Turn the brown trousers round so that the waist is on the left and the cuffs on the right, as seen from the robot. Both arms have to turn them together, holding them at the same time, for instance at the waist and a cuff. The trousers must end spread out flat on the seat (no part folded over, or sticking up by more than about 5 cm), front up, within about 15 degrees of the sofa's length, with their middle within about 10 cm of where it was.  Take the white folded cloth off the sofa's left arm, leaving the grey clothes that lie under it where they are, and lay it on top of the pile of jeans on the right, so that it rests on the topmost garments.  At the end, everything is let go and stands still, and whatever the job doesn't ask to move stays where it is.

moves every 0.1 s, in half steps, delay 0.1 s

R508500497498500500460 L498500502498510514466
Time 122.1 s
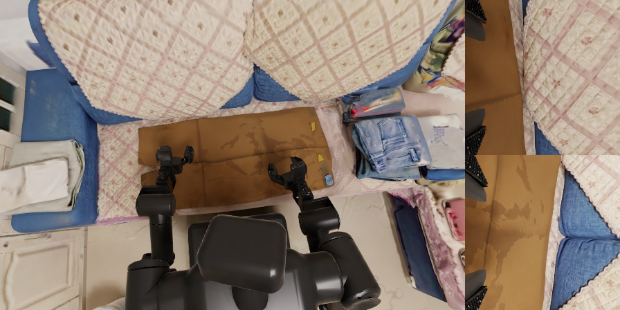C576 R557755307479560577596498527082e585705177 L443753326503558582600499497083e442715192

R519500497496500497460 L495500503498518526466
R527498498496502497461e539494509 L493498505498522532469
R527498498496502497473e547492513 L495500503498524532479e425480516
R531498496495500493489 L493500505496524532493e423476520
R527500496495500495500 L491502505496524532500
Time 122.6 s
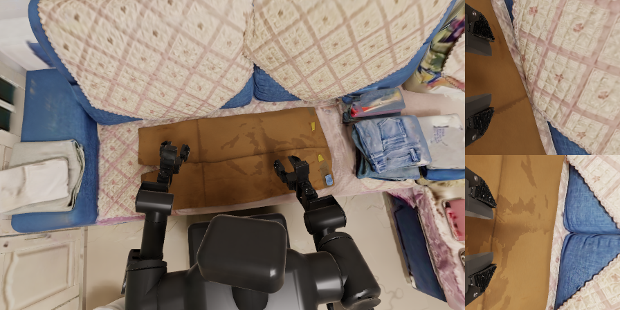C576 R561756306481563575596497527043e590704178 L441754326503560580596521481050e430712194

R529496498494502497500 L489500505496524532500
R531498498495502495500e531494510 L488502502495524534500
R533496498495502495500e537492513 L485502504495526534500
R535498497495502493500 L485502504496526532500
R537498497495502493500 L481502505496524532500
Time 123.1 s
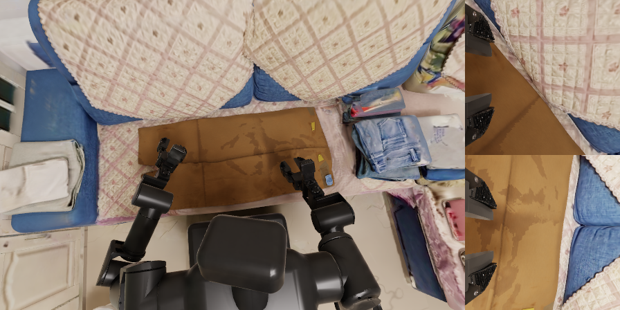C576 R568756304484568571597496526041e596703180 L438754327502564577580545461049e414705200

R537498495493502493500 L481502505494524529500
R541500496493502493500 L477504503492526529500
R541498496493502493500e524494513 L475502505494526531500
R545502494491502493500e526494516 L471504504494526531500
R549502495491502491500 L471506504492526529500
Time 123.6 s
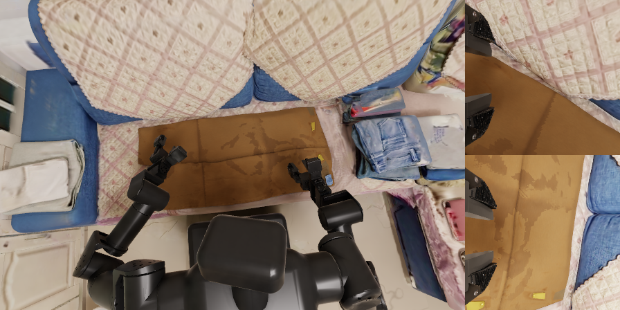C576 R578757302489574566597492525041e600702183 L432755328501569573555560443049e402695207

R547502494491504491500 L465506503492526529500
R545504494491506493500 L467506504492526529500
R545504494491506493500 L464508501490526529500
R547506492491506491500 L464508501490526529500
R545508492489504490500 L461510503490526529500
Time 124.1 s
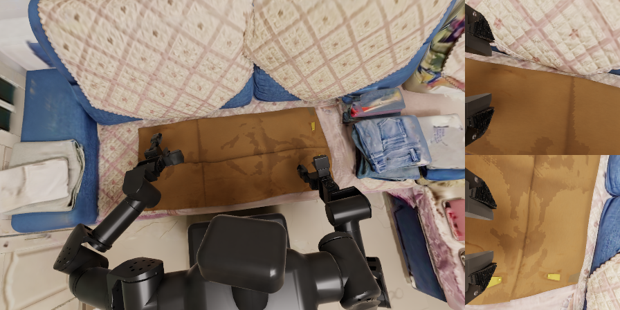C576 R589759300497580560597487522041e603702187 L424757328499574567524565428049e394685212

R545510492489504492500 L462512501490526527500
R543510494491506493500 L460510500490528527500
R544512492491506491500 L460510500490528527500
R540512491491506491500e520496519 L462512501492528527500
R540510491491506491500e519494521 L462514499490528527500
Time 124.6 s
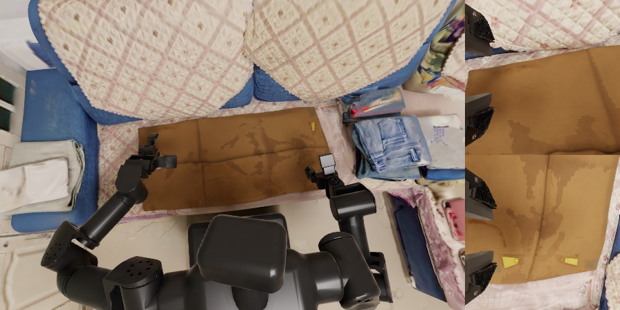C576 R600762297507585552596481519041e606702191 L415760328497580560487560421049e390677215

R539510493491506491500 L462514497491528525500
R535512495491506493500 L462510499491528525500
R533514494495504495500 L462514497492530525500
R531514492 L464514499495530524500
R532514488498504500500 L462516497497530522500
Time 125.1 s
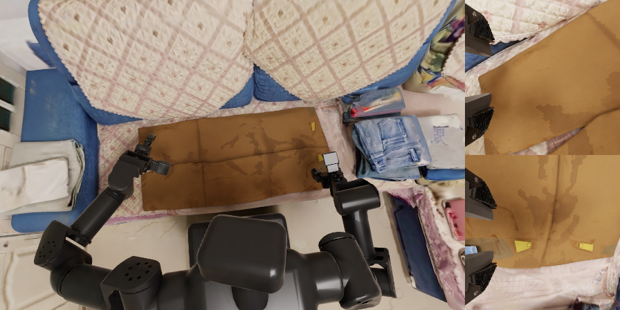C576 R609765296513587547596477516041e609701193 L406764327494583556454547425049e388673217

R534516489 L462514499497532522500
R532516490e522478487 L460514497497532524500
R530516488500502500500e522476485 L462514497499532522500
R530516488500504500500 L464516495497532522500
R528516490 L464516495497530524500
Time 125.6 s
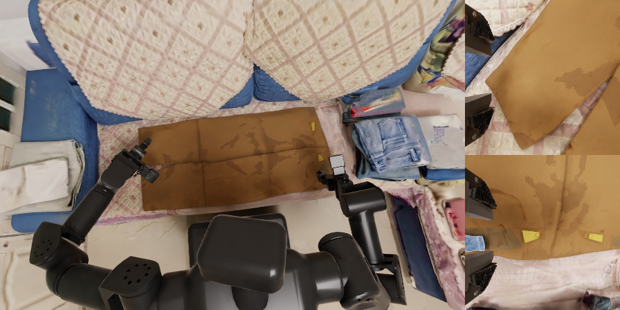C576 R616769293514587546596478514041e613697190 L398768327495583556426534442049e387671219

R526516489500504502500 L466514499497530522500
R526516489 L468516496497532522500
R524518489 L468516498497532522500
R519518491500502500500 L472518496497532522500
R517516490 L474516498497528520500
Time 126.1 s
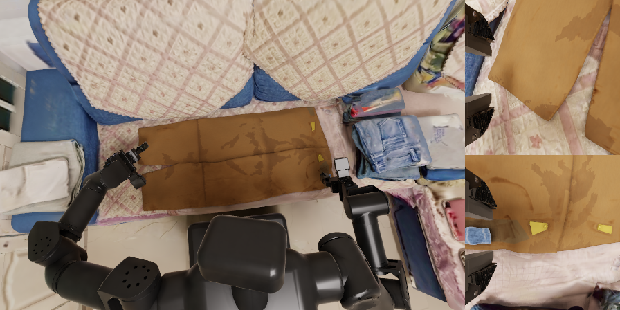C576 R620772291513588547597479512041e614695188 L390771326494583556409519463049e387670220

R515514492500502502500e509490495 L480514497498524518500
R513512494 L484512498498520514500
R511506495 L492508499499512508500
R506504497 L492506499499510506500
R506506497 L494508499499512508500
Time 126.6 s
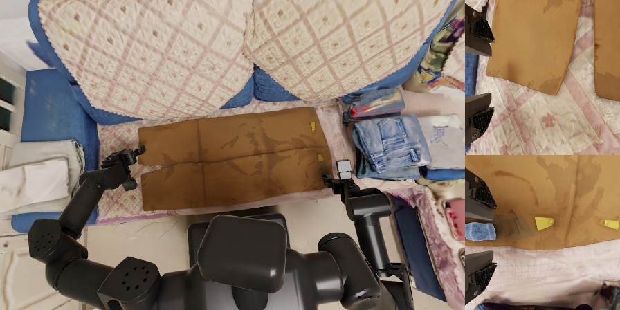C576 R623775290513588546597480511041e615693186 L386774326494583556402507480049e388669222

R507508495500502500500 L488510498499514510500
R507508495 L490510499499514510500
R505508495 L490508499499512508500
R503504496 L498504498499506504500
hold
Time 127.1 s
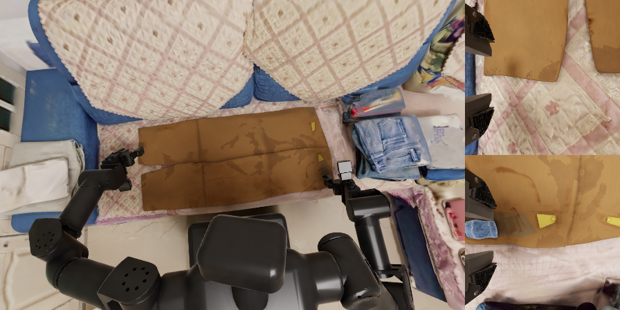C576 R624776289514587546597479510041e615693186 L383775325494583556401500489049e388670223

hold
hold
hold
R512522518 L501524504
R522540531 L505542507498498498500
R525542536 L511550506
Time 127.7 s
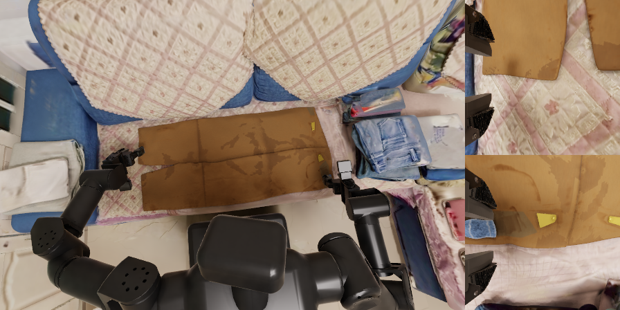C576 R626780292513588546597480511041e615694188 L383779326494583556401500489049e389671224

R515524520 L507528505
R512518518498498500500 L504522503
R513520520 L503522505
R513520522 L506526503
R510516516 L506520503
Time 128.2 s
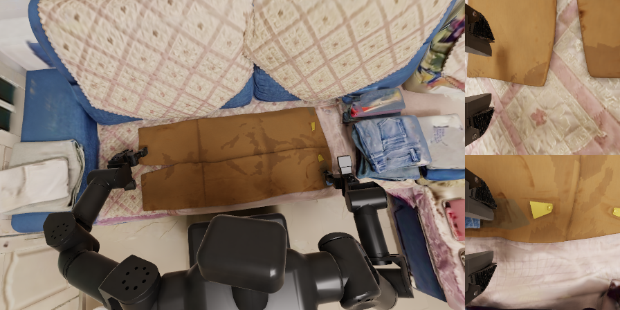C576 R629786297513588546597480511041e617695195 L384786327494583555401500489049e393676228

R508512513 L504516503500498498500
R509510511 L504514503
R507510511 L504514503
R509510511 L503512505
R508510513500498498500 L504512503
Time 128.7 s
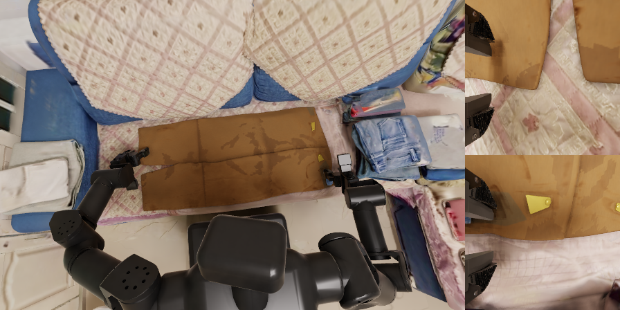C576 R631789300513588546597480512041e617696198 L385789328494583555401501488049e395678229

R507506507 L504508501
R504506501 L504506501
R503504496
R503504496
R503502496
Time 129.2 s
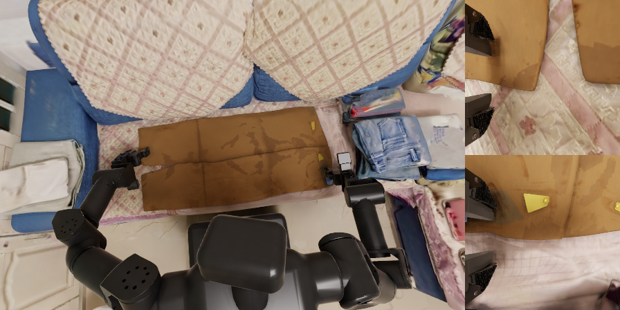C576 R631789301513588546597479512041e617696199 L385790328494583555401501488049e396679230

R503502496
R502502498
R502502498
R502502498
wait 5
R502502498500502500460 L500498500500500500460
R502500498500502500460 L500498500500500500460
R505500497500502498466 L498498500500500500460
R507500493498502498482 L494500497498500500476
R499500494498500500491 L505502497498500500488
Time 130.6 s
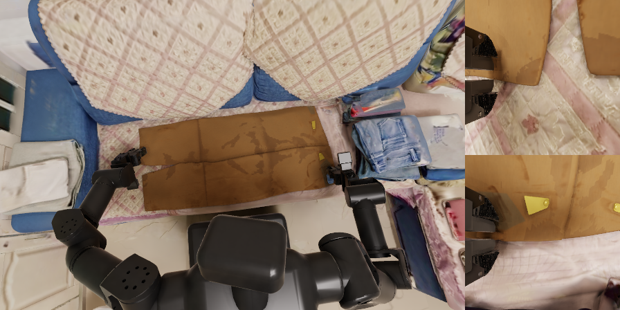C576 R632788301514587547597479512010e617696199 L384789328494583556401501488011e396679230

R499500496498500500491 L506502497498500500492
R499498496500500500491 L506500499500500498492
R496498497 L504500499500500498492
R496498499
R496498501
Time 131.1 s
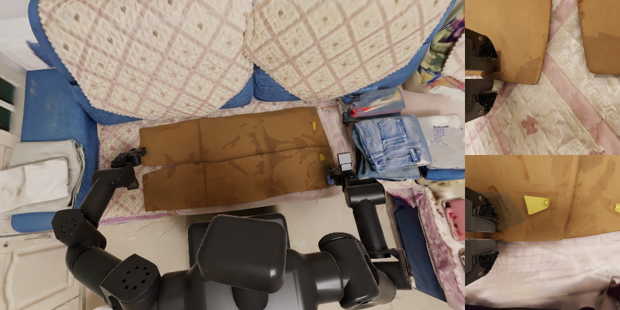C576 R632789300514588546597478512010e618696198 L385789328494583555401501488010e395678229

R496498501
R496498501
R496500501
R496500501
R496500501
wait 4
R488456496499500508491 L502454500
R481412491500500514491 L502408498500502498492
R472386496504498515491 L517380508
R464386497504498515491 L531380512503502496492
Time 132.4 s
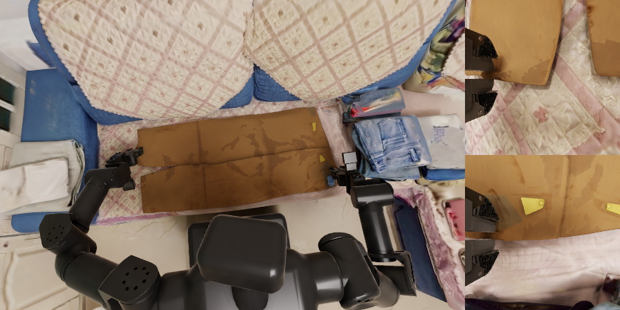C576 R629776298508589545598486511010e619694196 L385776326494584554401501487010e390671225

R455392492504498515491 L545384512
R455394488502500512491 L547386511503502496492
R446402484501500510491 L557394508
R441406486503500510491 L562400505502502498492
R433412485503500510491e517486508 L574408504501502496492
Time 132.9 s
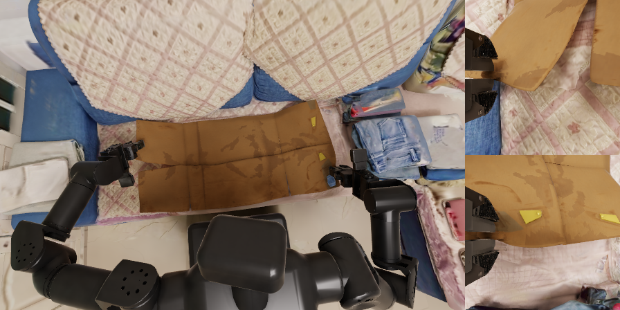C576 R614751294496589546599499512010e619693194 L399750327497584555401504489009e384661220

R432420481501500508491 L580416503
R423426473499502508491 L589426502
R412428468499502508491e545446492 L593436501
R416440468497504508491e551434485 L588452504501502496492
R431460470495504503491e544438488 L578464505
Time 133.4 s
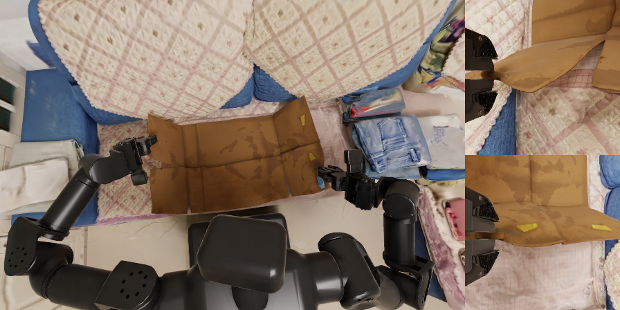C576 R593734289487588547599508512009e624688194 L421734326499584554401506489009e384659222

R443478476498500502491 L568472503
R469490488 L542482506
R465492491500500502491e512482502 L544486506
R453490489e515480506 L552486505500498500492
R437490485500500502491 L576484506
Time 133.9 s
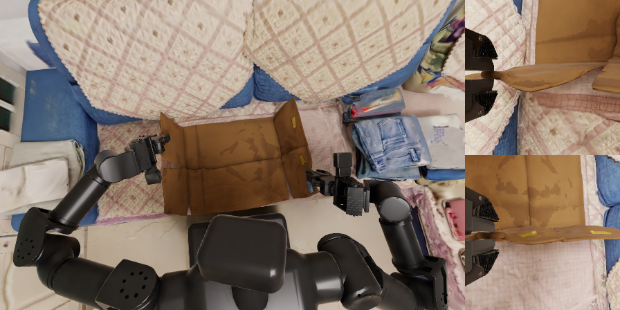C576 R579730285484588545599512511009e629680193 L435730326500585553401507489009e387662227

R463496491 L544490506
R463500493500500502491 L546496506
R450500493 L553500507500498498492
R433500489500498502491 L576502506
R458500494 L542502504
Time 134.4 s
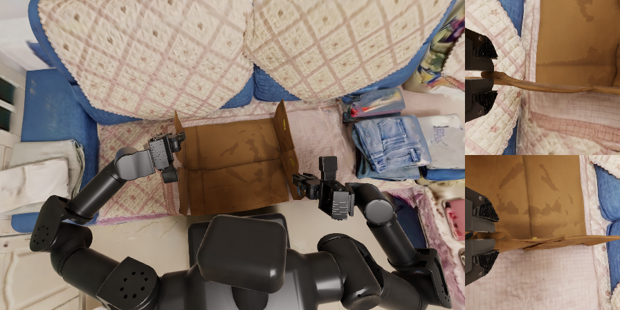C576 R565730281481588544598516511009e629681196 L450729327502585553401508490009e392668234

R462508497500500500491 L544510504
R452514497502502500491 L553514509
R434514493 L572518508498500500492
R462508499 L542512506
R462514499 L539518507
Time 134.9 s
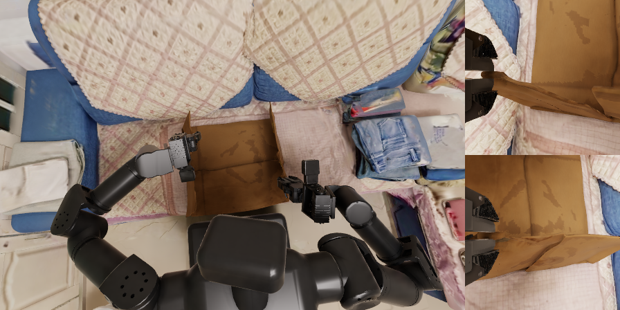C576 R553732279479587544598518511009e628685201 L463732327503585552401509490009e398673240

R455524502500502498491e487524533 L547526511
R438528495e479534537 L565532509498500500492
R466520499 L537520507
R468524500 L535526507
R461534505 L543536510498498500492
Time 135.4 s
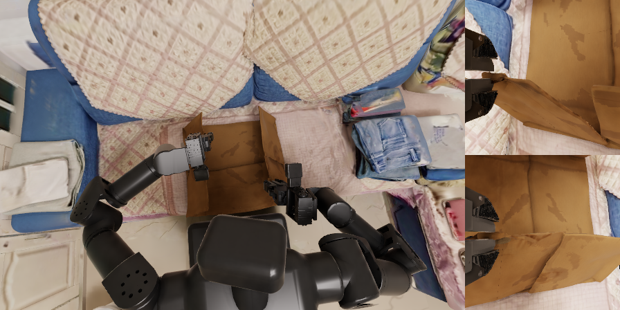C576 R540738278478587543598519511009e623693208 L475738329502586551401509490009e407679246

R448542499498500498491 L560546506
R469528502e479522519 L536530503
R475532503e483516520 L532534502498498502492
R469544506499502496491 L535544507497498504492
R458554500494500497491 L550556505495500503492
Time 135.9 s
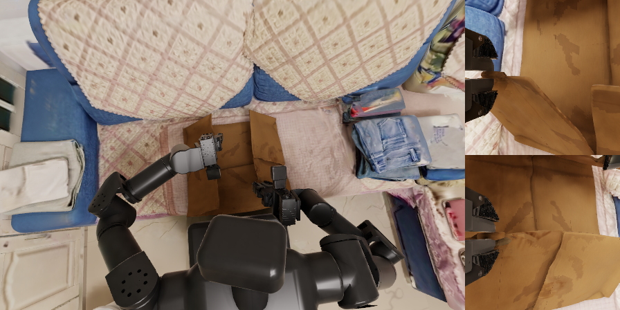C576 R528747276478588541597519512009e614700210 L486748330502587550401508490009e416684250

R479534505 L530538504
R485538504499502496491 L526540504498500502492
R479550507497502495491 L527554506497498504492
R469562502495500495491 L536566503495500503492
R487540506 L520542501
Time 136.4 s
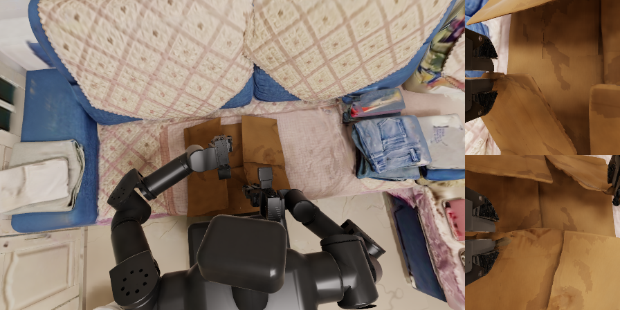C576 R520759275478590537597519512009e605707211 L495760331501588547401506490009e426689253

R491544505497500495491 L514544502495498503492
R489558509497500494491 L518560504495498505492
R487566506495500493491 L522568503495500505492
R495544507497502495491 L512546502
R501536508497502495491 L504538501495498503492
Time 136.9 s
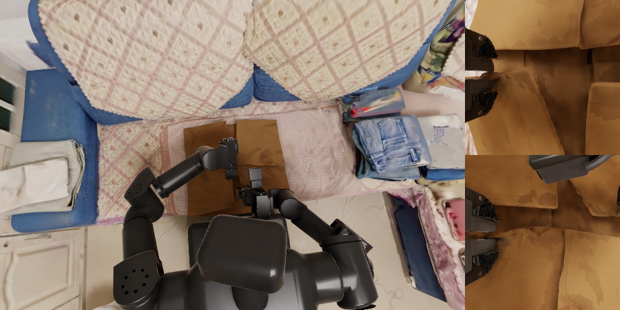C576 R515771274479592532598518512009e599710212 L500772331499590544401503490009e436691255

R503536510 L502538500
R505536511499500494491 L502538500
R505528511 L500532500497500504492
R505522511499502496491 L498526500
R507518511 L498520500
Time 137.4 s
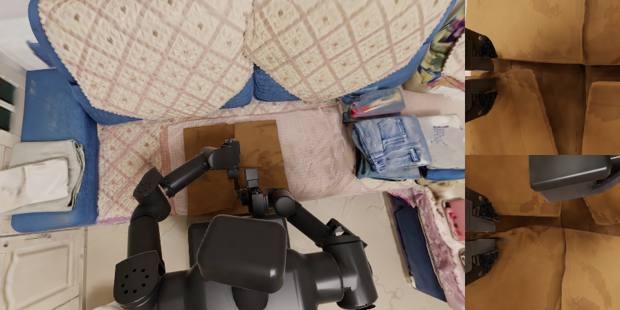C576 R514778273481594529598516512009e597711213 L501779331497591542401502489009e440692256

R506516513 L498518500
R506514513 L500518500498498502492
R506514513501502496491 L500518500
R506514513 L500518500
R508508513 L500512500
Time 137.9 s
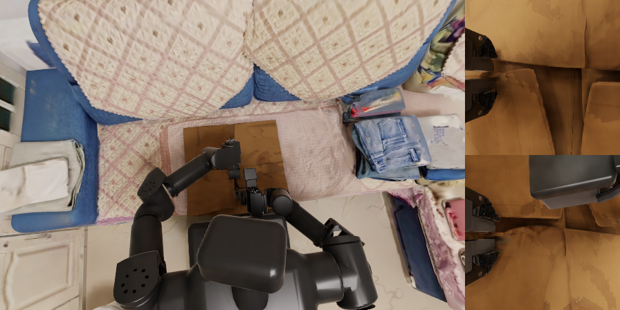C576 R513782273482594528598516511009e595712214 L501784332496591541401501489009e443693256

R508502513 L498506500
R508500513
R508500513
R508500513
R508500513
R507500511
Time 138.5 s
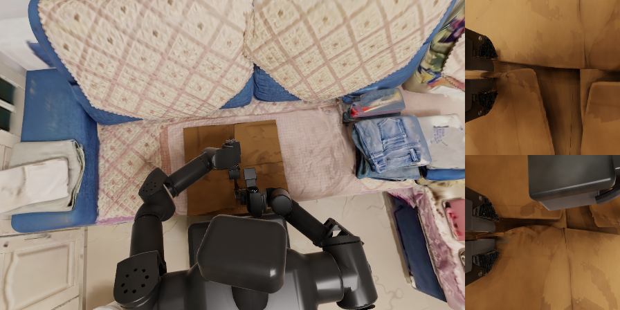C576 R513782273482594528598516511009e595712214 L501784332496591541401501489009e444693256

R507498509
R507498509
R505498509
R505498509
R507500507
R507500507
R507500507
R507500507
R507500507
R507498507
R507498507502500498522 L500500498498502502530
R505498507502500498522 L500500498498502502530
R505498507500500498519 L498498502500500500525
R501500494498500500509 L495492509502498500512
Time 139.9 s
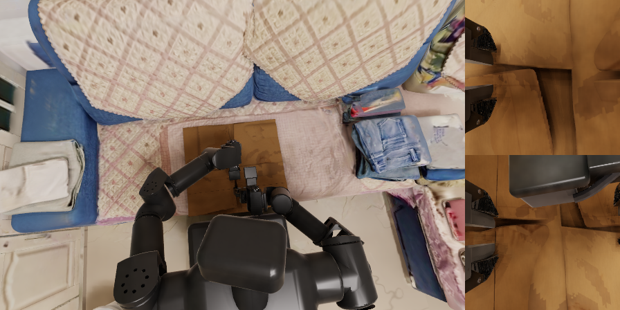C576 R514782276483594529598515511024e595712215 L502785330496592539400500490030e444693256

R499498496 L495482507
R499494496 L497472508
R481494503499498492500 L512476518
R470496510498498488500 L521484525
R466498509497498492500 L523488521
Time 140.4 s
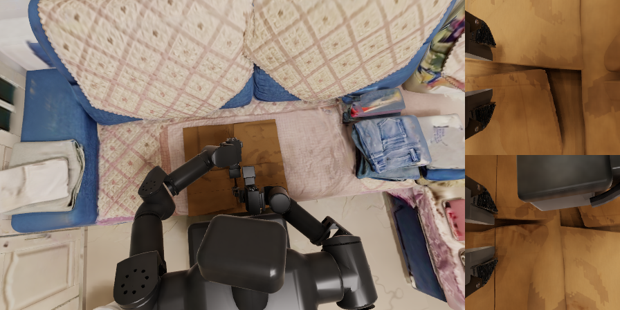C576 R512780276486595529599511511029e592713216 L502781333496592540401500489038e444692257

R479502507497500492500 L518492519
R479502503497498492500 L514496516
R479502503499498494500 L514496514
R483502504499498494500 L513498512
R486502502499500494500 L511498512
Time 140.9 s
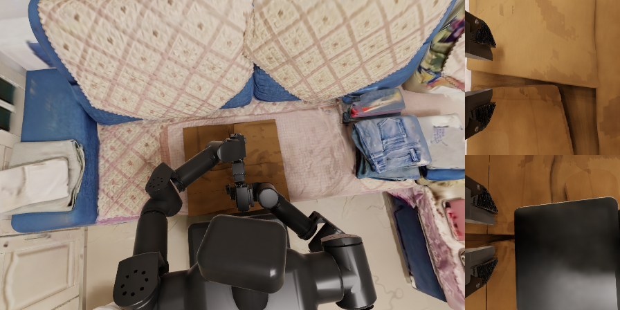C576 R507780279493596528599504511029e582715221 L507780337496592540401500489038e450689260

R486502502499500496500e490498527 L511498512
R486502502499498496500e494498531 L513498510e514484514
R494502503499498494500 L509498507e509486511
R494502499 L503496506
R498502498 L499498504
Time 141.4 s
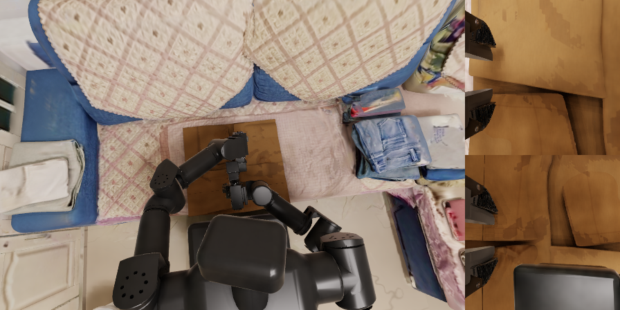C576 R504780280496596527599501511029e579715225 L508780338496592540401500489038e453688262

hold
hold
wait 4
R500512500 L500510498
R500520500 L498520498
R500522498 L496522499
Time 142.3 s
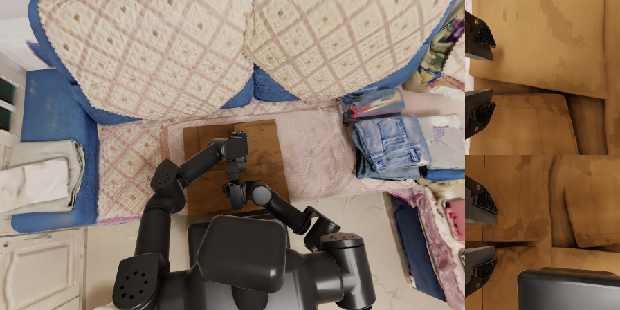C576 R504782279496596527599501511029e579715226 L509781339496592540401501490038e454687262

R500518498 L496520499
R500516500e510496514 L498516500
R500516500e512496516 L498516498
R500516502 L498516500
R500514500 L498516500
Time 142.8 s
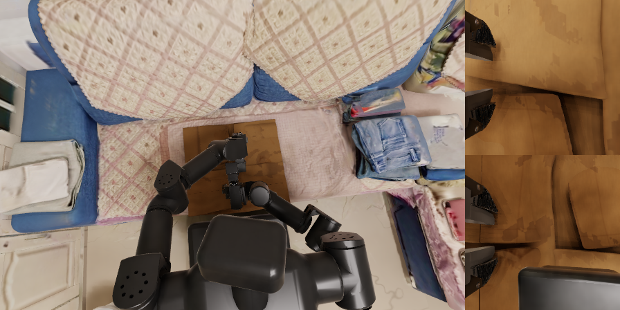C576 R504786279496596527599501511029e580715227 L508786339496592540401500490038e456688261

R502508500 L498510500
L498504498
hold
hold
L496502499
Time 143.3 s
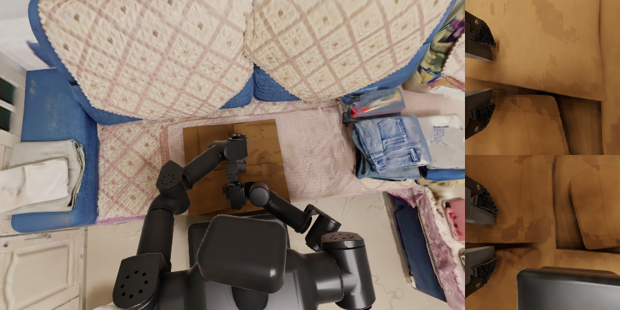C576 R504787279496596527599501511029e580715227 L508787338496592540401500490038e457688261

L496502501
hold
hold
hold
R500500500500500500471 L500500500500500500463
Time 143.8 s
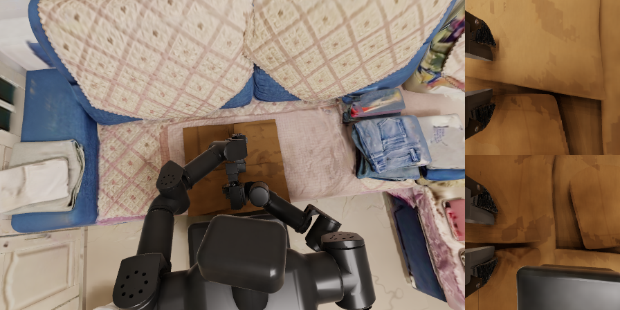C576 R504787279496596527599501511029e580715227 L508787339496592540401500490038e457688261

R500498500500500500471 L500498500500500500463
R500498500500500500478 L500498500500500500470
R496500497500498502491 L500500498500500500488
R496498497500498502491 L498500498500500500492
R496496497500500500491e508496513 L498498498500500500492
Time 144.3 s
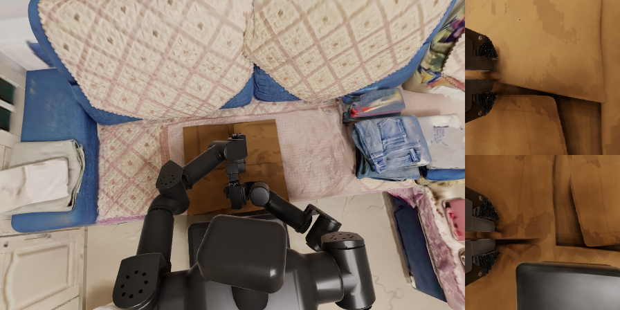C576 R504787280497596527599500511010e581715228 L508787339496591540401500490010e457688261

R496498497e508496513 L500498498500500500492
hold
hold
hold
hold
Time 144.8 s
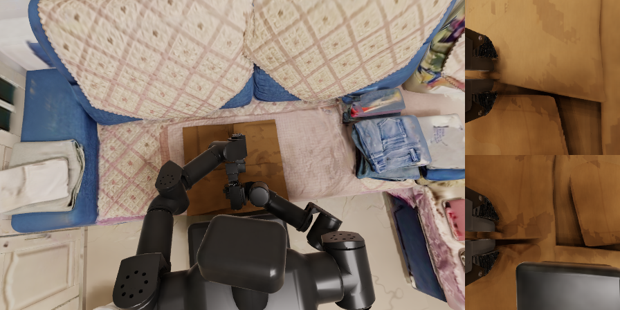C576 R504787279497596527599500511010e581714229 L508787339496591540401500490010e456689261

hold
hold
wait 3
R490454499502496512491 L492458501500498498492
R480408499505494523491 L484416502499494496492
R474396496510488528491 L477404503500486488492
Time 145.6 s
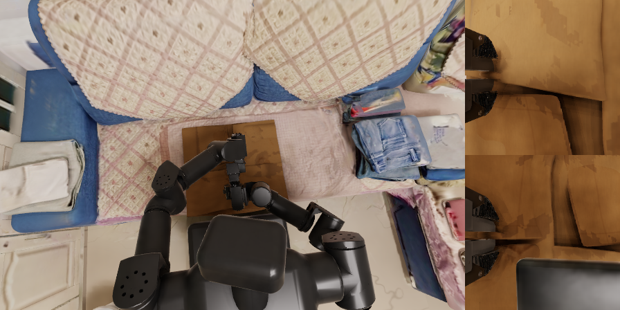C576 R503782279492596527599505513010e584713229 L506782338495592540401500488010e452689261

R475406492515482526491 L475412503500480484492
R491440479514476518491 L467446491500474482492
R501466478514478512491 L464472485500476482492
R509484481511482506491 L467490479498480486492
R508490483508486503491 L472494482497484490492
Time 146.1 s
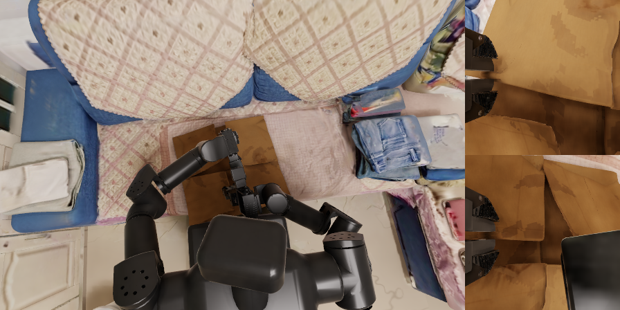C576 R499766274469589533593520532010e597710227 L499767335501592539406515469010e436690256

R509494491508490503491 L480496485499488492492
R509496493508492501491 L482500487499490494492
R509496493506494501491 L484500488499492496492
R507496495506494501491 L485500490499492496492
R508498497506494501491 L485500490499492496492
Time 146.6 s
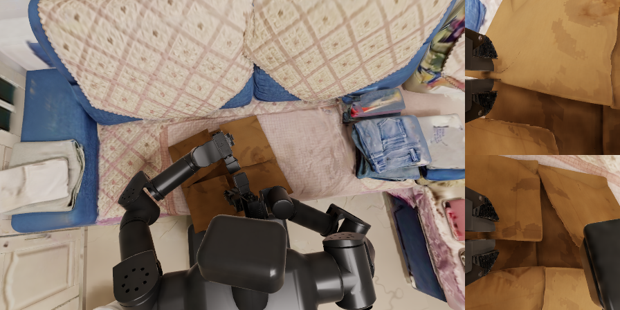C576 R501765271465587535589520540010e602708226 L495766332504592538410520461010e430692252

R508498497506494501491 L485500490499492496492
R506498497504496501491 L487502492501494496492
R504498501 L493502495
R503498505 L496502499e494492503
R503498506 Le497492508
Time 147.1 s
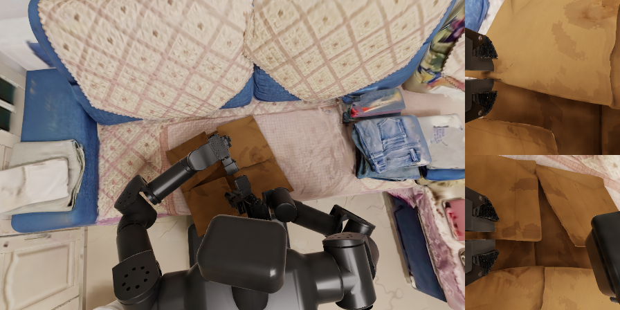C576 R501765269463586536588520544010e605706225 L493766330505592538413522457010e427693249

R503498505
R503498505
R503498505
R501498504
hold
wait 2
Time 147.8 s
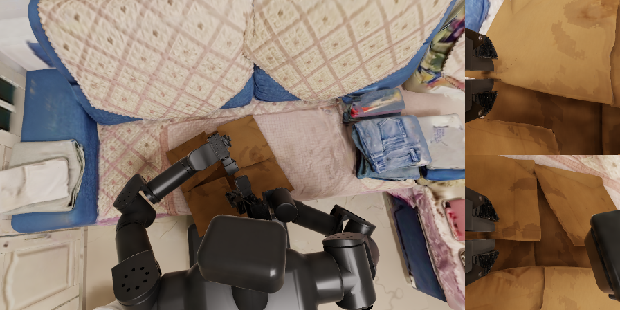C576 R502765270463586536588520544010e606705225 L493766331505592538412522457010e426693249

hold
R516500488508486501491 L483500479497486490492
R532500476516472502491 L467502461497474481492
R541504477518466498491 L460506454493468477492
R534502487519466497491 L465506461493470475492
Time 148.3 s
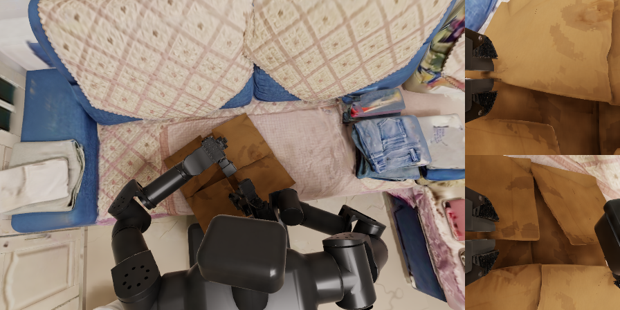C576 R506765268458582538581516556010e612701225 L488766327508592538420528447010e422694244

R532500502519466495491 L466502471495472475492
R529500508519466493491 L465504473495472477492
R528500516520466489491 L467502473495474475492
R526500516518466488491 L470502472495476475492
R524498519518466488491 L468502469493476475492
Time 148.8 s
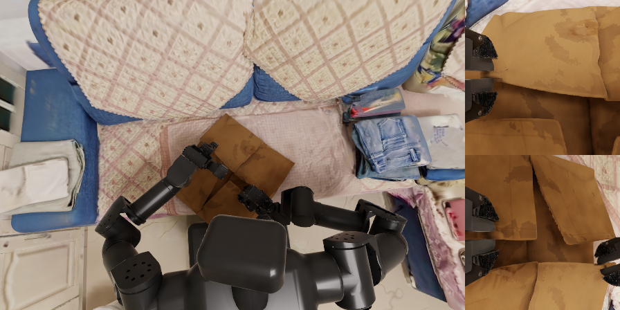C576 R515765271451579538559497581010e623690231 L478766320519591538446542427010e412697230

R523500521516464486491 L472502468494476473492
R521500523514464486491 L472500466494478471492
R521498525514464488491 L475502464494480471492
R519500525514464488491 L475500460494480471492
R519500527514464488491e510474517 L477500459494478469492
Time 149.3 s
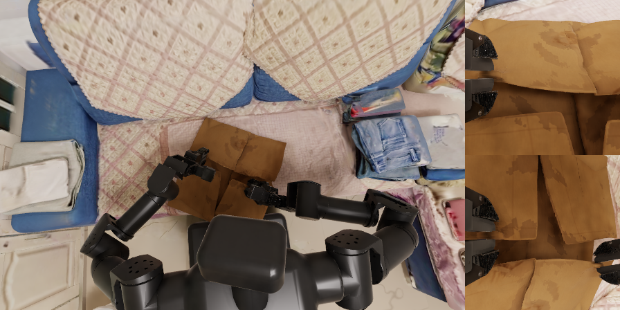C576 R521765278450580533529479594010e626682238 L471766312534586539473548417010e404695216

R516502528512464489491 L480502455492478471492
R516504528512466489491 L482502453490478472492
R516504532514466488491 L486500454487476474492
R513504534516466488491 L486500452487472478492
R511504536518468486491 L491500450487470480492
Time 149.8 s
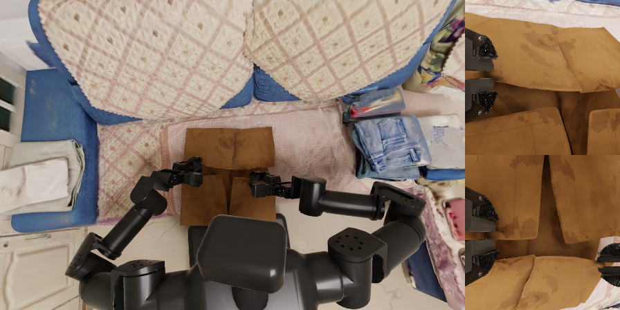C576 R524765285448581527498467594010e628677243 L467766303544580540501545411009e399692204

R511506538518468484491 L495500449484468482492
R507506537519470482491 L499500449484468484492
R504506541519474480491 L503498452486466484492
R503506539515476478491 L507498450488466482492
R501504538516478474491 L509498451488466482492
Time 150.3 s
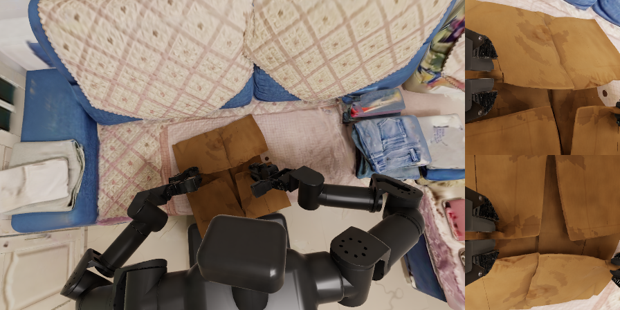C576 R525765294453584527468455583009e625675250 L465766291543579544533531411009e399691192

R498504540516480472491 L513500451486464484492
R495504538514480474491 L514500454486464484492
R493504537514480474491 L520498456488466482492
R493504537514480474491 L522496459489466480492
R489504535511480475491 L524496461487466480492
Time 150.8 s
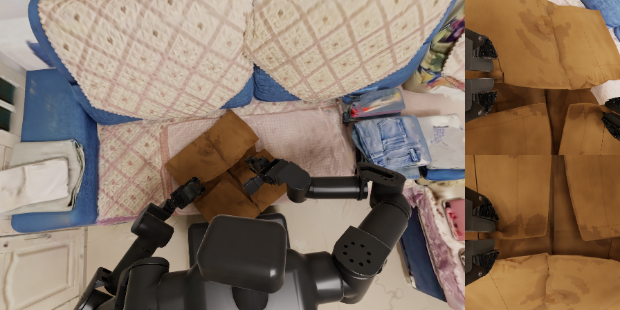C576 R523766303467590530442456568009e617676260 L468767280539578549563516424009e408695178

R489502535509478477491 L523496463484466482492
R485498536511476477491 L522494469484464482492
R487496539511476477491e463494531 L526492473486464482492
R484496544511476477491e463492531 L527492483486464484492
R481494552513474480491 L526490489484466486492
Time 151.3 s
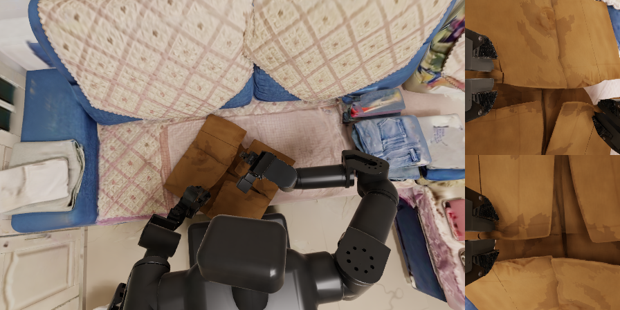C576 R518765311480592532419466548009e606673271 L473767271535580549586494449009e428702167

R480490556513472478491 L528484500484466486492
R482490558513472476491 L531482506486464488492
R480488560513470476491 L531482512487464490492
R482488554513472478491 L533482513487468492492e593526531
R493492539508484485491 L523486511493482495492e553516525
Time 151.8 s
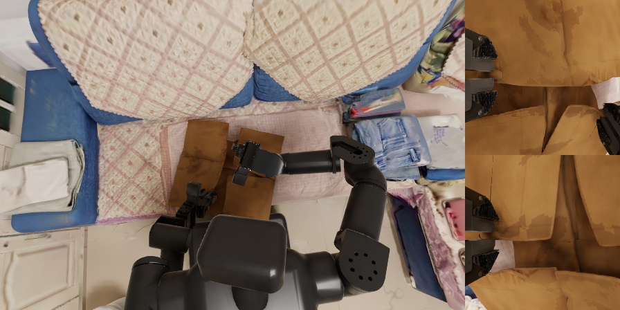C576 R511763322487592537405478523009e596668279 L479764271527584548596482476009e449709168

R494494531508486487491 L519486509495484495492
R490494527508482485491 L517488506492480497492
R490494527506482487491 L522488505492482497492
R497496522503490490491 L512492504492490497492
R498496518505492491491 L507494505492490499492
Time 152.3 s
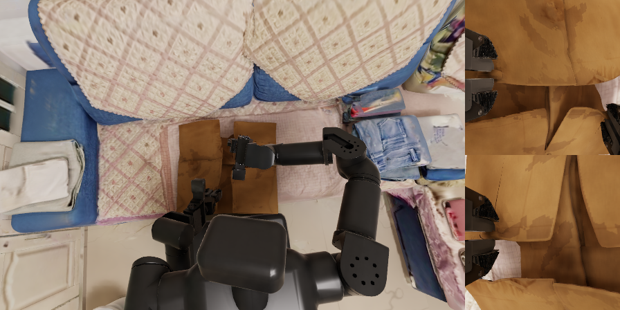C576 R508761328491591541401487507009e588664283 L483762272521586547598480492009e459711172

R494498515505490491491 L507496505492490499492
R496498516505490491491 L509494505494490497492
R498496518505490491491 L509494505496488499492
R496496516503490490491 L512496504496488499492
R498498512503492492491 L512498504496492497492
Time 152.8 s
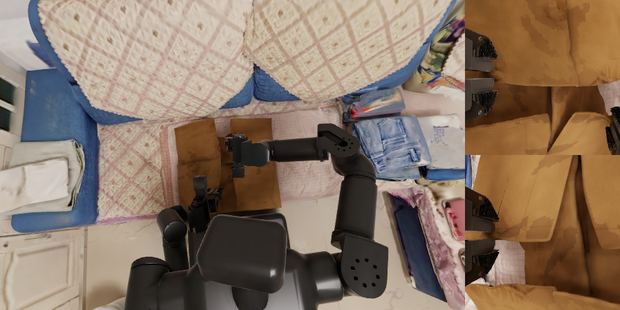C576 R505759331494590543400495496009e584662285 L486761273517588544598480504009e458713176

R503500508 L506498503e491502505
R505502505 L504498503e492502503
R504504503
R504504503
R504502503
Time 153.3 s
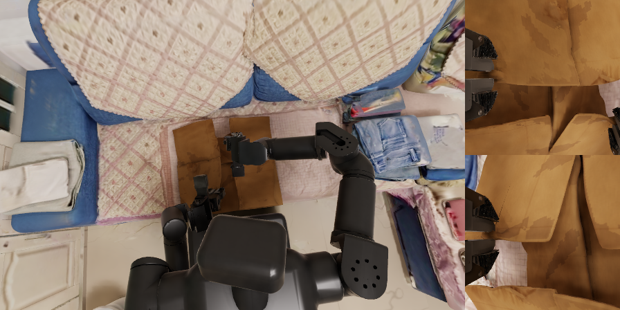C576 R505759332494590544400497494009e583660286 L486761273517589543598479505009e457713177

R504502501
hold
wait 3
R529462510506500499491 L477462507504498501492
R556422522512498498491 L454424512506496501492
R573406530516498498491 L431412519510494503492e451510532
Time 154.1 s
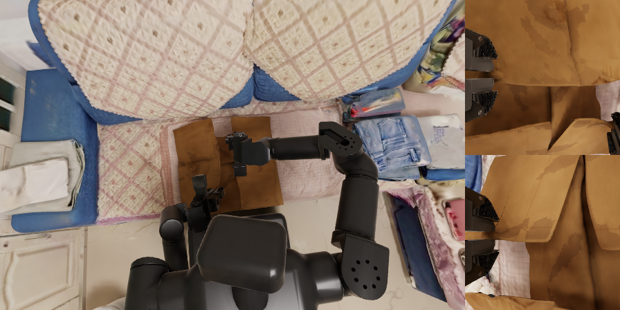C576 R511752335496588548400498494009e588657284 L483753273516588545598479506009e454713179

R575412527516496498491 L423420520510494503492e402502525
R570434520512496498491 L428442512505496505492
R561452514508496497491 L436456509503498505492
R555460512506496499491 L438462508503498505492e403476503
R537472509 L453474506503498505492
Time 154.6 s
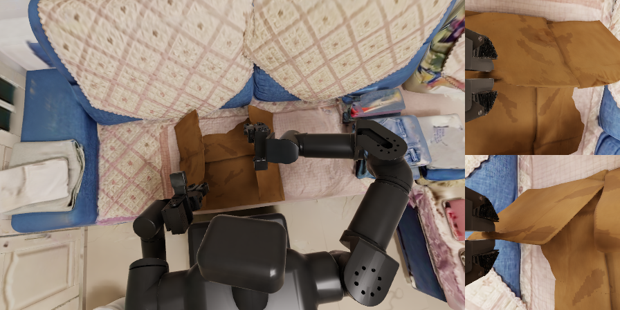C576 R528738340496583556400501492009e604648280 L469740276514586549598480508009e437712183

R541476510502498498491 L451480503503498506492
R551476513505498497491e542494473 L445478503e420464491
R566472517505500497491e549492466 L433476505501496504492e405452489
R541480510 L447484501501498506492
R543484512502498498491 L450490499501498506492
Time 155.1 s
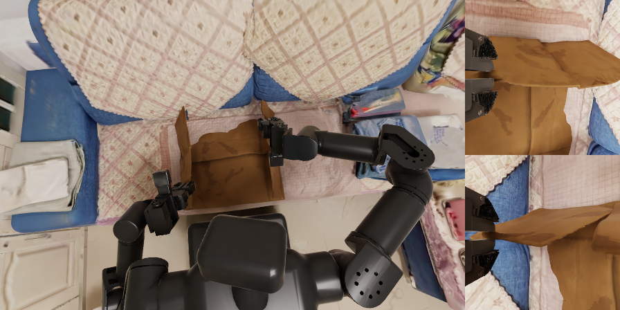C576 R542732344498581558400504492009e615644273 L455734277511586551598483509009e417704182

R555486514 L441490500e440452484
R570486518501498496491 L427490500499498506492e428440480
R547490513 L442494498499496510492
R548494515 L448500499499498508492
R560498516502500498491 L442504498499500508492e472466484
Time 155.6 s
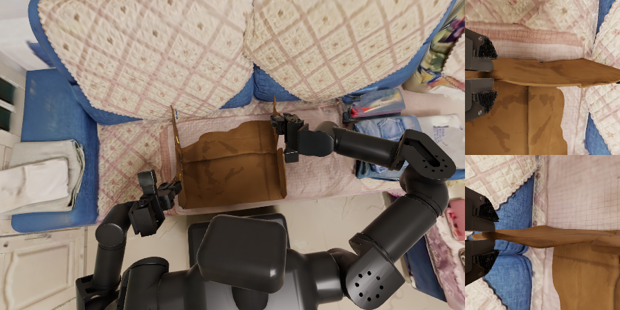C576 R555730346498581558401505489009e622642267 L444732277508586551599486509009e407695179

R578500521 L426504498499498510492e468462483
R551500513500500498491 L444504496499498508492
R551504513 L448510495499498508492
R559510514501500496491 L442516496497498510492
R576516517 L432518497496498512492e485480490
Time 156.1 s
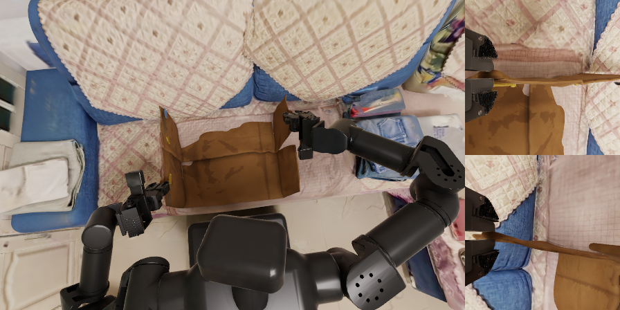C576 R571731350500581559401508489009e627641261 L430734277502587550599492510009e403690177

R549510513e515512482 L452512495497500508492e483476490
R551518509500500498491e513516482 L450518493497500508492
R555524510500500498491 L447528493497500508492
R571532510 L436532493497498508492
R548524507498500498491 L458524494e486474486
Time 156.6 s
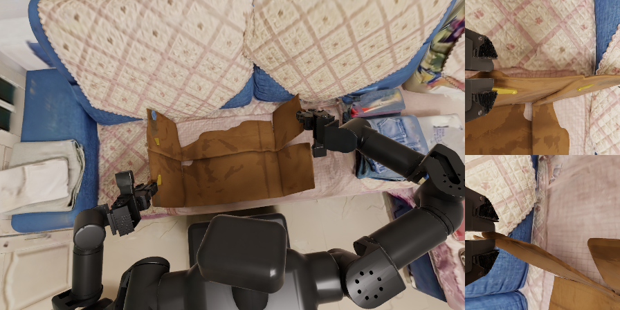C576 R583735353502580560401510489009e630643257 L417738276496587549599498511009e402688175

R546530504499500496491 L463528493e480464481
R550538505 L455538488495502503492
R562548503499502496491 L448546485494500503492
R544536500 L469534488
R538538499499500496491 L473538488e487476492
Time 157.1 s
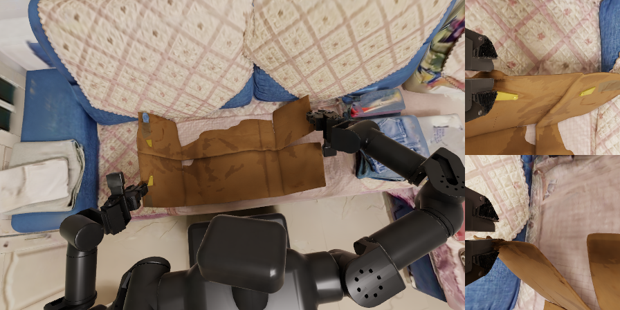C576 R596743355504580560401513489009e631645256 L406745276494588548599501511009e400684172

R542548502 L469550488494502499492e483472492
R553560499499502496491 L464560483492502499492
R535544497 L480544485492502499492
R531546498497500495491 L484548486492500499492
R532558500497500495491 L482560487492502497492
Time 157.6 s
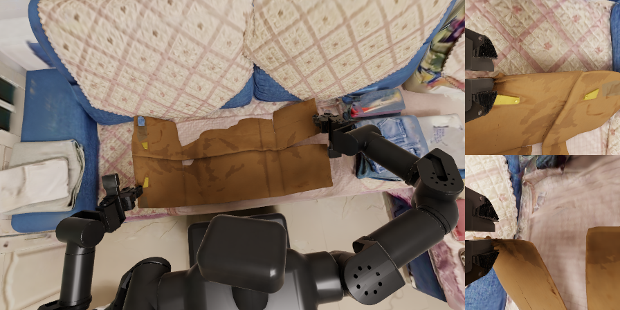C576 R607754356508580560402517490009e629649257 L396756275493589545599501512009e398681172

R540568500497500494491 L480568487492502497492
R527550498e489528507 L491548489492502497492
R523554495497500495491e487532508 L495550489492502497492
R523564497497502495491 L493562493492502497492
R525572497497502495491 L491570491490502497492
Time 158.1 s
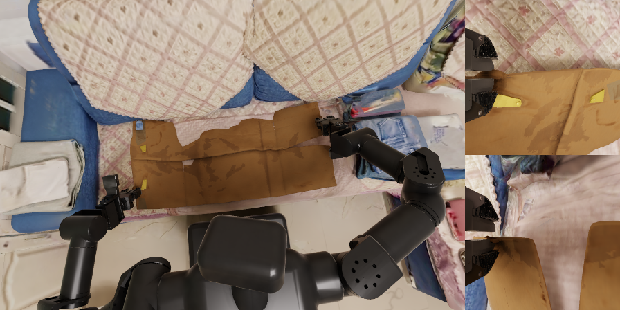C576 R615767357512580559403522490010e625655260 L390770274494591541599501512010e396680175

R517554496 L499552492492502497492
R511548493497500495491 L505544493494502497492
R509546493 L507542495
R507544493497500495491 L507538495494502497492
R505538493 L509532495494502497492
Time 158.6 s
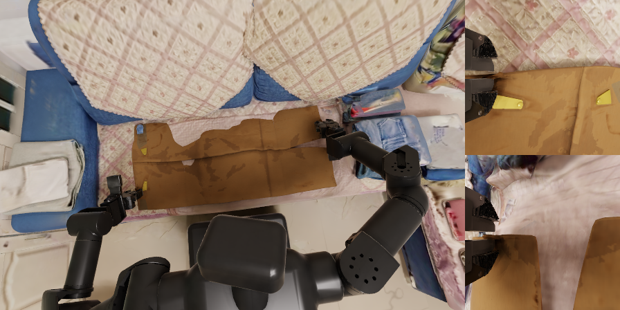C576 R618778358514580558404524490010e620662264 L388781274495593537599501511010e395682180

R503532492 L511526495
R501528492 L511522495
R501524492496500497491 L511518495496500497492
R501522492 L511518495
R501522492 L511518495
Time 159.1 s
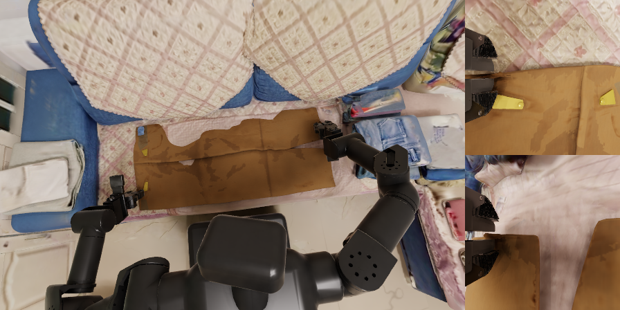C576 R619783358515580558404526490010e617665266 L388785274494593535599502511010e396684182

R501522492 L511518495
R501518492 L511514495
R501512492 L509508495
R499510492 L508504497
R499508492 L508504497
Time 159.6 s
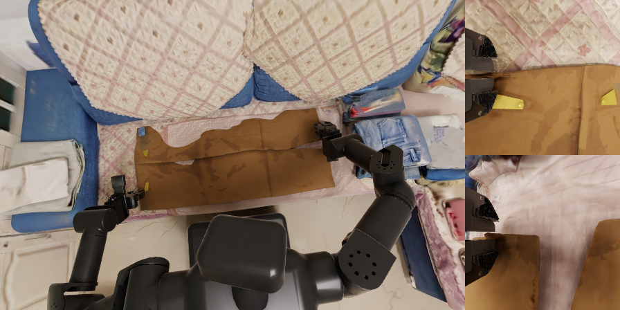C576 R620785358516580557404526490010e616667266 L388787274495593535599501511010e396685183

R499508492 L508504497
R499506494 L508504497
R499506496 L508502497
R497504495 L506502497
R496502497 L506502499
R496502497 L506500499
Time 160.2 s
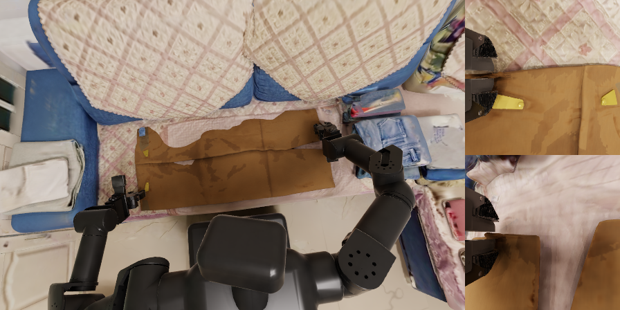C576 R620786357516581557404526490009e616668266 L389788273495594535599501511010e396685183

R496502497 L504500499
R496502499
R496502499
R496500499
R496500499
R496500499
R496500501
R496500501
R496500501500500498531 L502498500498500500534
R496498501500500498531 L502498500498500500534
R494496501500500500526 L495496503500500500529
R507488507502502500512 L482496502499500504513
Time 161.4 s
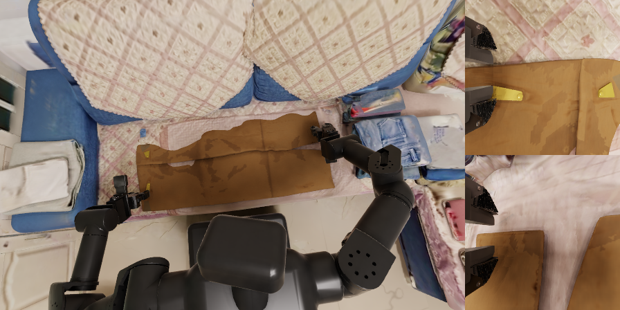C576 R619787356516581556404526489035e617666266 L392788273498594534599498510038e396684182

R499448506502502502505 L480454501501500506505
R490406503501504504500 L480412501
R471390504500512516500 L467400506503502508500
R450400499498518528500 L453408504504504513500
R448412495498520532500 L449422501504504515500
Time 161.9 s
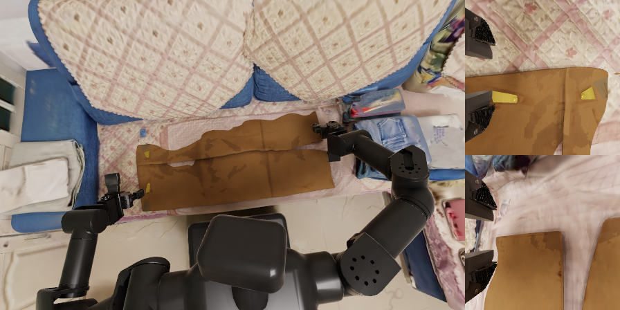C576 R614770353511585552401515496038e624657261 L387771274494593536600503509042e393679179

R454422494498520532500 L447432501504504515500
R457428492496520530500 L449438501506504513500
R457430492496520530500 L447438501506504513500
R457428492496520530500 L449438501504504515500
R461430493496520530500 L449436503504504515500e497486490
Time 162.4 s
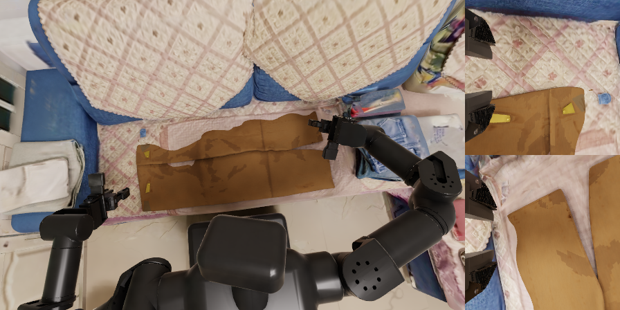C576 R602754348495589546402487514038e631650254 L376755274486590541599513506042e391672175

R459430492496520530500 L449436505506504515500e500486488
R459430490496520530500 L447438503506502513500
R455430488494520529500 L447442501504502513500
R454430486492522527500 L443444500504502515500
R450436483489518523500 L447458503504504513500
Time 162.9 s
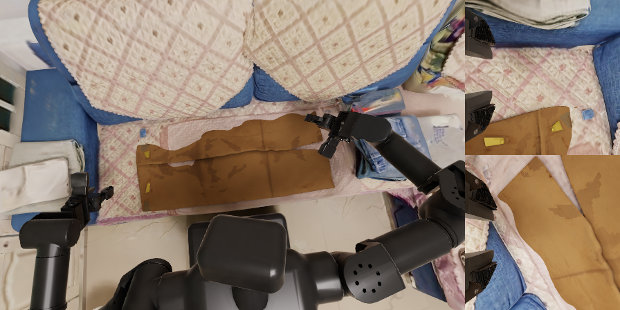C576 R591740344480588542412465532038e635646249 L365742275479586546598522503042e391668172

R448444483487516518500 L449470503503502510500
R456452486490514515500 L453480502503500508500
R456454486488512513500 L451482503503502508500
R452454481486514514500 L449484501503502508500
R448452485488514514500e500504498 L449484501503500508500
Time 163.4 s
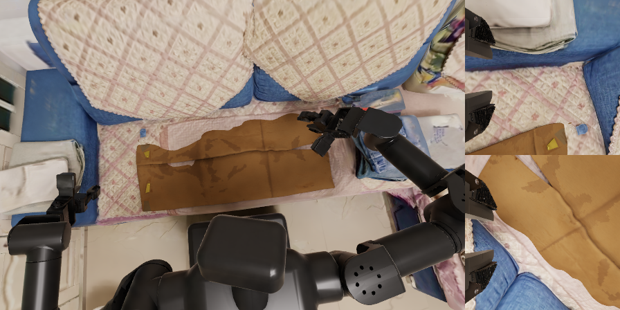C576 R576727338469589533425456550038e636645246 L353735276474583550596529501042e390664170

R450454481486512512500e500506498 L451484501503500508500
R450454479486512514500 L451484501501502508500
R454458484488512513500 L453486502501502508500
R473472490493508507500 L467490502
R477476493493506505500 L474492500501500504500
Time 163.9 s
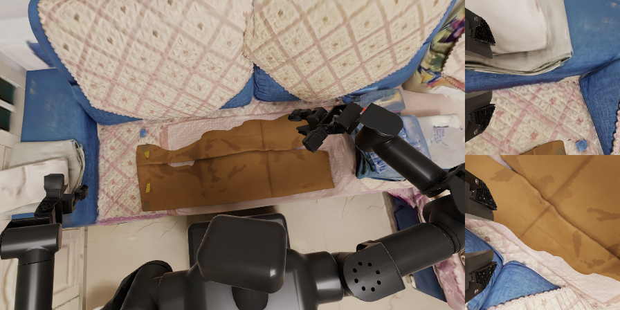C576 R564719333463589527435454561038e636645246 L344733276471581551594534500042e389662170

R477476493493508505500 L473490502
R477476493495506505500 L473490502501500504500
R483480494495504505500 L477490503
R488482496495504503500 L482492502501500504500
R492484499496504501500 L482494502
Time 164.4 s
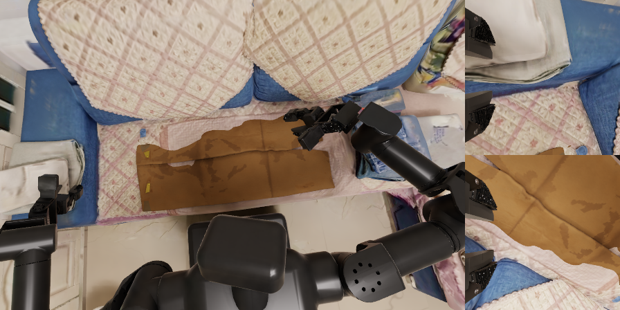C576 R559715330459588523441455567038e636644247 L340731276470580553594535500042e389661170

R490486499498504502500 L484494502
R492486499498504502500 L484494500
R492486497497502504500 L486492502501500504500
R494488499498502502500 L486494502
R498492502 L490496501
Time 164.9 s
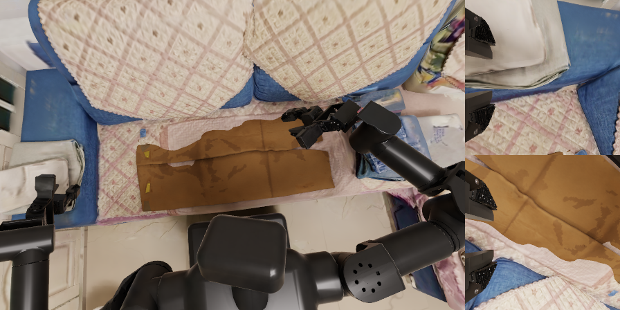C576 R556712329457588521444455570038e635644247 L337730277469578554593537499042e389660170

R500494502 L492498499
R504494503 L494498499
R504494503 L494498499
R504494503 L494498499
R504496503 L496498499
R504498503 L496498501
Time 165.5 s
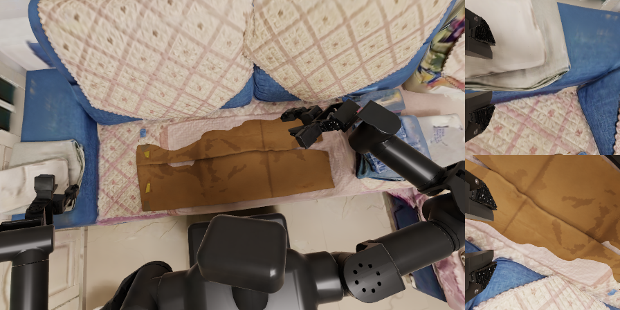C576 R555712329457588521444456570038e635644248 L337731277469578553593537500042e389660170

hold
hold
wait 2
L484518512500492500500
L473532520500488500500
L477538523498488498500
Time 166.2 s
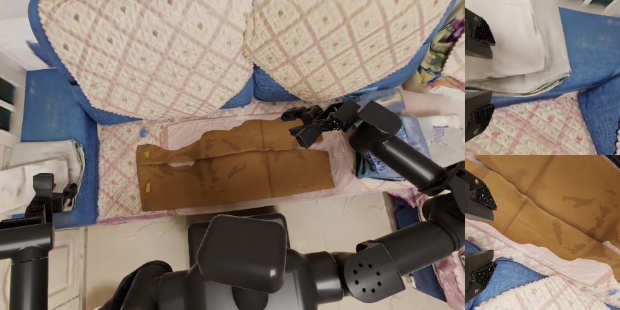C576 R556712329457588521444456570038e635644248 L333733279465578552592538504042e388661173

L488524514498494498500
L492518513500496500500
L490520513500494500500
L490520513500494498500
L492516511
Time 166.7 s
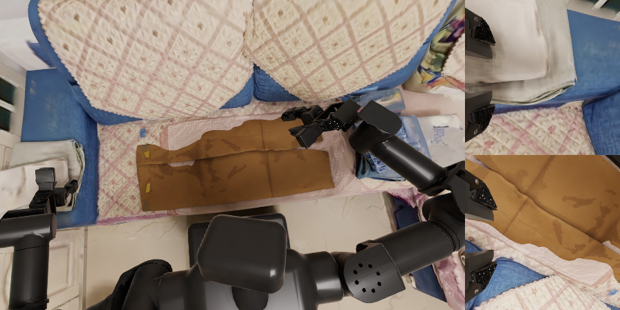C576 R556712329457588521444456570038e635644248 L329738282462578549592538510042e385661180

L493514507500496498500
L493514507
L493512507500496500500
L495512507
L497512506500498500500
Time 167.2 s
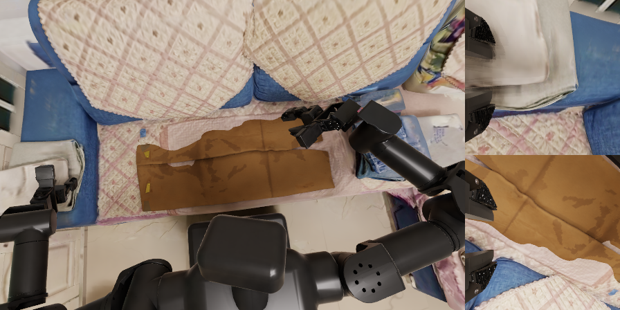C576 R556712329457588521444456570038e635644248 L327741284461578548592538513042e384661183

L500508502
L502506498
L502506498
L502506498
L502506498
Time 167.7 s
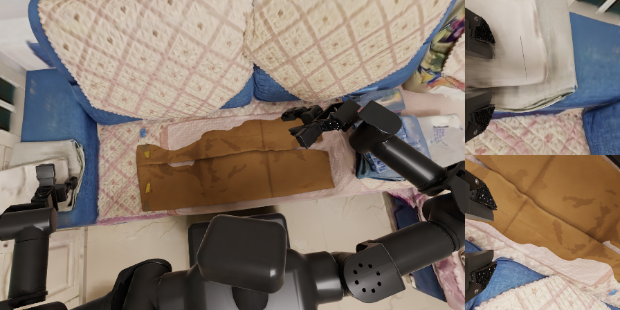C576 R556712329457588521444456570038e635644248 L326741285460578548591538513043e384660184

L503504496
L502504498
L502504498
L502504498
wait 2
L502502498498500498460
L502500498498500498460
L504500499500500498463
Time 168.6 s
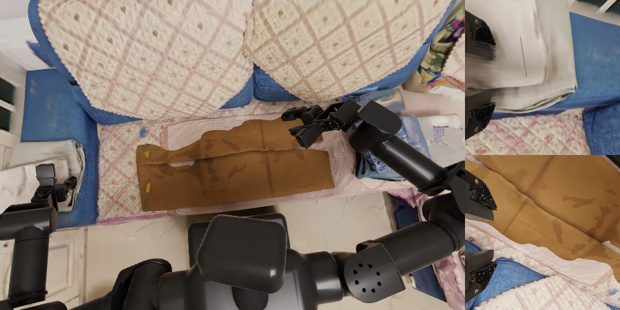C576 R556712329457588521444456570038e635644248 L327741285461578548592538513031e384660184

L499500496500498500477
L493500493500498502491
L493498495500498502491
L493498495500498502491
L494498497
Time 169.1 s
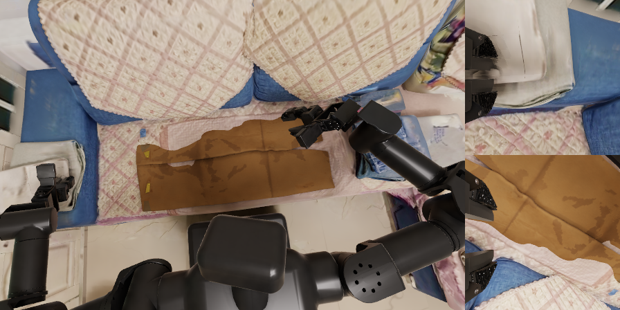C576 R556712329457588521444456570038e635644248 L327741285461579548592537513011e384660184

L496498497
hold
hold
hold
hold
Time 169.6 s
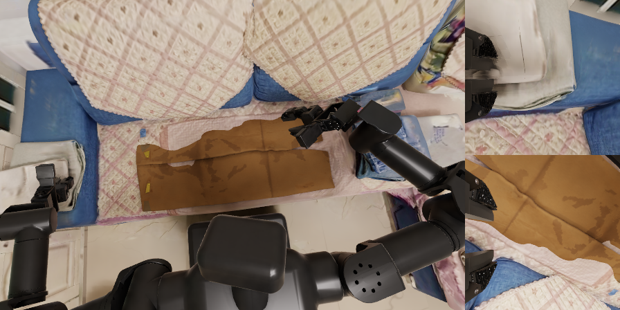C576 R556712329457588521444456570038e635644248 L327741284461578548592538514010e384660184

R486496500493506505521 L506470503
R474492500485512508521 L510440503
R465492501483512508517 L513420512
R465492503483512508508 L516416516504504501491
R465492501483512508500 L522418517
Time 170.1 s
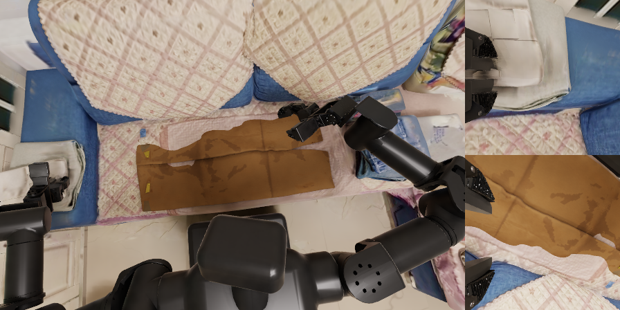C576 R551710329454588516452461578057e633644251 L329731283461579546592538514010e384660183

R467490504485512508500 L522420517502504500491
R467490504485512508500 L537430527505508497491
R469492502483512508500 L545434537505512497491
R469492502483510508500 L551438537505514497491
R471492502485510506500 L553438540505516497491
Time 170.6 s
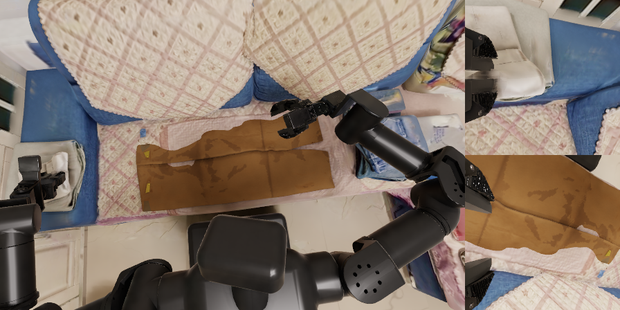C576 R542708329449586506464472589058e629644258 L337715287465580549593535508010e383657183

R471492504485512506500 L557442542505516495491
R469492502485512506500 L557444542505516495491
R469492502485510508500 L557444542505516497491
R469492502487510508500 L557444540503516496492
R475494503487510506500 L555448538503514496492
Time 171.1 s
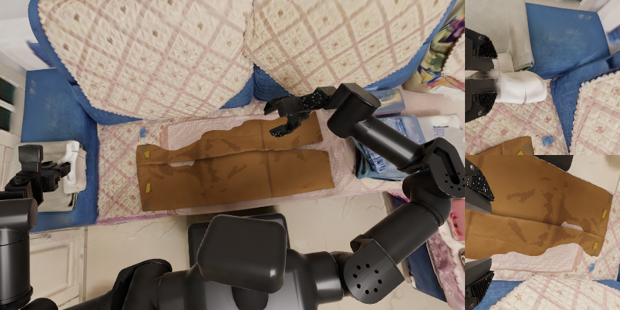C576 R534706329444583500475482595058e625644263 L351704294476581553595530497010e382653187

R484498502492506503500 L536460529504510499492
R486498502494506503500 L529468524504508499492
R484498500492506503500e491512509 L529470522504508499492
R484498500492504503500e491512509 L531468524504510499492
R486498500494504503500 L525470522502508498492
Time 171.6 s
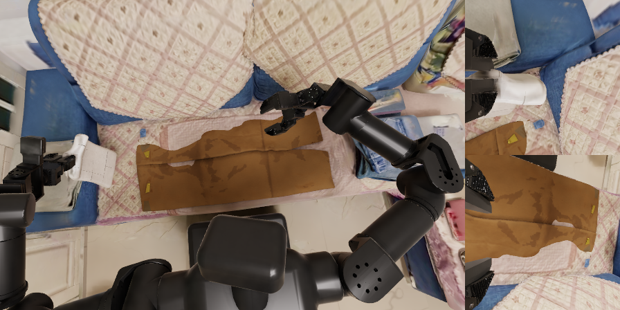C576 R530705329441581497480489597058e623645266 L358698298481581555596528492010e381651190

R492500499495504503500 L520474519502506498492
R492500499 L518478517504504499492
R492500499496502501500 L516480514504504499492
R492500499 L516480514502506500492
R494500501496502501500 L518480517502506500492
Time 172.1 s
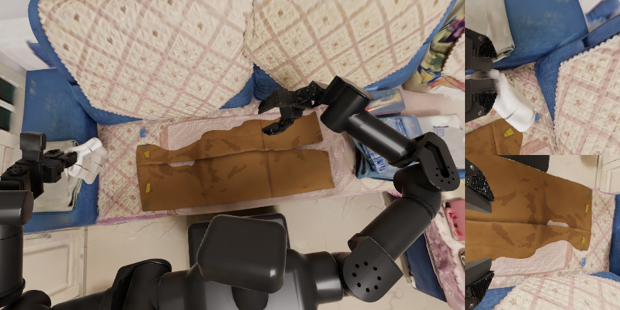C576 R529705329440580496483492598058e622646267 L361695300484581556596527489010e381649192

R494500499 L516480516
R496500499 L511484512
R496500497 L507488509
R496500497 L505492507
L505492509
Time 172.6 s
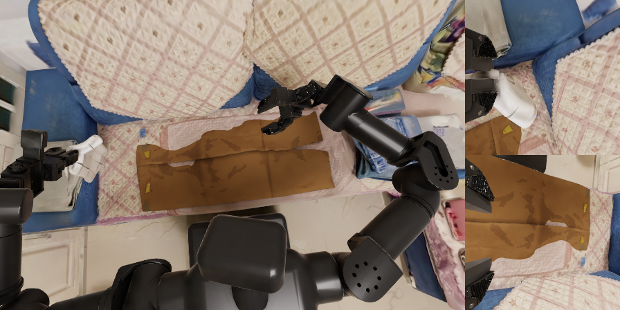C576 R528705329439579496484493598058e621646267 L363694301484581556596527488010e380648193

L505492507
L505492507
L505492507
L503494505
L501496504
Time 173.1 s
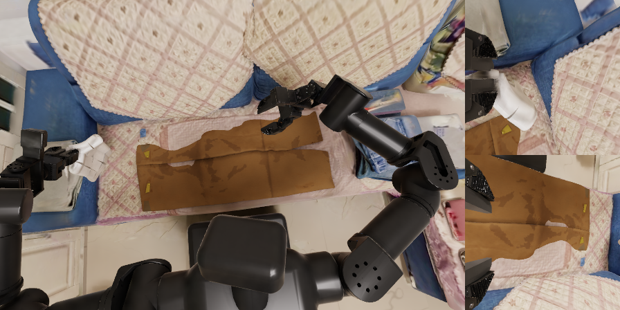C576 R528705329439579496484493598058e621646267 L363693302484581557595527488010e380648193

hold
hold
hold
hold
hold
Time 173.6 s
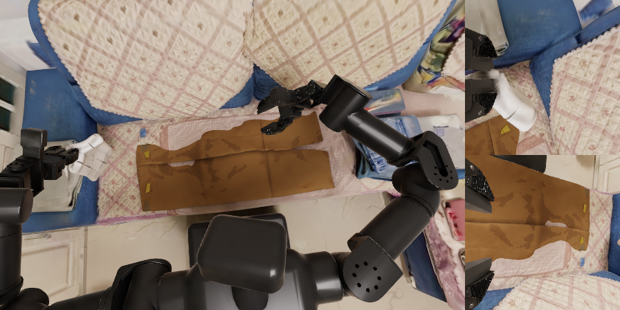C576 R528704329439579496484493598058e621646267 L363693302484581557595527488010e380648193

hold
hold
hold
hold
hold
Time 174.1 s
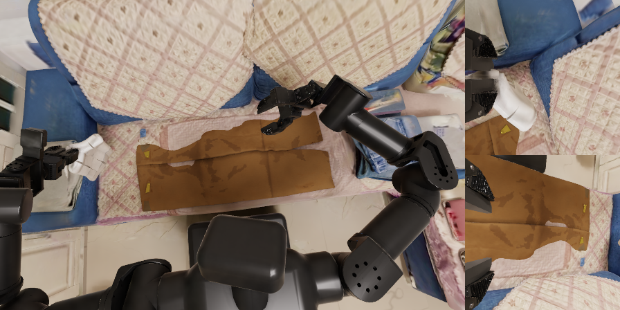C576 R528704329439579496484493598058e621646267 L363693302484581557595527488010e380648193

hold
hold
hold
hold
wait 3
R496500499498504500515 L529504508499506496492
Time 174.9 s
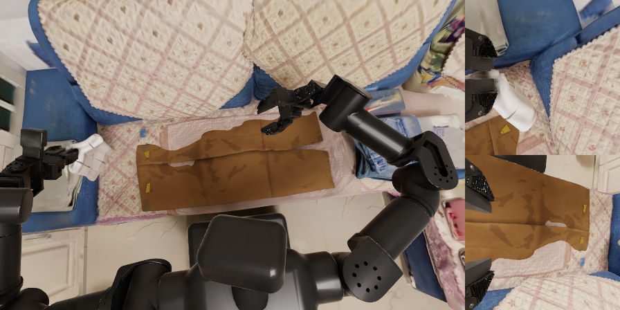C576 R528705329439579495484493598058e621646267 L363693302484581557595527488010e380647194

R492500499498506500515 L558508518499512494492
R490500499500504500512 L571510524499516494492
R494498499500502500506 L546508514499510496492
R494498497500504500500 L544508514497510495492
R492500497500506500500 L558510520497512495492
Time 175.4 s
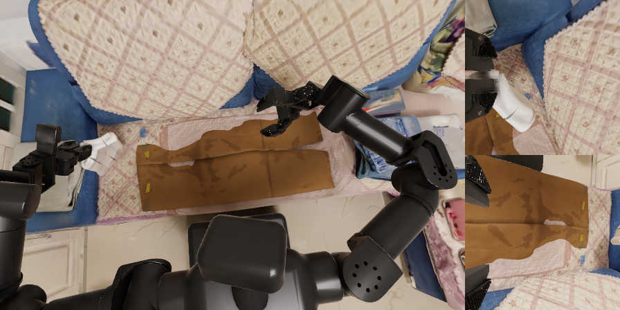C576 R526705329439579497488494599072e620646268 L376694307494582557595522478010e380645196

R492498497498504498500 L569512524497514494492
R496498499 L545510512499510496492
R494498499500502500500 L543510512499510496492
R494500499500506500500 L558512518497512495492
R490500497498506500500 L572514522495514493492
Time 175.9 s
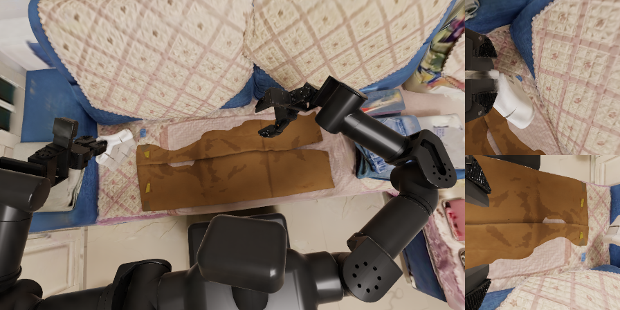C576 R524705328440580499491495599072e620646269 L389695311503582557593518469010e380642200

R494498497 L545510512497508495492
R494498499500502500500 L543512512499508496492
R494498499500504498500 L556514516497512495492
R490498497500506498500 L572514520497516494492
R492498499 L543510512497510495492
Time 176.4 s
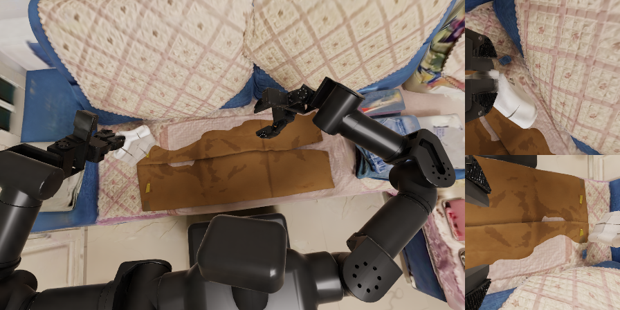C576 R523705328440580500495496600072e619646269 L404697316513583554590513459010e380637207

R494498499500502500500 L543512510497508495492
R494498499498504500500 L556514516497510495492
R490498499498506500500 L572516518497514494492
R494498499 L543512510497510495492
R494498499 L544514504496508497492
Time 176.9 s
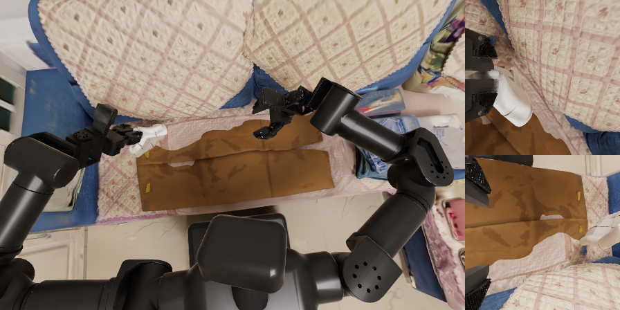C576 R520705327441580502499497600072e618646270 L419699321522583551586508449010e381632215

R494500499500504500500 L558516506499510496492
R492500499 L576518506497514494492
R496500497 L546514502497508495492
R494500499498504498500 L546514502496508497492
R494500499 L558516504497510495492
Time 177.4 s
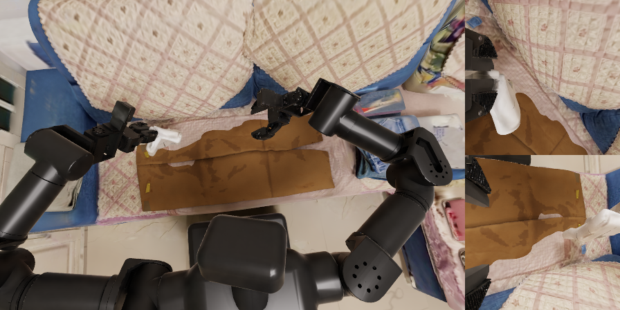C576 R519705327441581503501498600072e617646271 L431701323529583548582505443010e383630221

R492496499500504500500 L576518502497512494492
R496496499 L546514500498506498492
R494498499500502500500 L546512500498508498492
R494500499498504500500 L562512505499510496492
R492500499498504500500 L576514504497514494492
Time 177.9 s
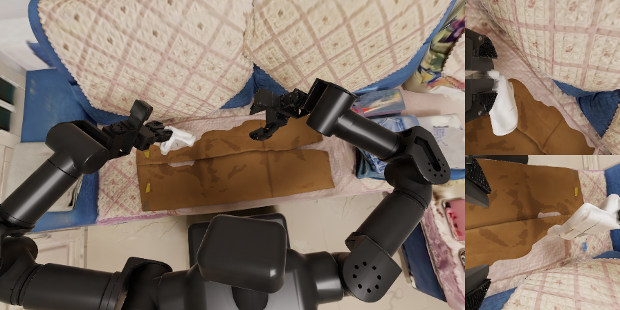C576 R518704326441581504505498600072e616646272 L445704324535582545577501437010e386628228

L546512502497508495492
R496500499500504498500 L544512504499506496492
R496500499 L560512506499510496492
R492498497500504500500 L576514504497514494492
R496498499 L548510503497508495492
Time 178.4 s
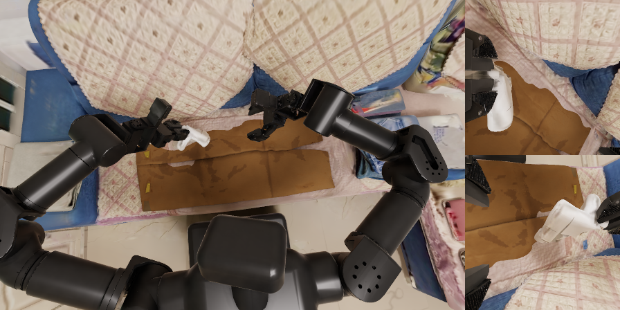C576 R516704326442581506508499600072e615646273 L462707326544581539570497429010e390626238

R494500499 L546512502499506496492
R492500499498504500500 L560512506499510496492
R492500497 L570514504497512495492e532490543
L546510502499508496492
R498500502500504498500 L534510501498506498492
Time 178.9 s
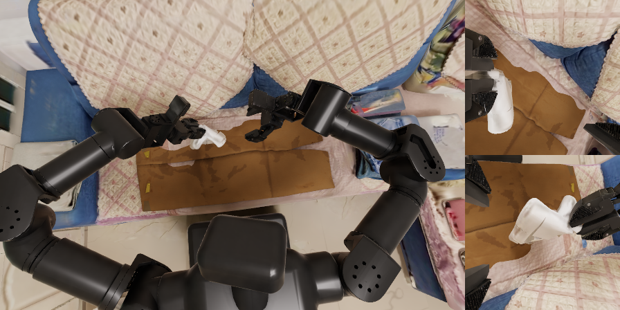C576 R514704325442582506510500599072e614646274 L476709327549580535564493424010e396625246

L532510502498504498492
R496498499 L536510501498506498492
L530506502
R496500499500502500500 L524506501498504498492
L518504500
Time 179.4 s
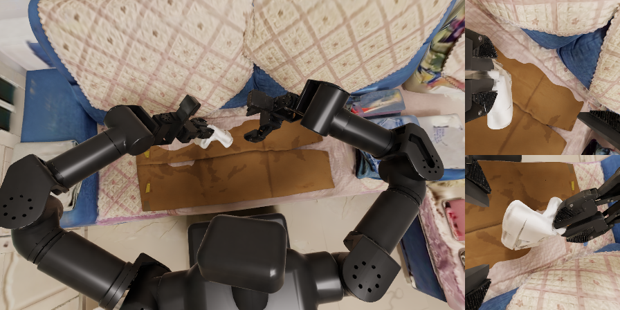C576 R514704326443582508513500599072e613646274 L483711327552579532561492421010e400625251

L514504502
R500498500 L516502502500502498492
R498498500 L516502500
R498500500500502500500 L514504500498502498492
L510502501
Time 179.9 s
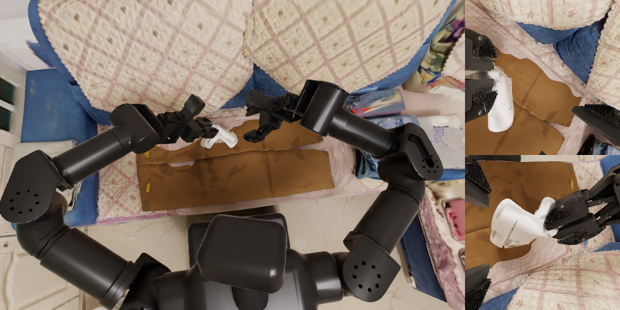C576 R513704325443582508513500599072e613646274 L487712328553579531560491420010e401626253

L504502501
hold
hold
hold
hold
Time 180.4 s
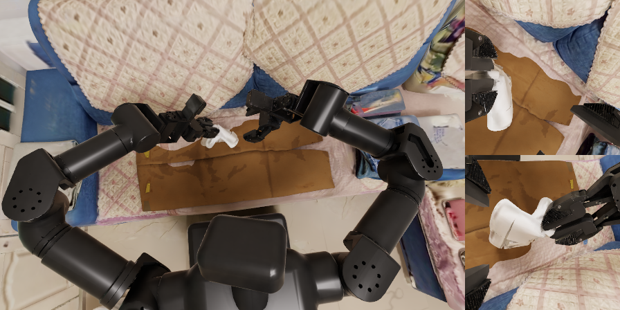C576 R513704325443582508514500599072e613646274 L487712328554579530559490420010e402626253

hold
hold
hold
hold
hold
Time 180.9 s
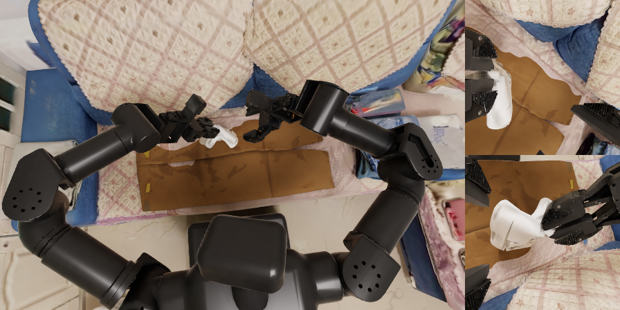C576 R513704325443582508514500599072e613646274 L487712328554579530559490420010e402626253

hold
hold
hold
hold
hold
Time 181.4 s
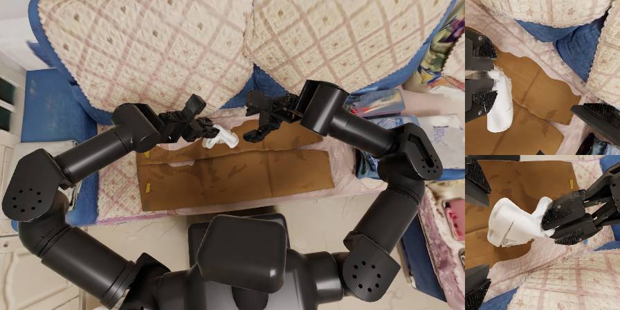C576 R513704325443582508514500599072e613646274 L487712328554579530559490420010e402626253

hold
hold
hold
hold
hold
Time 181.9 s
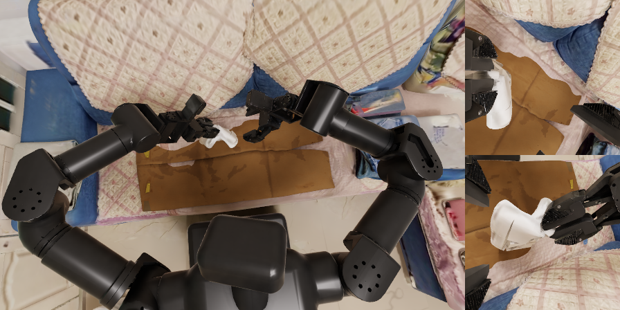C576 R513704325443582508514500599072e613646274 L487712328554579530559490420009e402626253

hold
hold
hold
hold
hold
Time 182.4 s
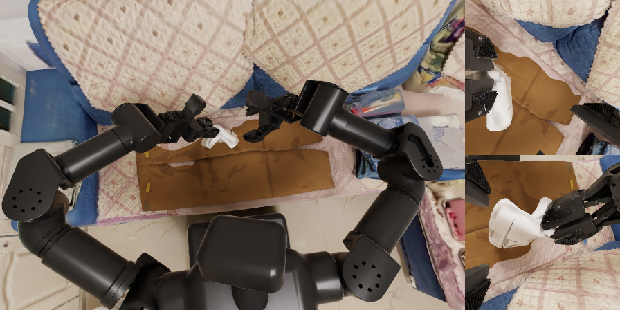C576 R513704325443582508514500599072e613646274 L487712328554579530559490420009e402626253

hold
hold
hold
hold
hold
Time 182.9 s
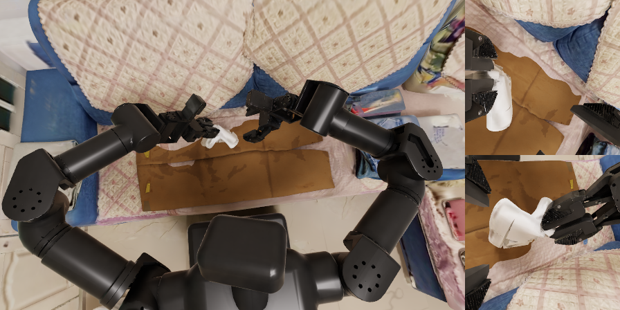C576 R513704325443582508514500599072e613647274 L487712328554579530559490420009e402626253

hold
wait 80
R495504489500514502500
R489508476500530502500
R488508468500534502500
R486506470502532502500
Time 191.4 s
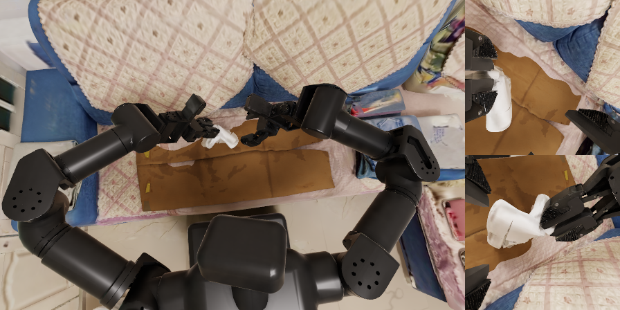C576 R512706321445581518531500595072e613650274 L487712328554579530559490420010e402626253

R487506474501532504500
R488508472501534504500
R488510472502534502500
R488512470502534502500
R488516468500534502500
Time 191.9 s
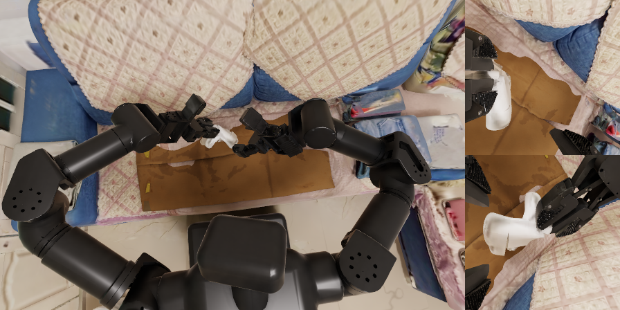C576 R508707315451579536559499581072e613658273 L487712328554579530559490420010e402626253

R487520466500534502500
R477538489500520502500
R469554506498506502500
R473556520
R484534514e479530503
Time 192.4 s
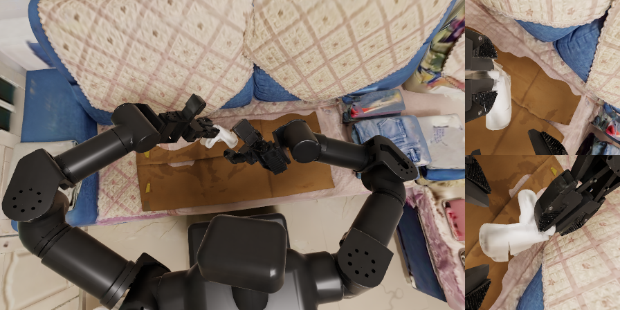C576 R503715314456578544571500571072e610664272 L487712328554579530559490420010e402626253

R490528513e482526502
R489526519
R488526514
R490524511
R493520509
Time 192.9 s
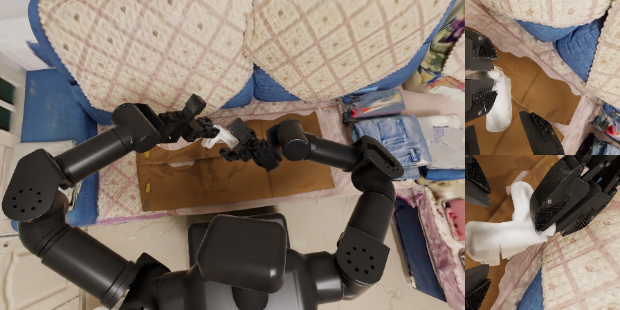C576 R500721317456579544571500570072e605669273 L487712328554579530559490420010e402626253

R495516509
R495514507
R495514507
R495516507
R495514507
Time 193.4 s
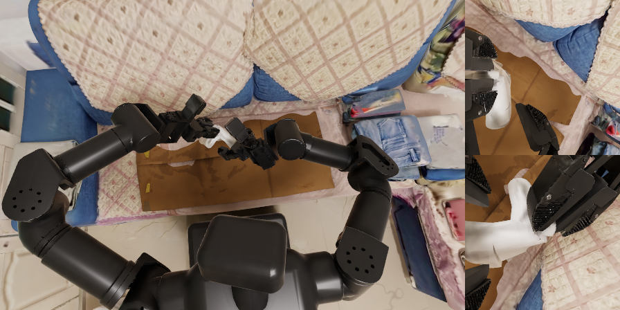C576 R498725319456579544571500570072e603670274 L487712328554579530559490420010e402626253

R499508504
R502504502
hold
hold
hold
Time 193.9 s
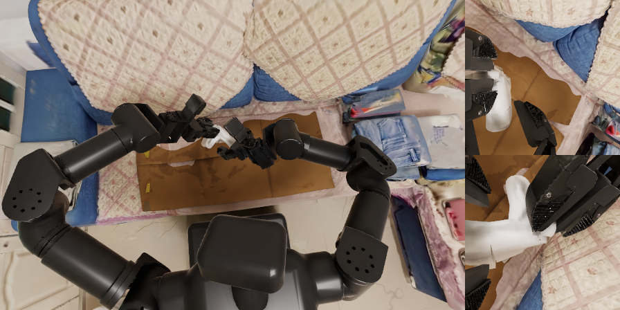C576 R497726319456579543571501570072e603671274 L487712328554579530559490420010e402626253

hold
R502502502500502500460
R500500502500502500460
R500500500500500500460
R500500498500500500460
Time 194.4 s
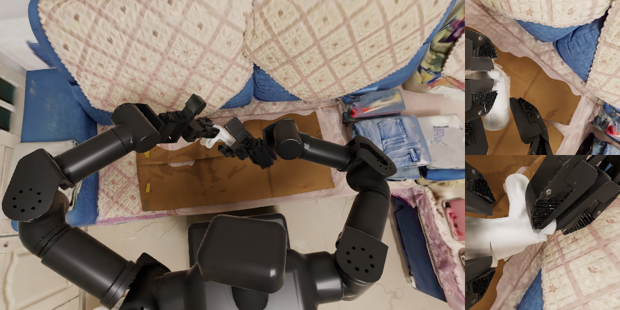C576 R498726320457579544572501570046e603671274 L487712328554579530559490420010e402626253

R500498500500500500461
R500498500500500500466
R500498500500500500466
R500498500500500500466
hold
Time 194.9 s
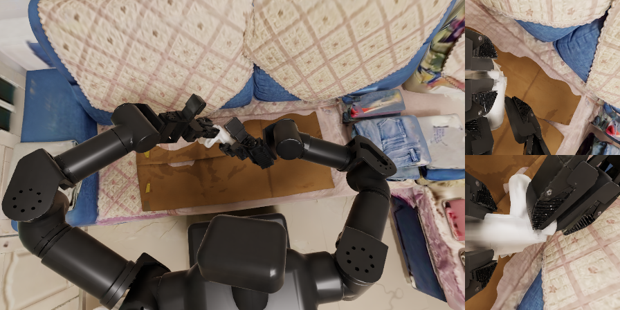C576 R498726319457579544572501570035e603671274 L487712328554579530559490420010e402626253

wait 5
L500498500500500500537
R500498500 L500498500500500500537
L500498500500500500532
R500496502 L500498500500500500516
R524484503500502498490 L481478489500500500505
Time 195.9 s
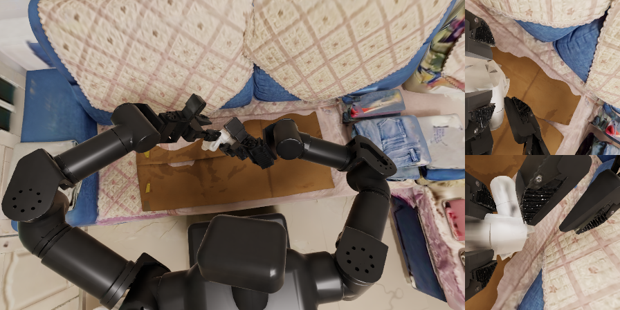C576 R498726319457579543572501570035e604670274 L487712328554579530559490420042e401626252

R550474507 L462458481
R559468510502502498490 L452450481
R559466508502504498490 L456464486502496502500
R560464506503506496490 L457478488
R561462508503508494490 L459486488498496502500
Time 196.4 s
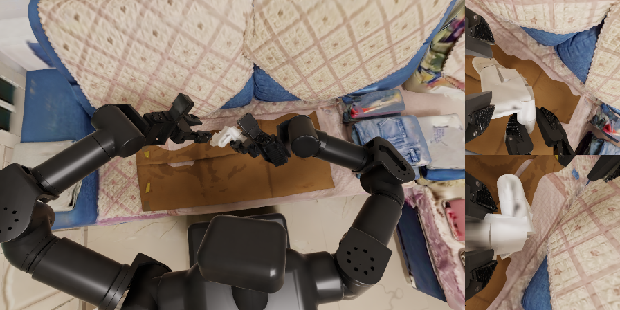C576 R510720321460580545574499568035e612665271 L479703324553579531560490421044e396623245

R538474505 L471494492
R540474505502504498490 L473494492500496500500
R552468503501506496490 L465494489
R565460511503508494490 L457492488500494502500
R539472507e518490484 L473496492
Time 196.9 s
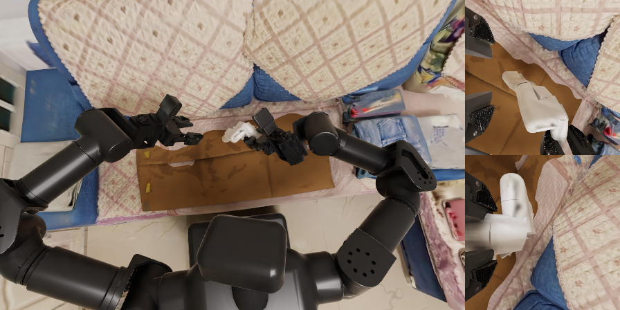C576 R524713322466581547577496563035e619659266 L471700322552579532563490423044e392623239

R542474506503504496490e518492484 L475494492
R550472503501506496490 L467494489498496500500
R565464509501508494490 L457492490498494502500
R541474508 L473496492
R543474508502504498490 L476496495
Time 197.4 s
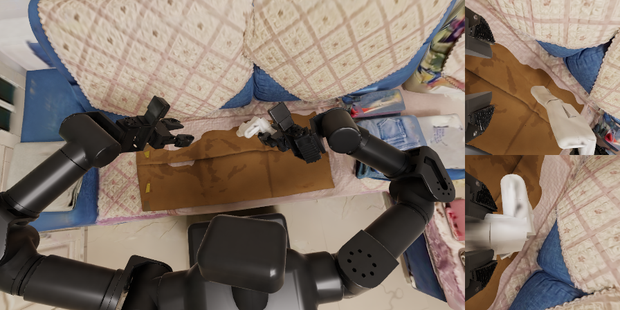C576 R537705324472582550580491559035e626654261 L463698319551579533566490425044e388624233

R556472506501506496490 L475496491500498500500
R568464507503508494490 L469496492500496500500
R542476506503506496490 L481498493
R544480504503506496490 L490500497
R557480498501506496490 L494502497
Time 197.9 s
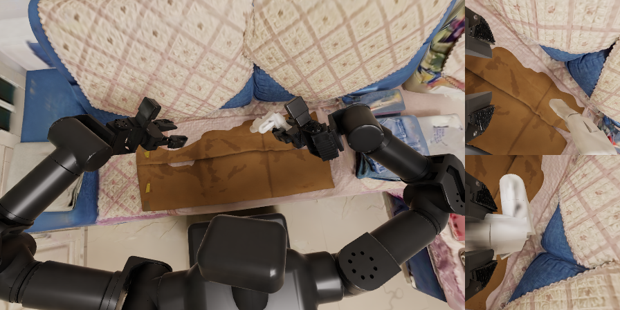C576 R549699325477582552582489555035e630649256 L458697318551579534567490426044e387625229

R570472502501508496490 L494502497
R544480502 L494504497
R544482502502504498490 L496504497
R559480500501506496490 L496504499
R574474502503508494490
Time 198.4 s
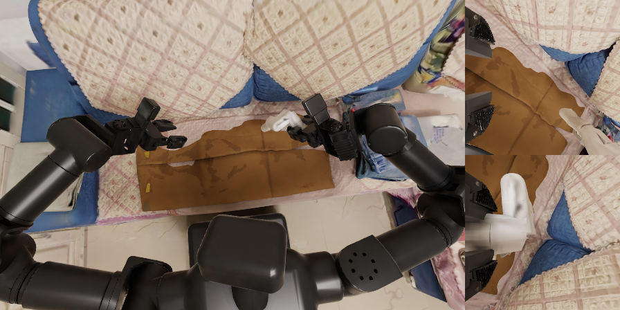C576 R563695324481583553584486552035e635645248 L458697318551579534566490426044e386625229

R546482502503504496490
R546482502501506496490
R557480500501506496490
R574472504503508496490
R548480503502506498490
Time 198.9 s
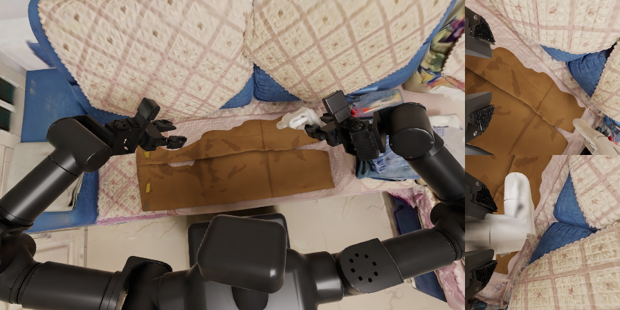C576 R577690324487583554586482547035e638640241 L458697318550579534567490426044e386625229

R546482502501506496490
R559480500501506496490
R572472502503508496490
R548480503503506496490
R546482500501506496490
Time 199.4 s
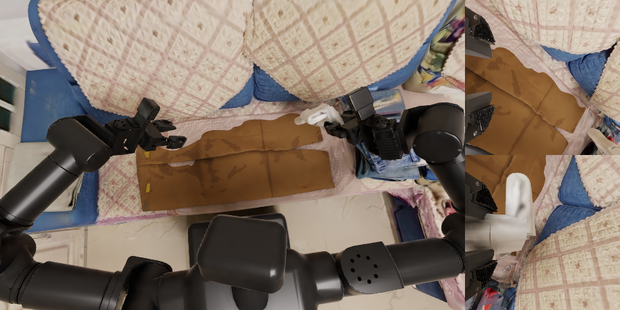C576 R593684324494583556588478542035e641637233 L458697318550579534567490426044e386625229

R559482500501506496490
R574474502503508496490
R546482500
R546488500500504498490
R561492498500504498490
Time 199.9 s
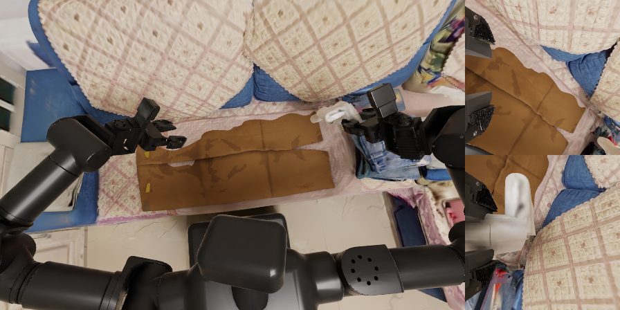C576 R605681324498583556589476539035e642635228 L458697318550579534567490426044e386625229

R579490497501508496490
R549494497500506498490
R545500496500504498490e500478470
R561502496500504498490e500470458
R575500494501506494490
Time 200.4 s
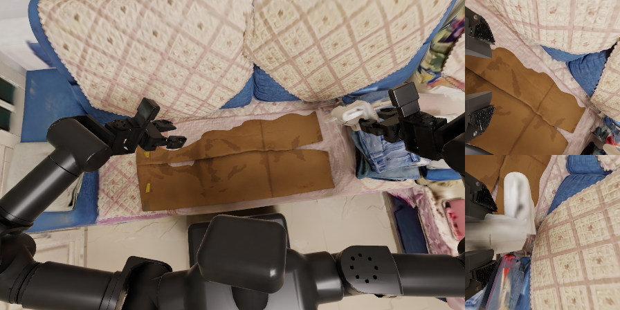C576 R620679323502582557590474535035e642632221 L458697318550579534567490426045e386625229

R543502496
R543504496
R559504496498502498490
R578504493499506496490e492468467
R547504494e493472477
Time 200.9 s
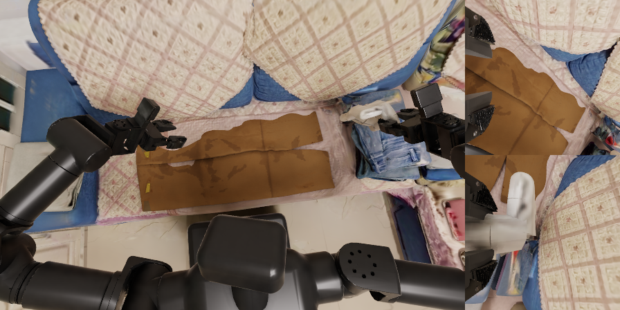C576 R635679323506582557590471533035e642627213 L458697318550579534567490426045e386625229

R551502495501506496490
R561502498
R579502495501506496490
R551506493
R551506495498506498490
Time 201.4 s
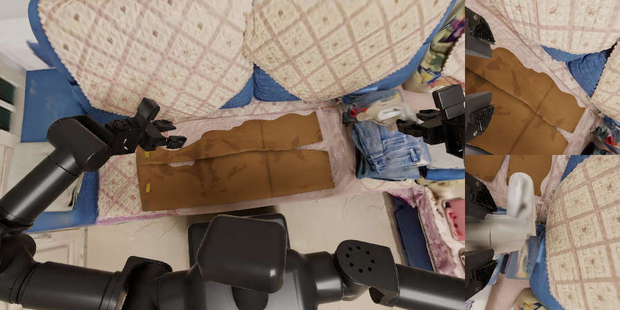C576 R650679321510581557590468529035e641622208 L458697318550579534567490426045e386625229

R563504497
R579502495501506496490
R553502493500506498490
R551504493500506498490
R563502497
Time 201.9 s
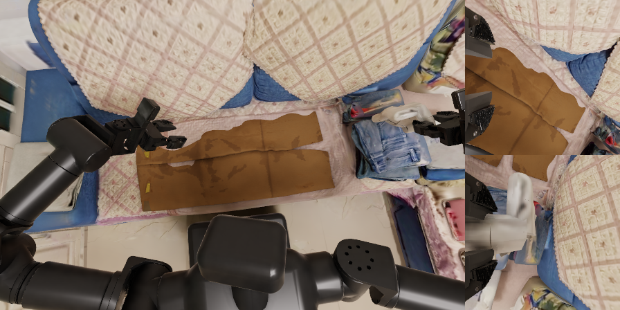C576 R663679321514581557590466526035e640621207 L458697318550579534567490426045e386625229

R580502493501506496490
R553502493500506498490
R553504493498506498490
R565502495
R579502495501506496490
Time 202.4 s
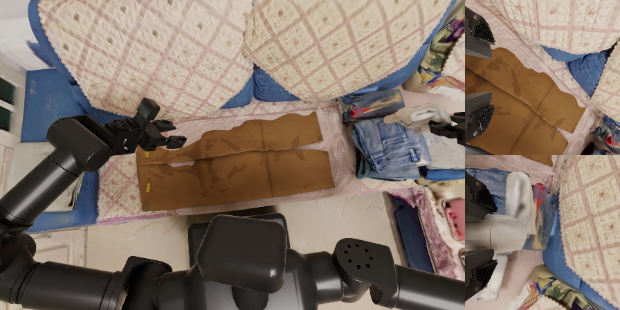C576 R679679320517580557590464523034e640621208 L458697318550579534567490426045e386625229

R553504495500506498490
R549504495500504498490
R563502497500504498490
R576502492501506496490
R553504495
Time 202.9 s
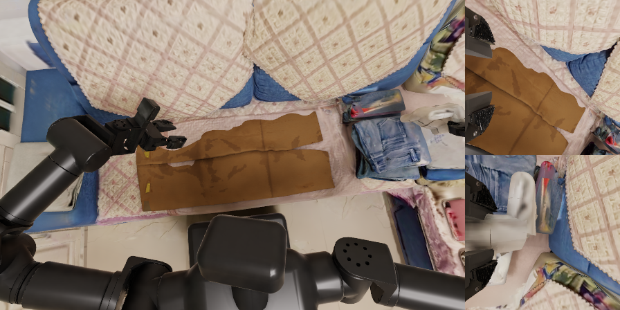C576 R693679319521580557590462520034e641622210 L458697318550579534567490426045e386625229

R543502496500504498490
R539504495
R539500495
R533500496500504498490
R526500500
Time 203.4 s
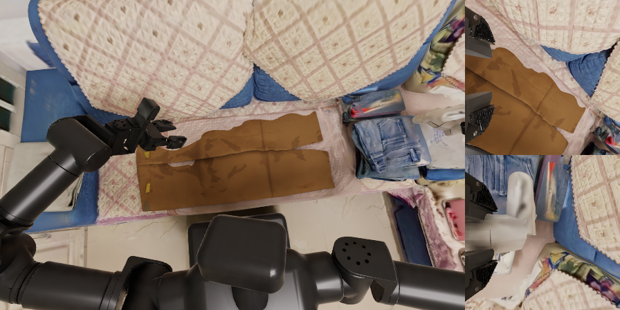C576 R703679318523579556590461518034e641623213 L458697318550579534567490426045e386625229

R520500499
R518500498
R518500498
R516500500
R516500498500502498490
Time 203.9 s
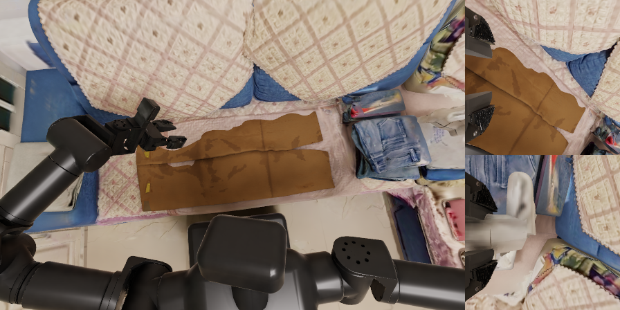C576 R708679318524579556590460517034e641625215 L458697318550579534567490426045e386625229

R512500500
R506500499
hold
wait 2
R482524498
R464546497
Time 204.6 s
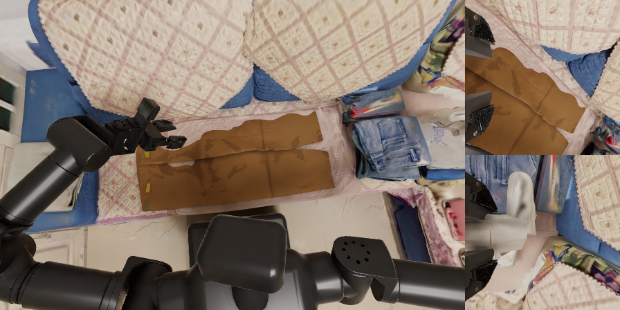C576 R709680318526578557590459515034e641625215 L458697318550579534567490426045e386625229

R452560495498500498490
R448558493499500496490
R445554492499498496490
R445552492499498496490
R443550492499498494490
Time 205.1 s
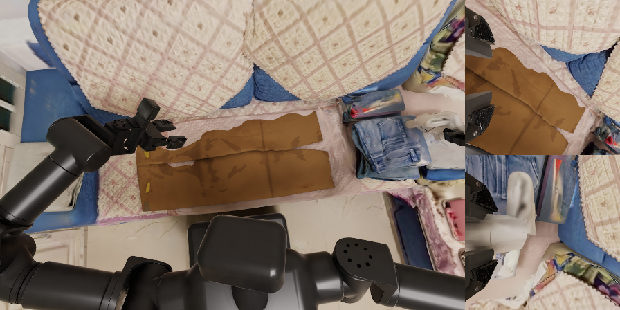C576 R697693317529577557588456515034e641624209 L458697318550579534567490426045e386625229

R441548492499500492490
R437548491497500492490
R437554491497498494490
R437558489499498494490
R441556488499498494490
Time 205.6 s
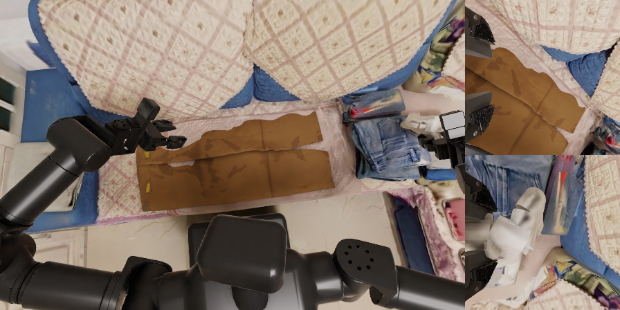C576 R684703315537574557584448513034e641624206 L458697318550579534567490426045e386625229

R441560486497498495490
R445562488499498494490
R449560489499498494490
R452562485499498496490
R458564484499500494490
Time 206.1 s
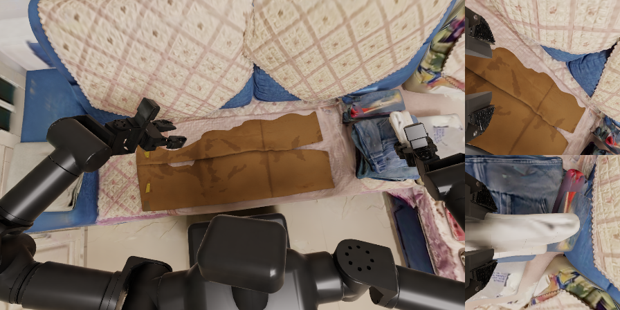C576 R673716313540572557581443514034e641627206 L458697318550579534567490426045e386625229

R462562483497500494490
R471544488
R479534489
R486532488500500498490
R482536485498500498490
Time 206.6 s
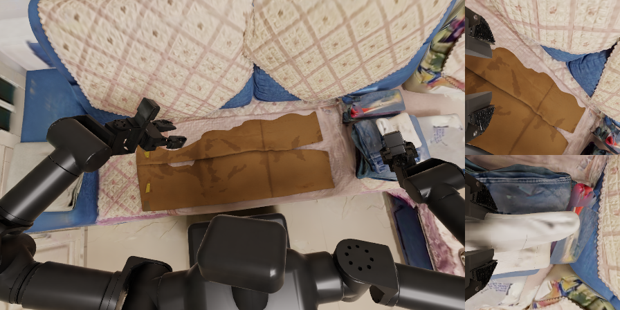C576 R667727310544570557579440513034e642630209 L458697318550579534567490426045e386625229

R486532488
R487526492498500498490
R491522491
R489520490
R491518493498500498490
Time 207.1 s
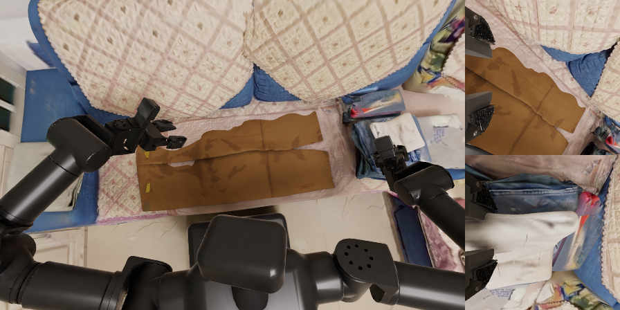C576 R665732309545569556578438513034e642631211 L458697318550579534567490426045e386625229

R491518493e500500514
R491518493
R495510495
R496504497
hold
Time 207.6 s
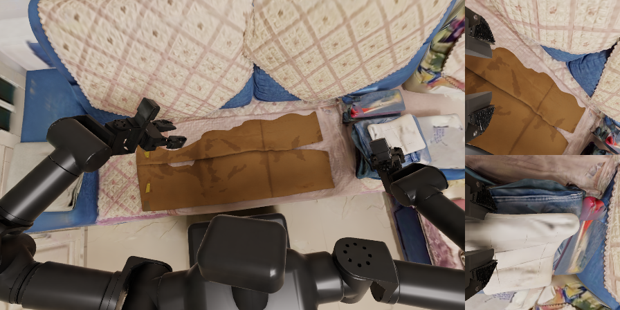C576 R664734308546569556577438514034e643631212 L458697318550579534567490426045e386625229

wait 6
R500500500498500500524
R500498500498502500524
R498494502500500500521
R500494502502500500511
R483472479
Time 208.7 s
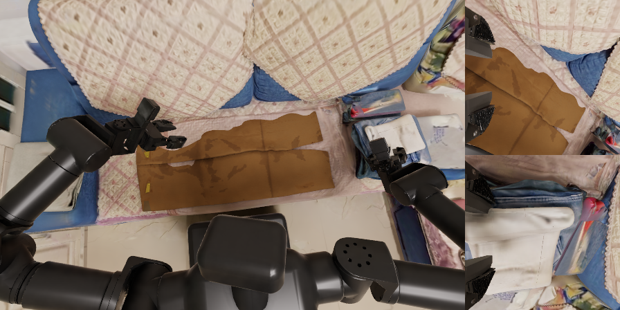C576 R663734308546569556577438514054e642630211 L458697318550579534567490426045e386625229

R464450457
R456426468496500512500
R459416488493498523500
R474402511496500528500
R480404515496502530500
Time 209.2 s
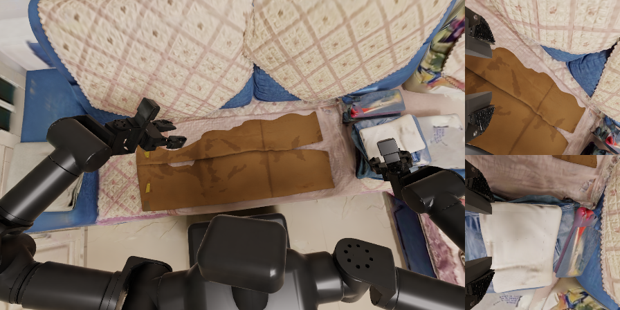C576 R655720301537577552584448516056e640623202 L458697318550579534567490426045e386625229

R494438515498500516500
R507470511e496486499
hold
R503500496
hold
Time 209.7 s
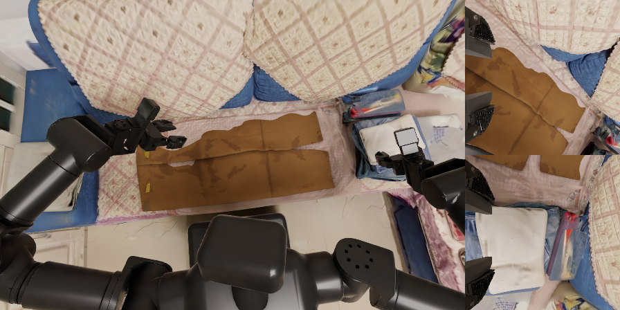C576 R653710303530581551589457517056e638619199 L458697318550579534567490426045e386625229

hold
hold
hold
hold
hold
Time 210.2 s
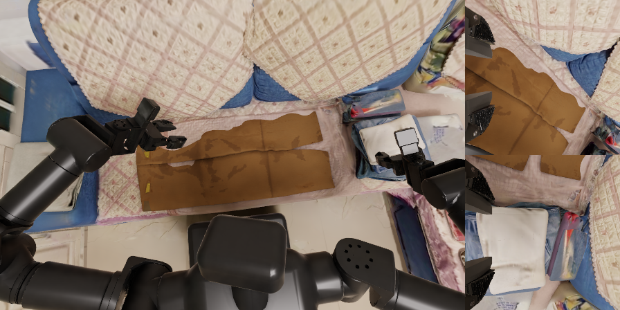C576 R653710303530581551589457516056e638619199 L458697318550579534567490426045e386625229

hold
hold
hold
hold
hold
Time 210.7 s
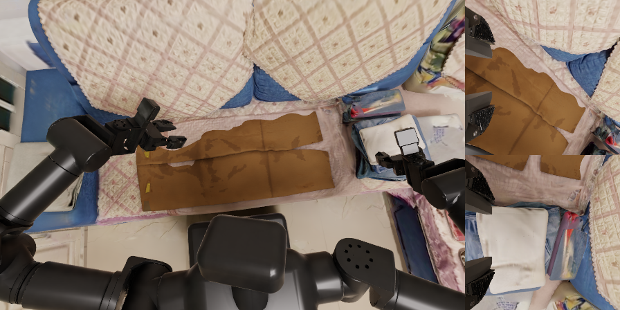C576 R653710303530581551589457516056e638619199 L458697318550579534567490426045e386625229

hold
hold
hold
hold
hold
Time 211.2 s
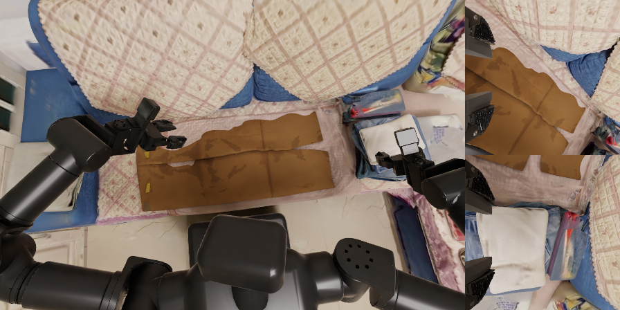C576 R653710303530581551589457516056e638619199 L458697318550579534567490426045e386625229

done
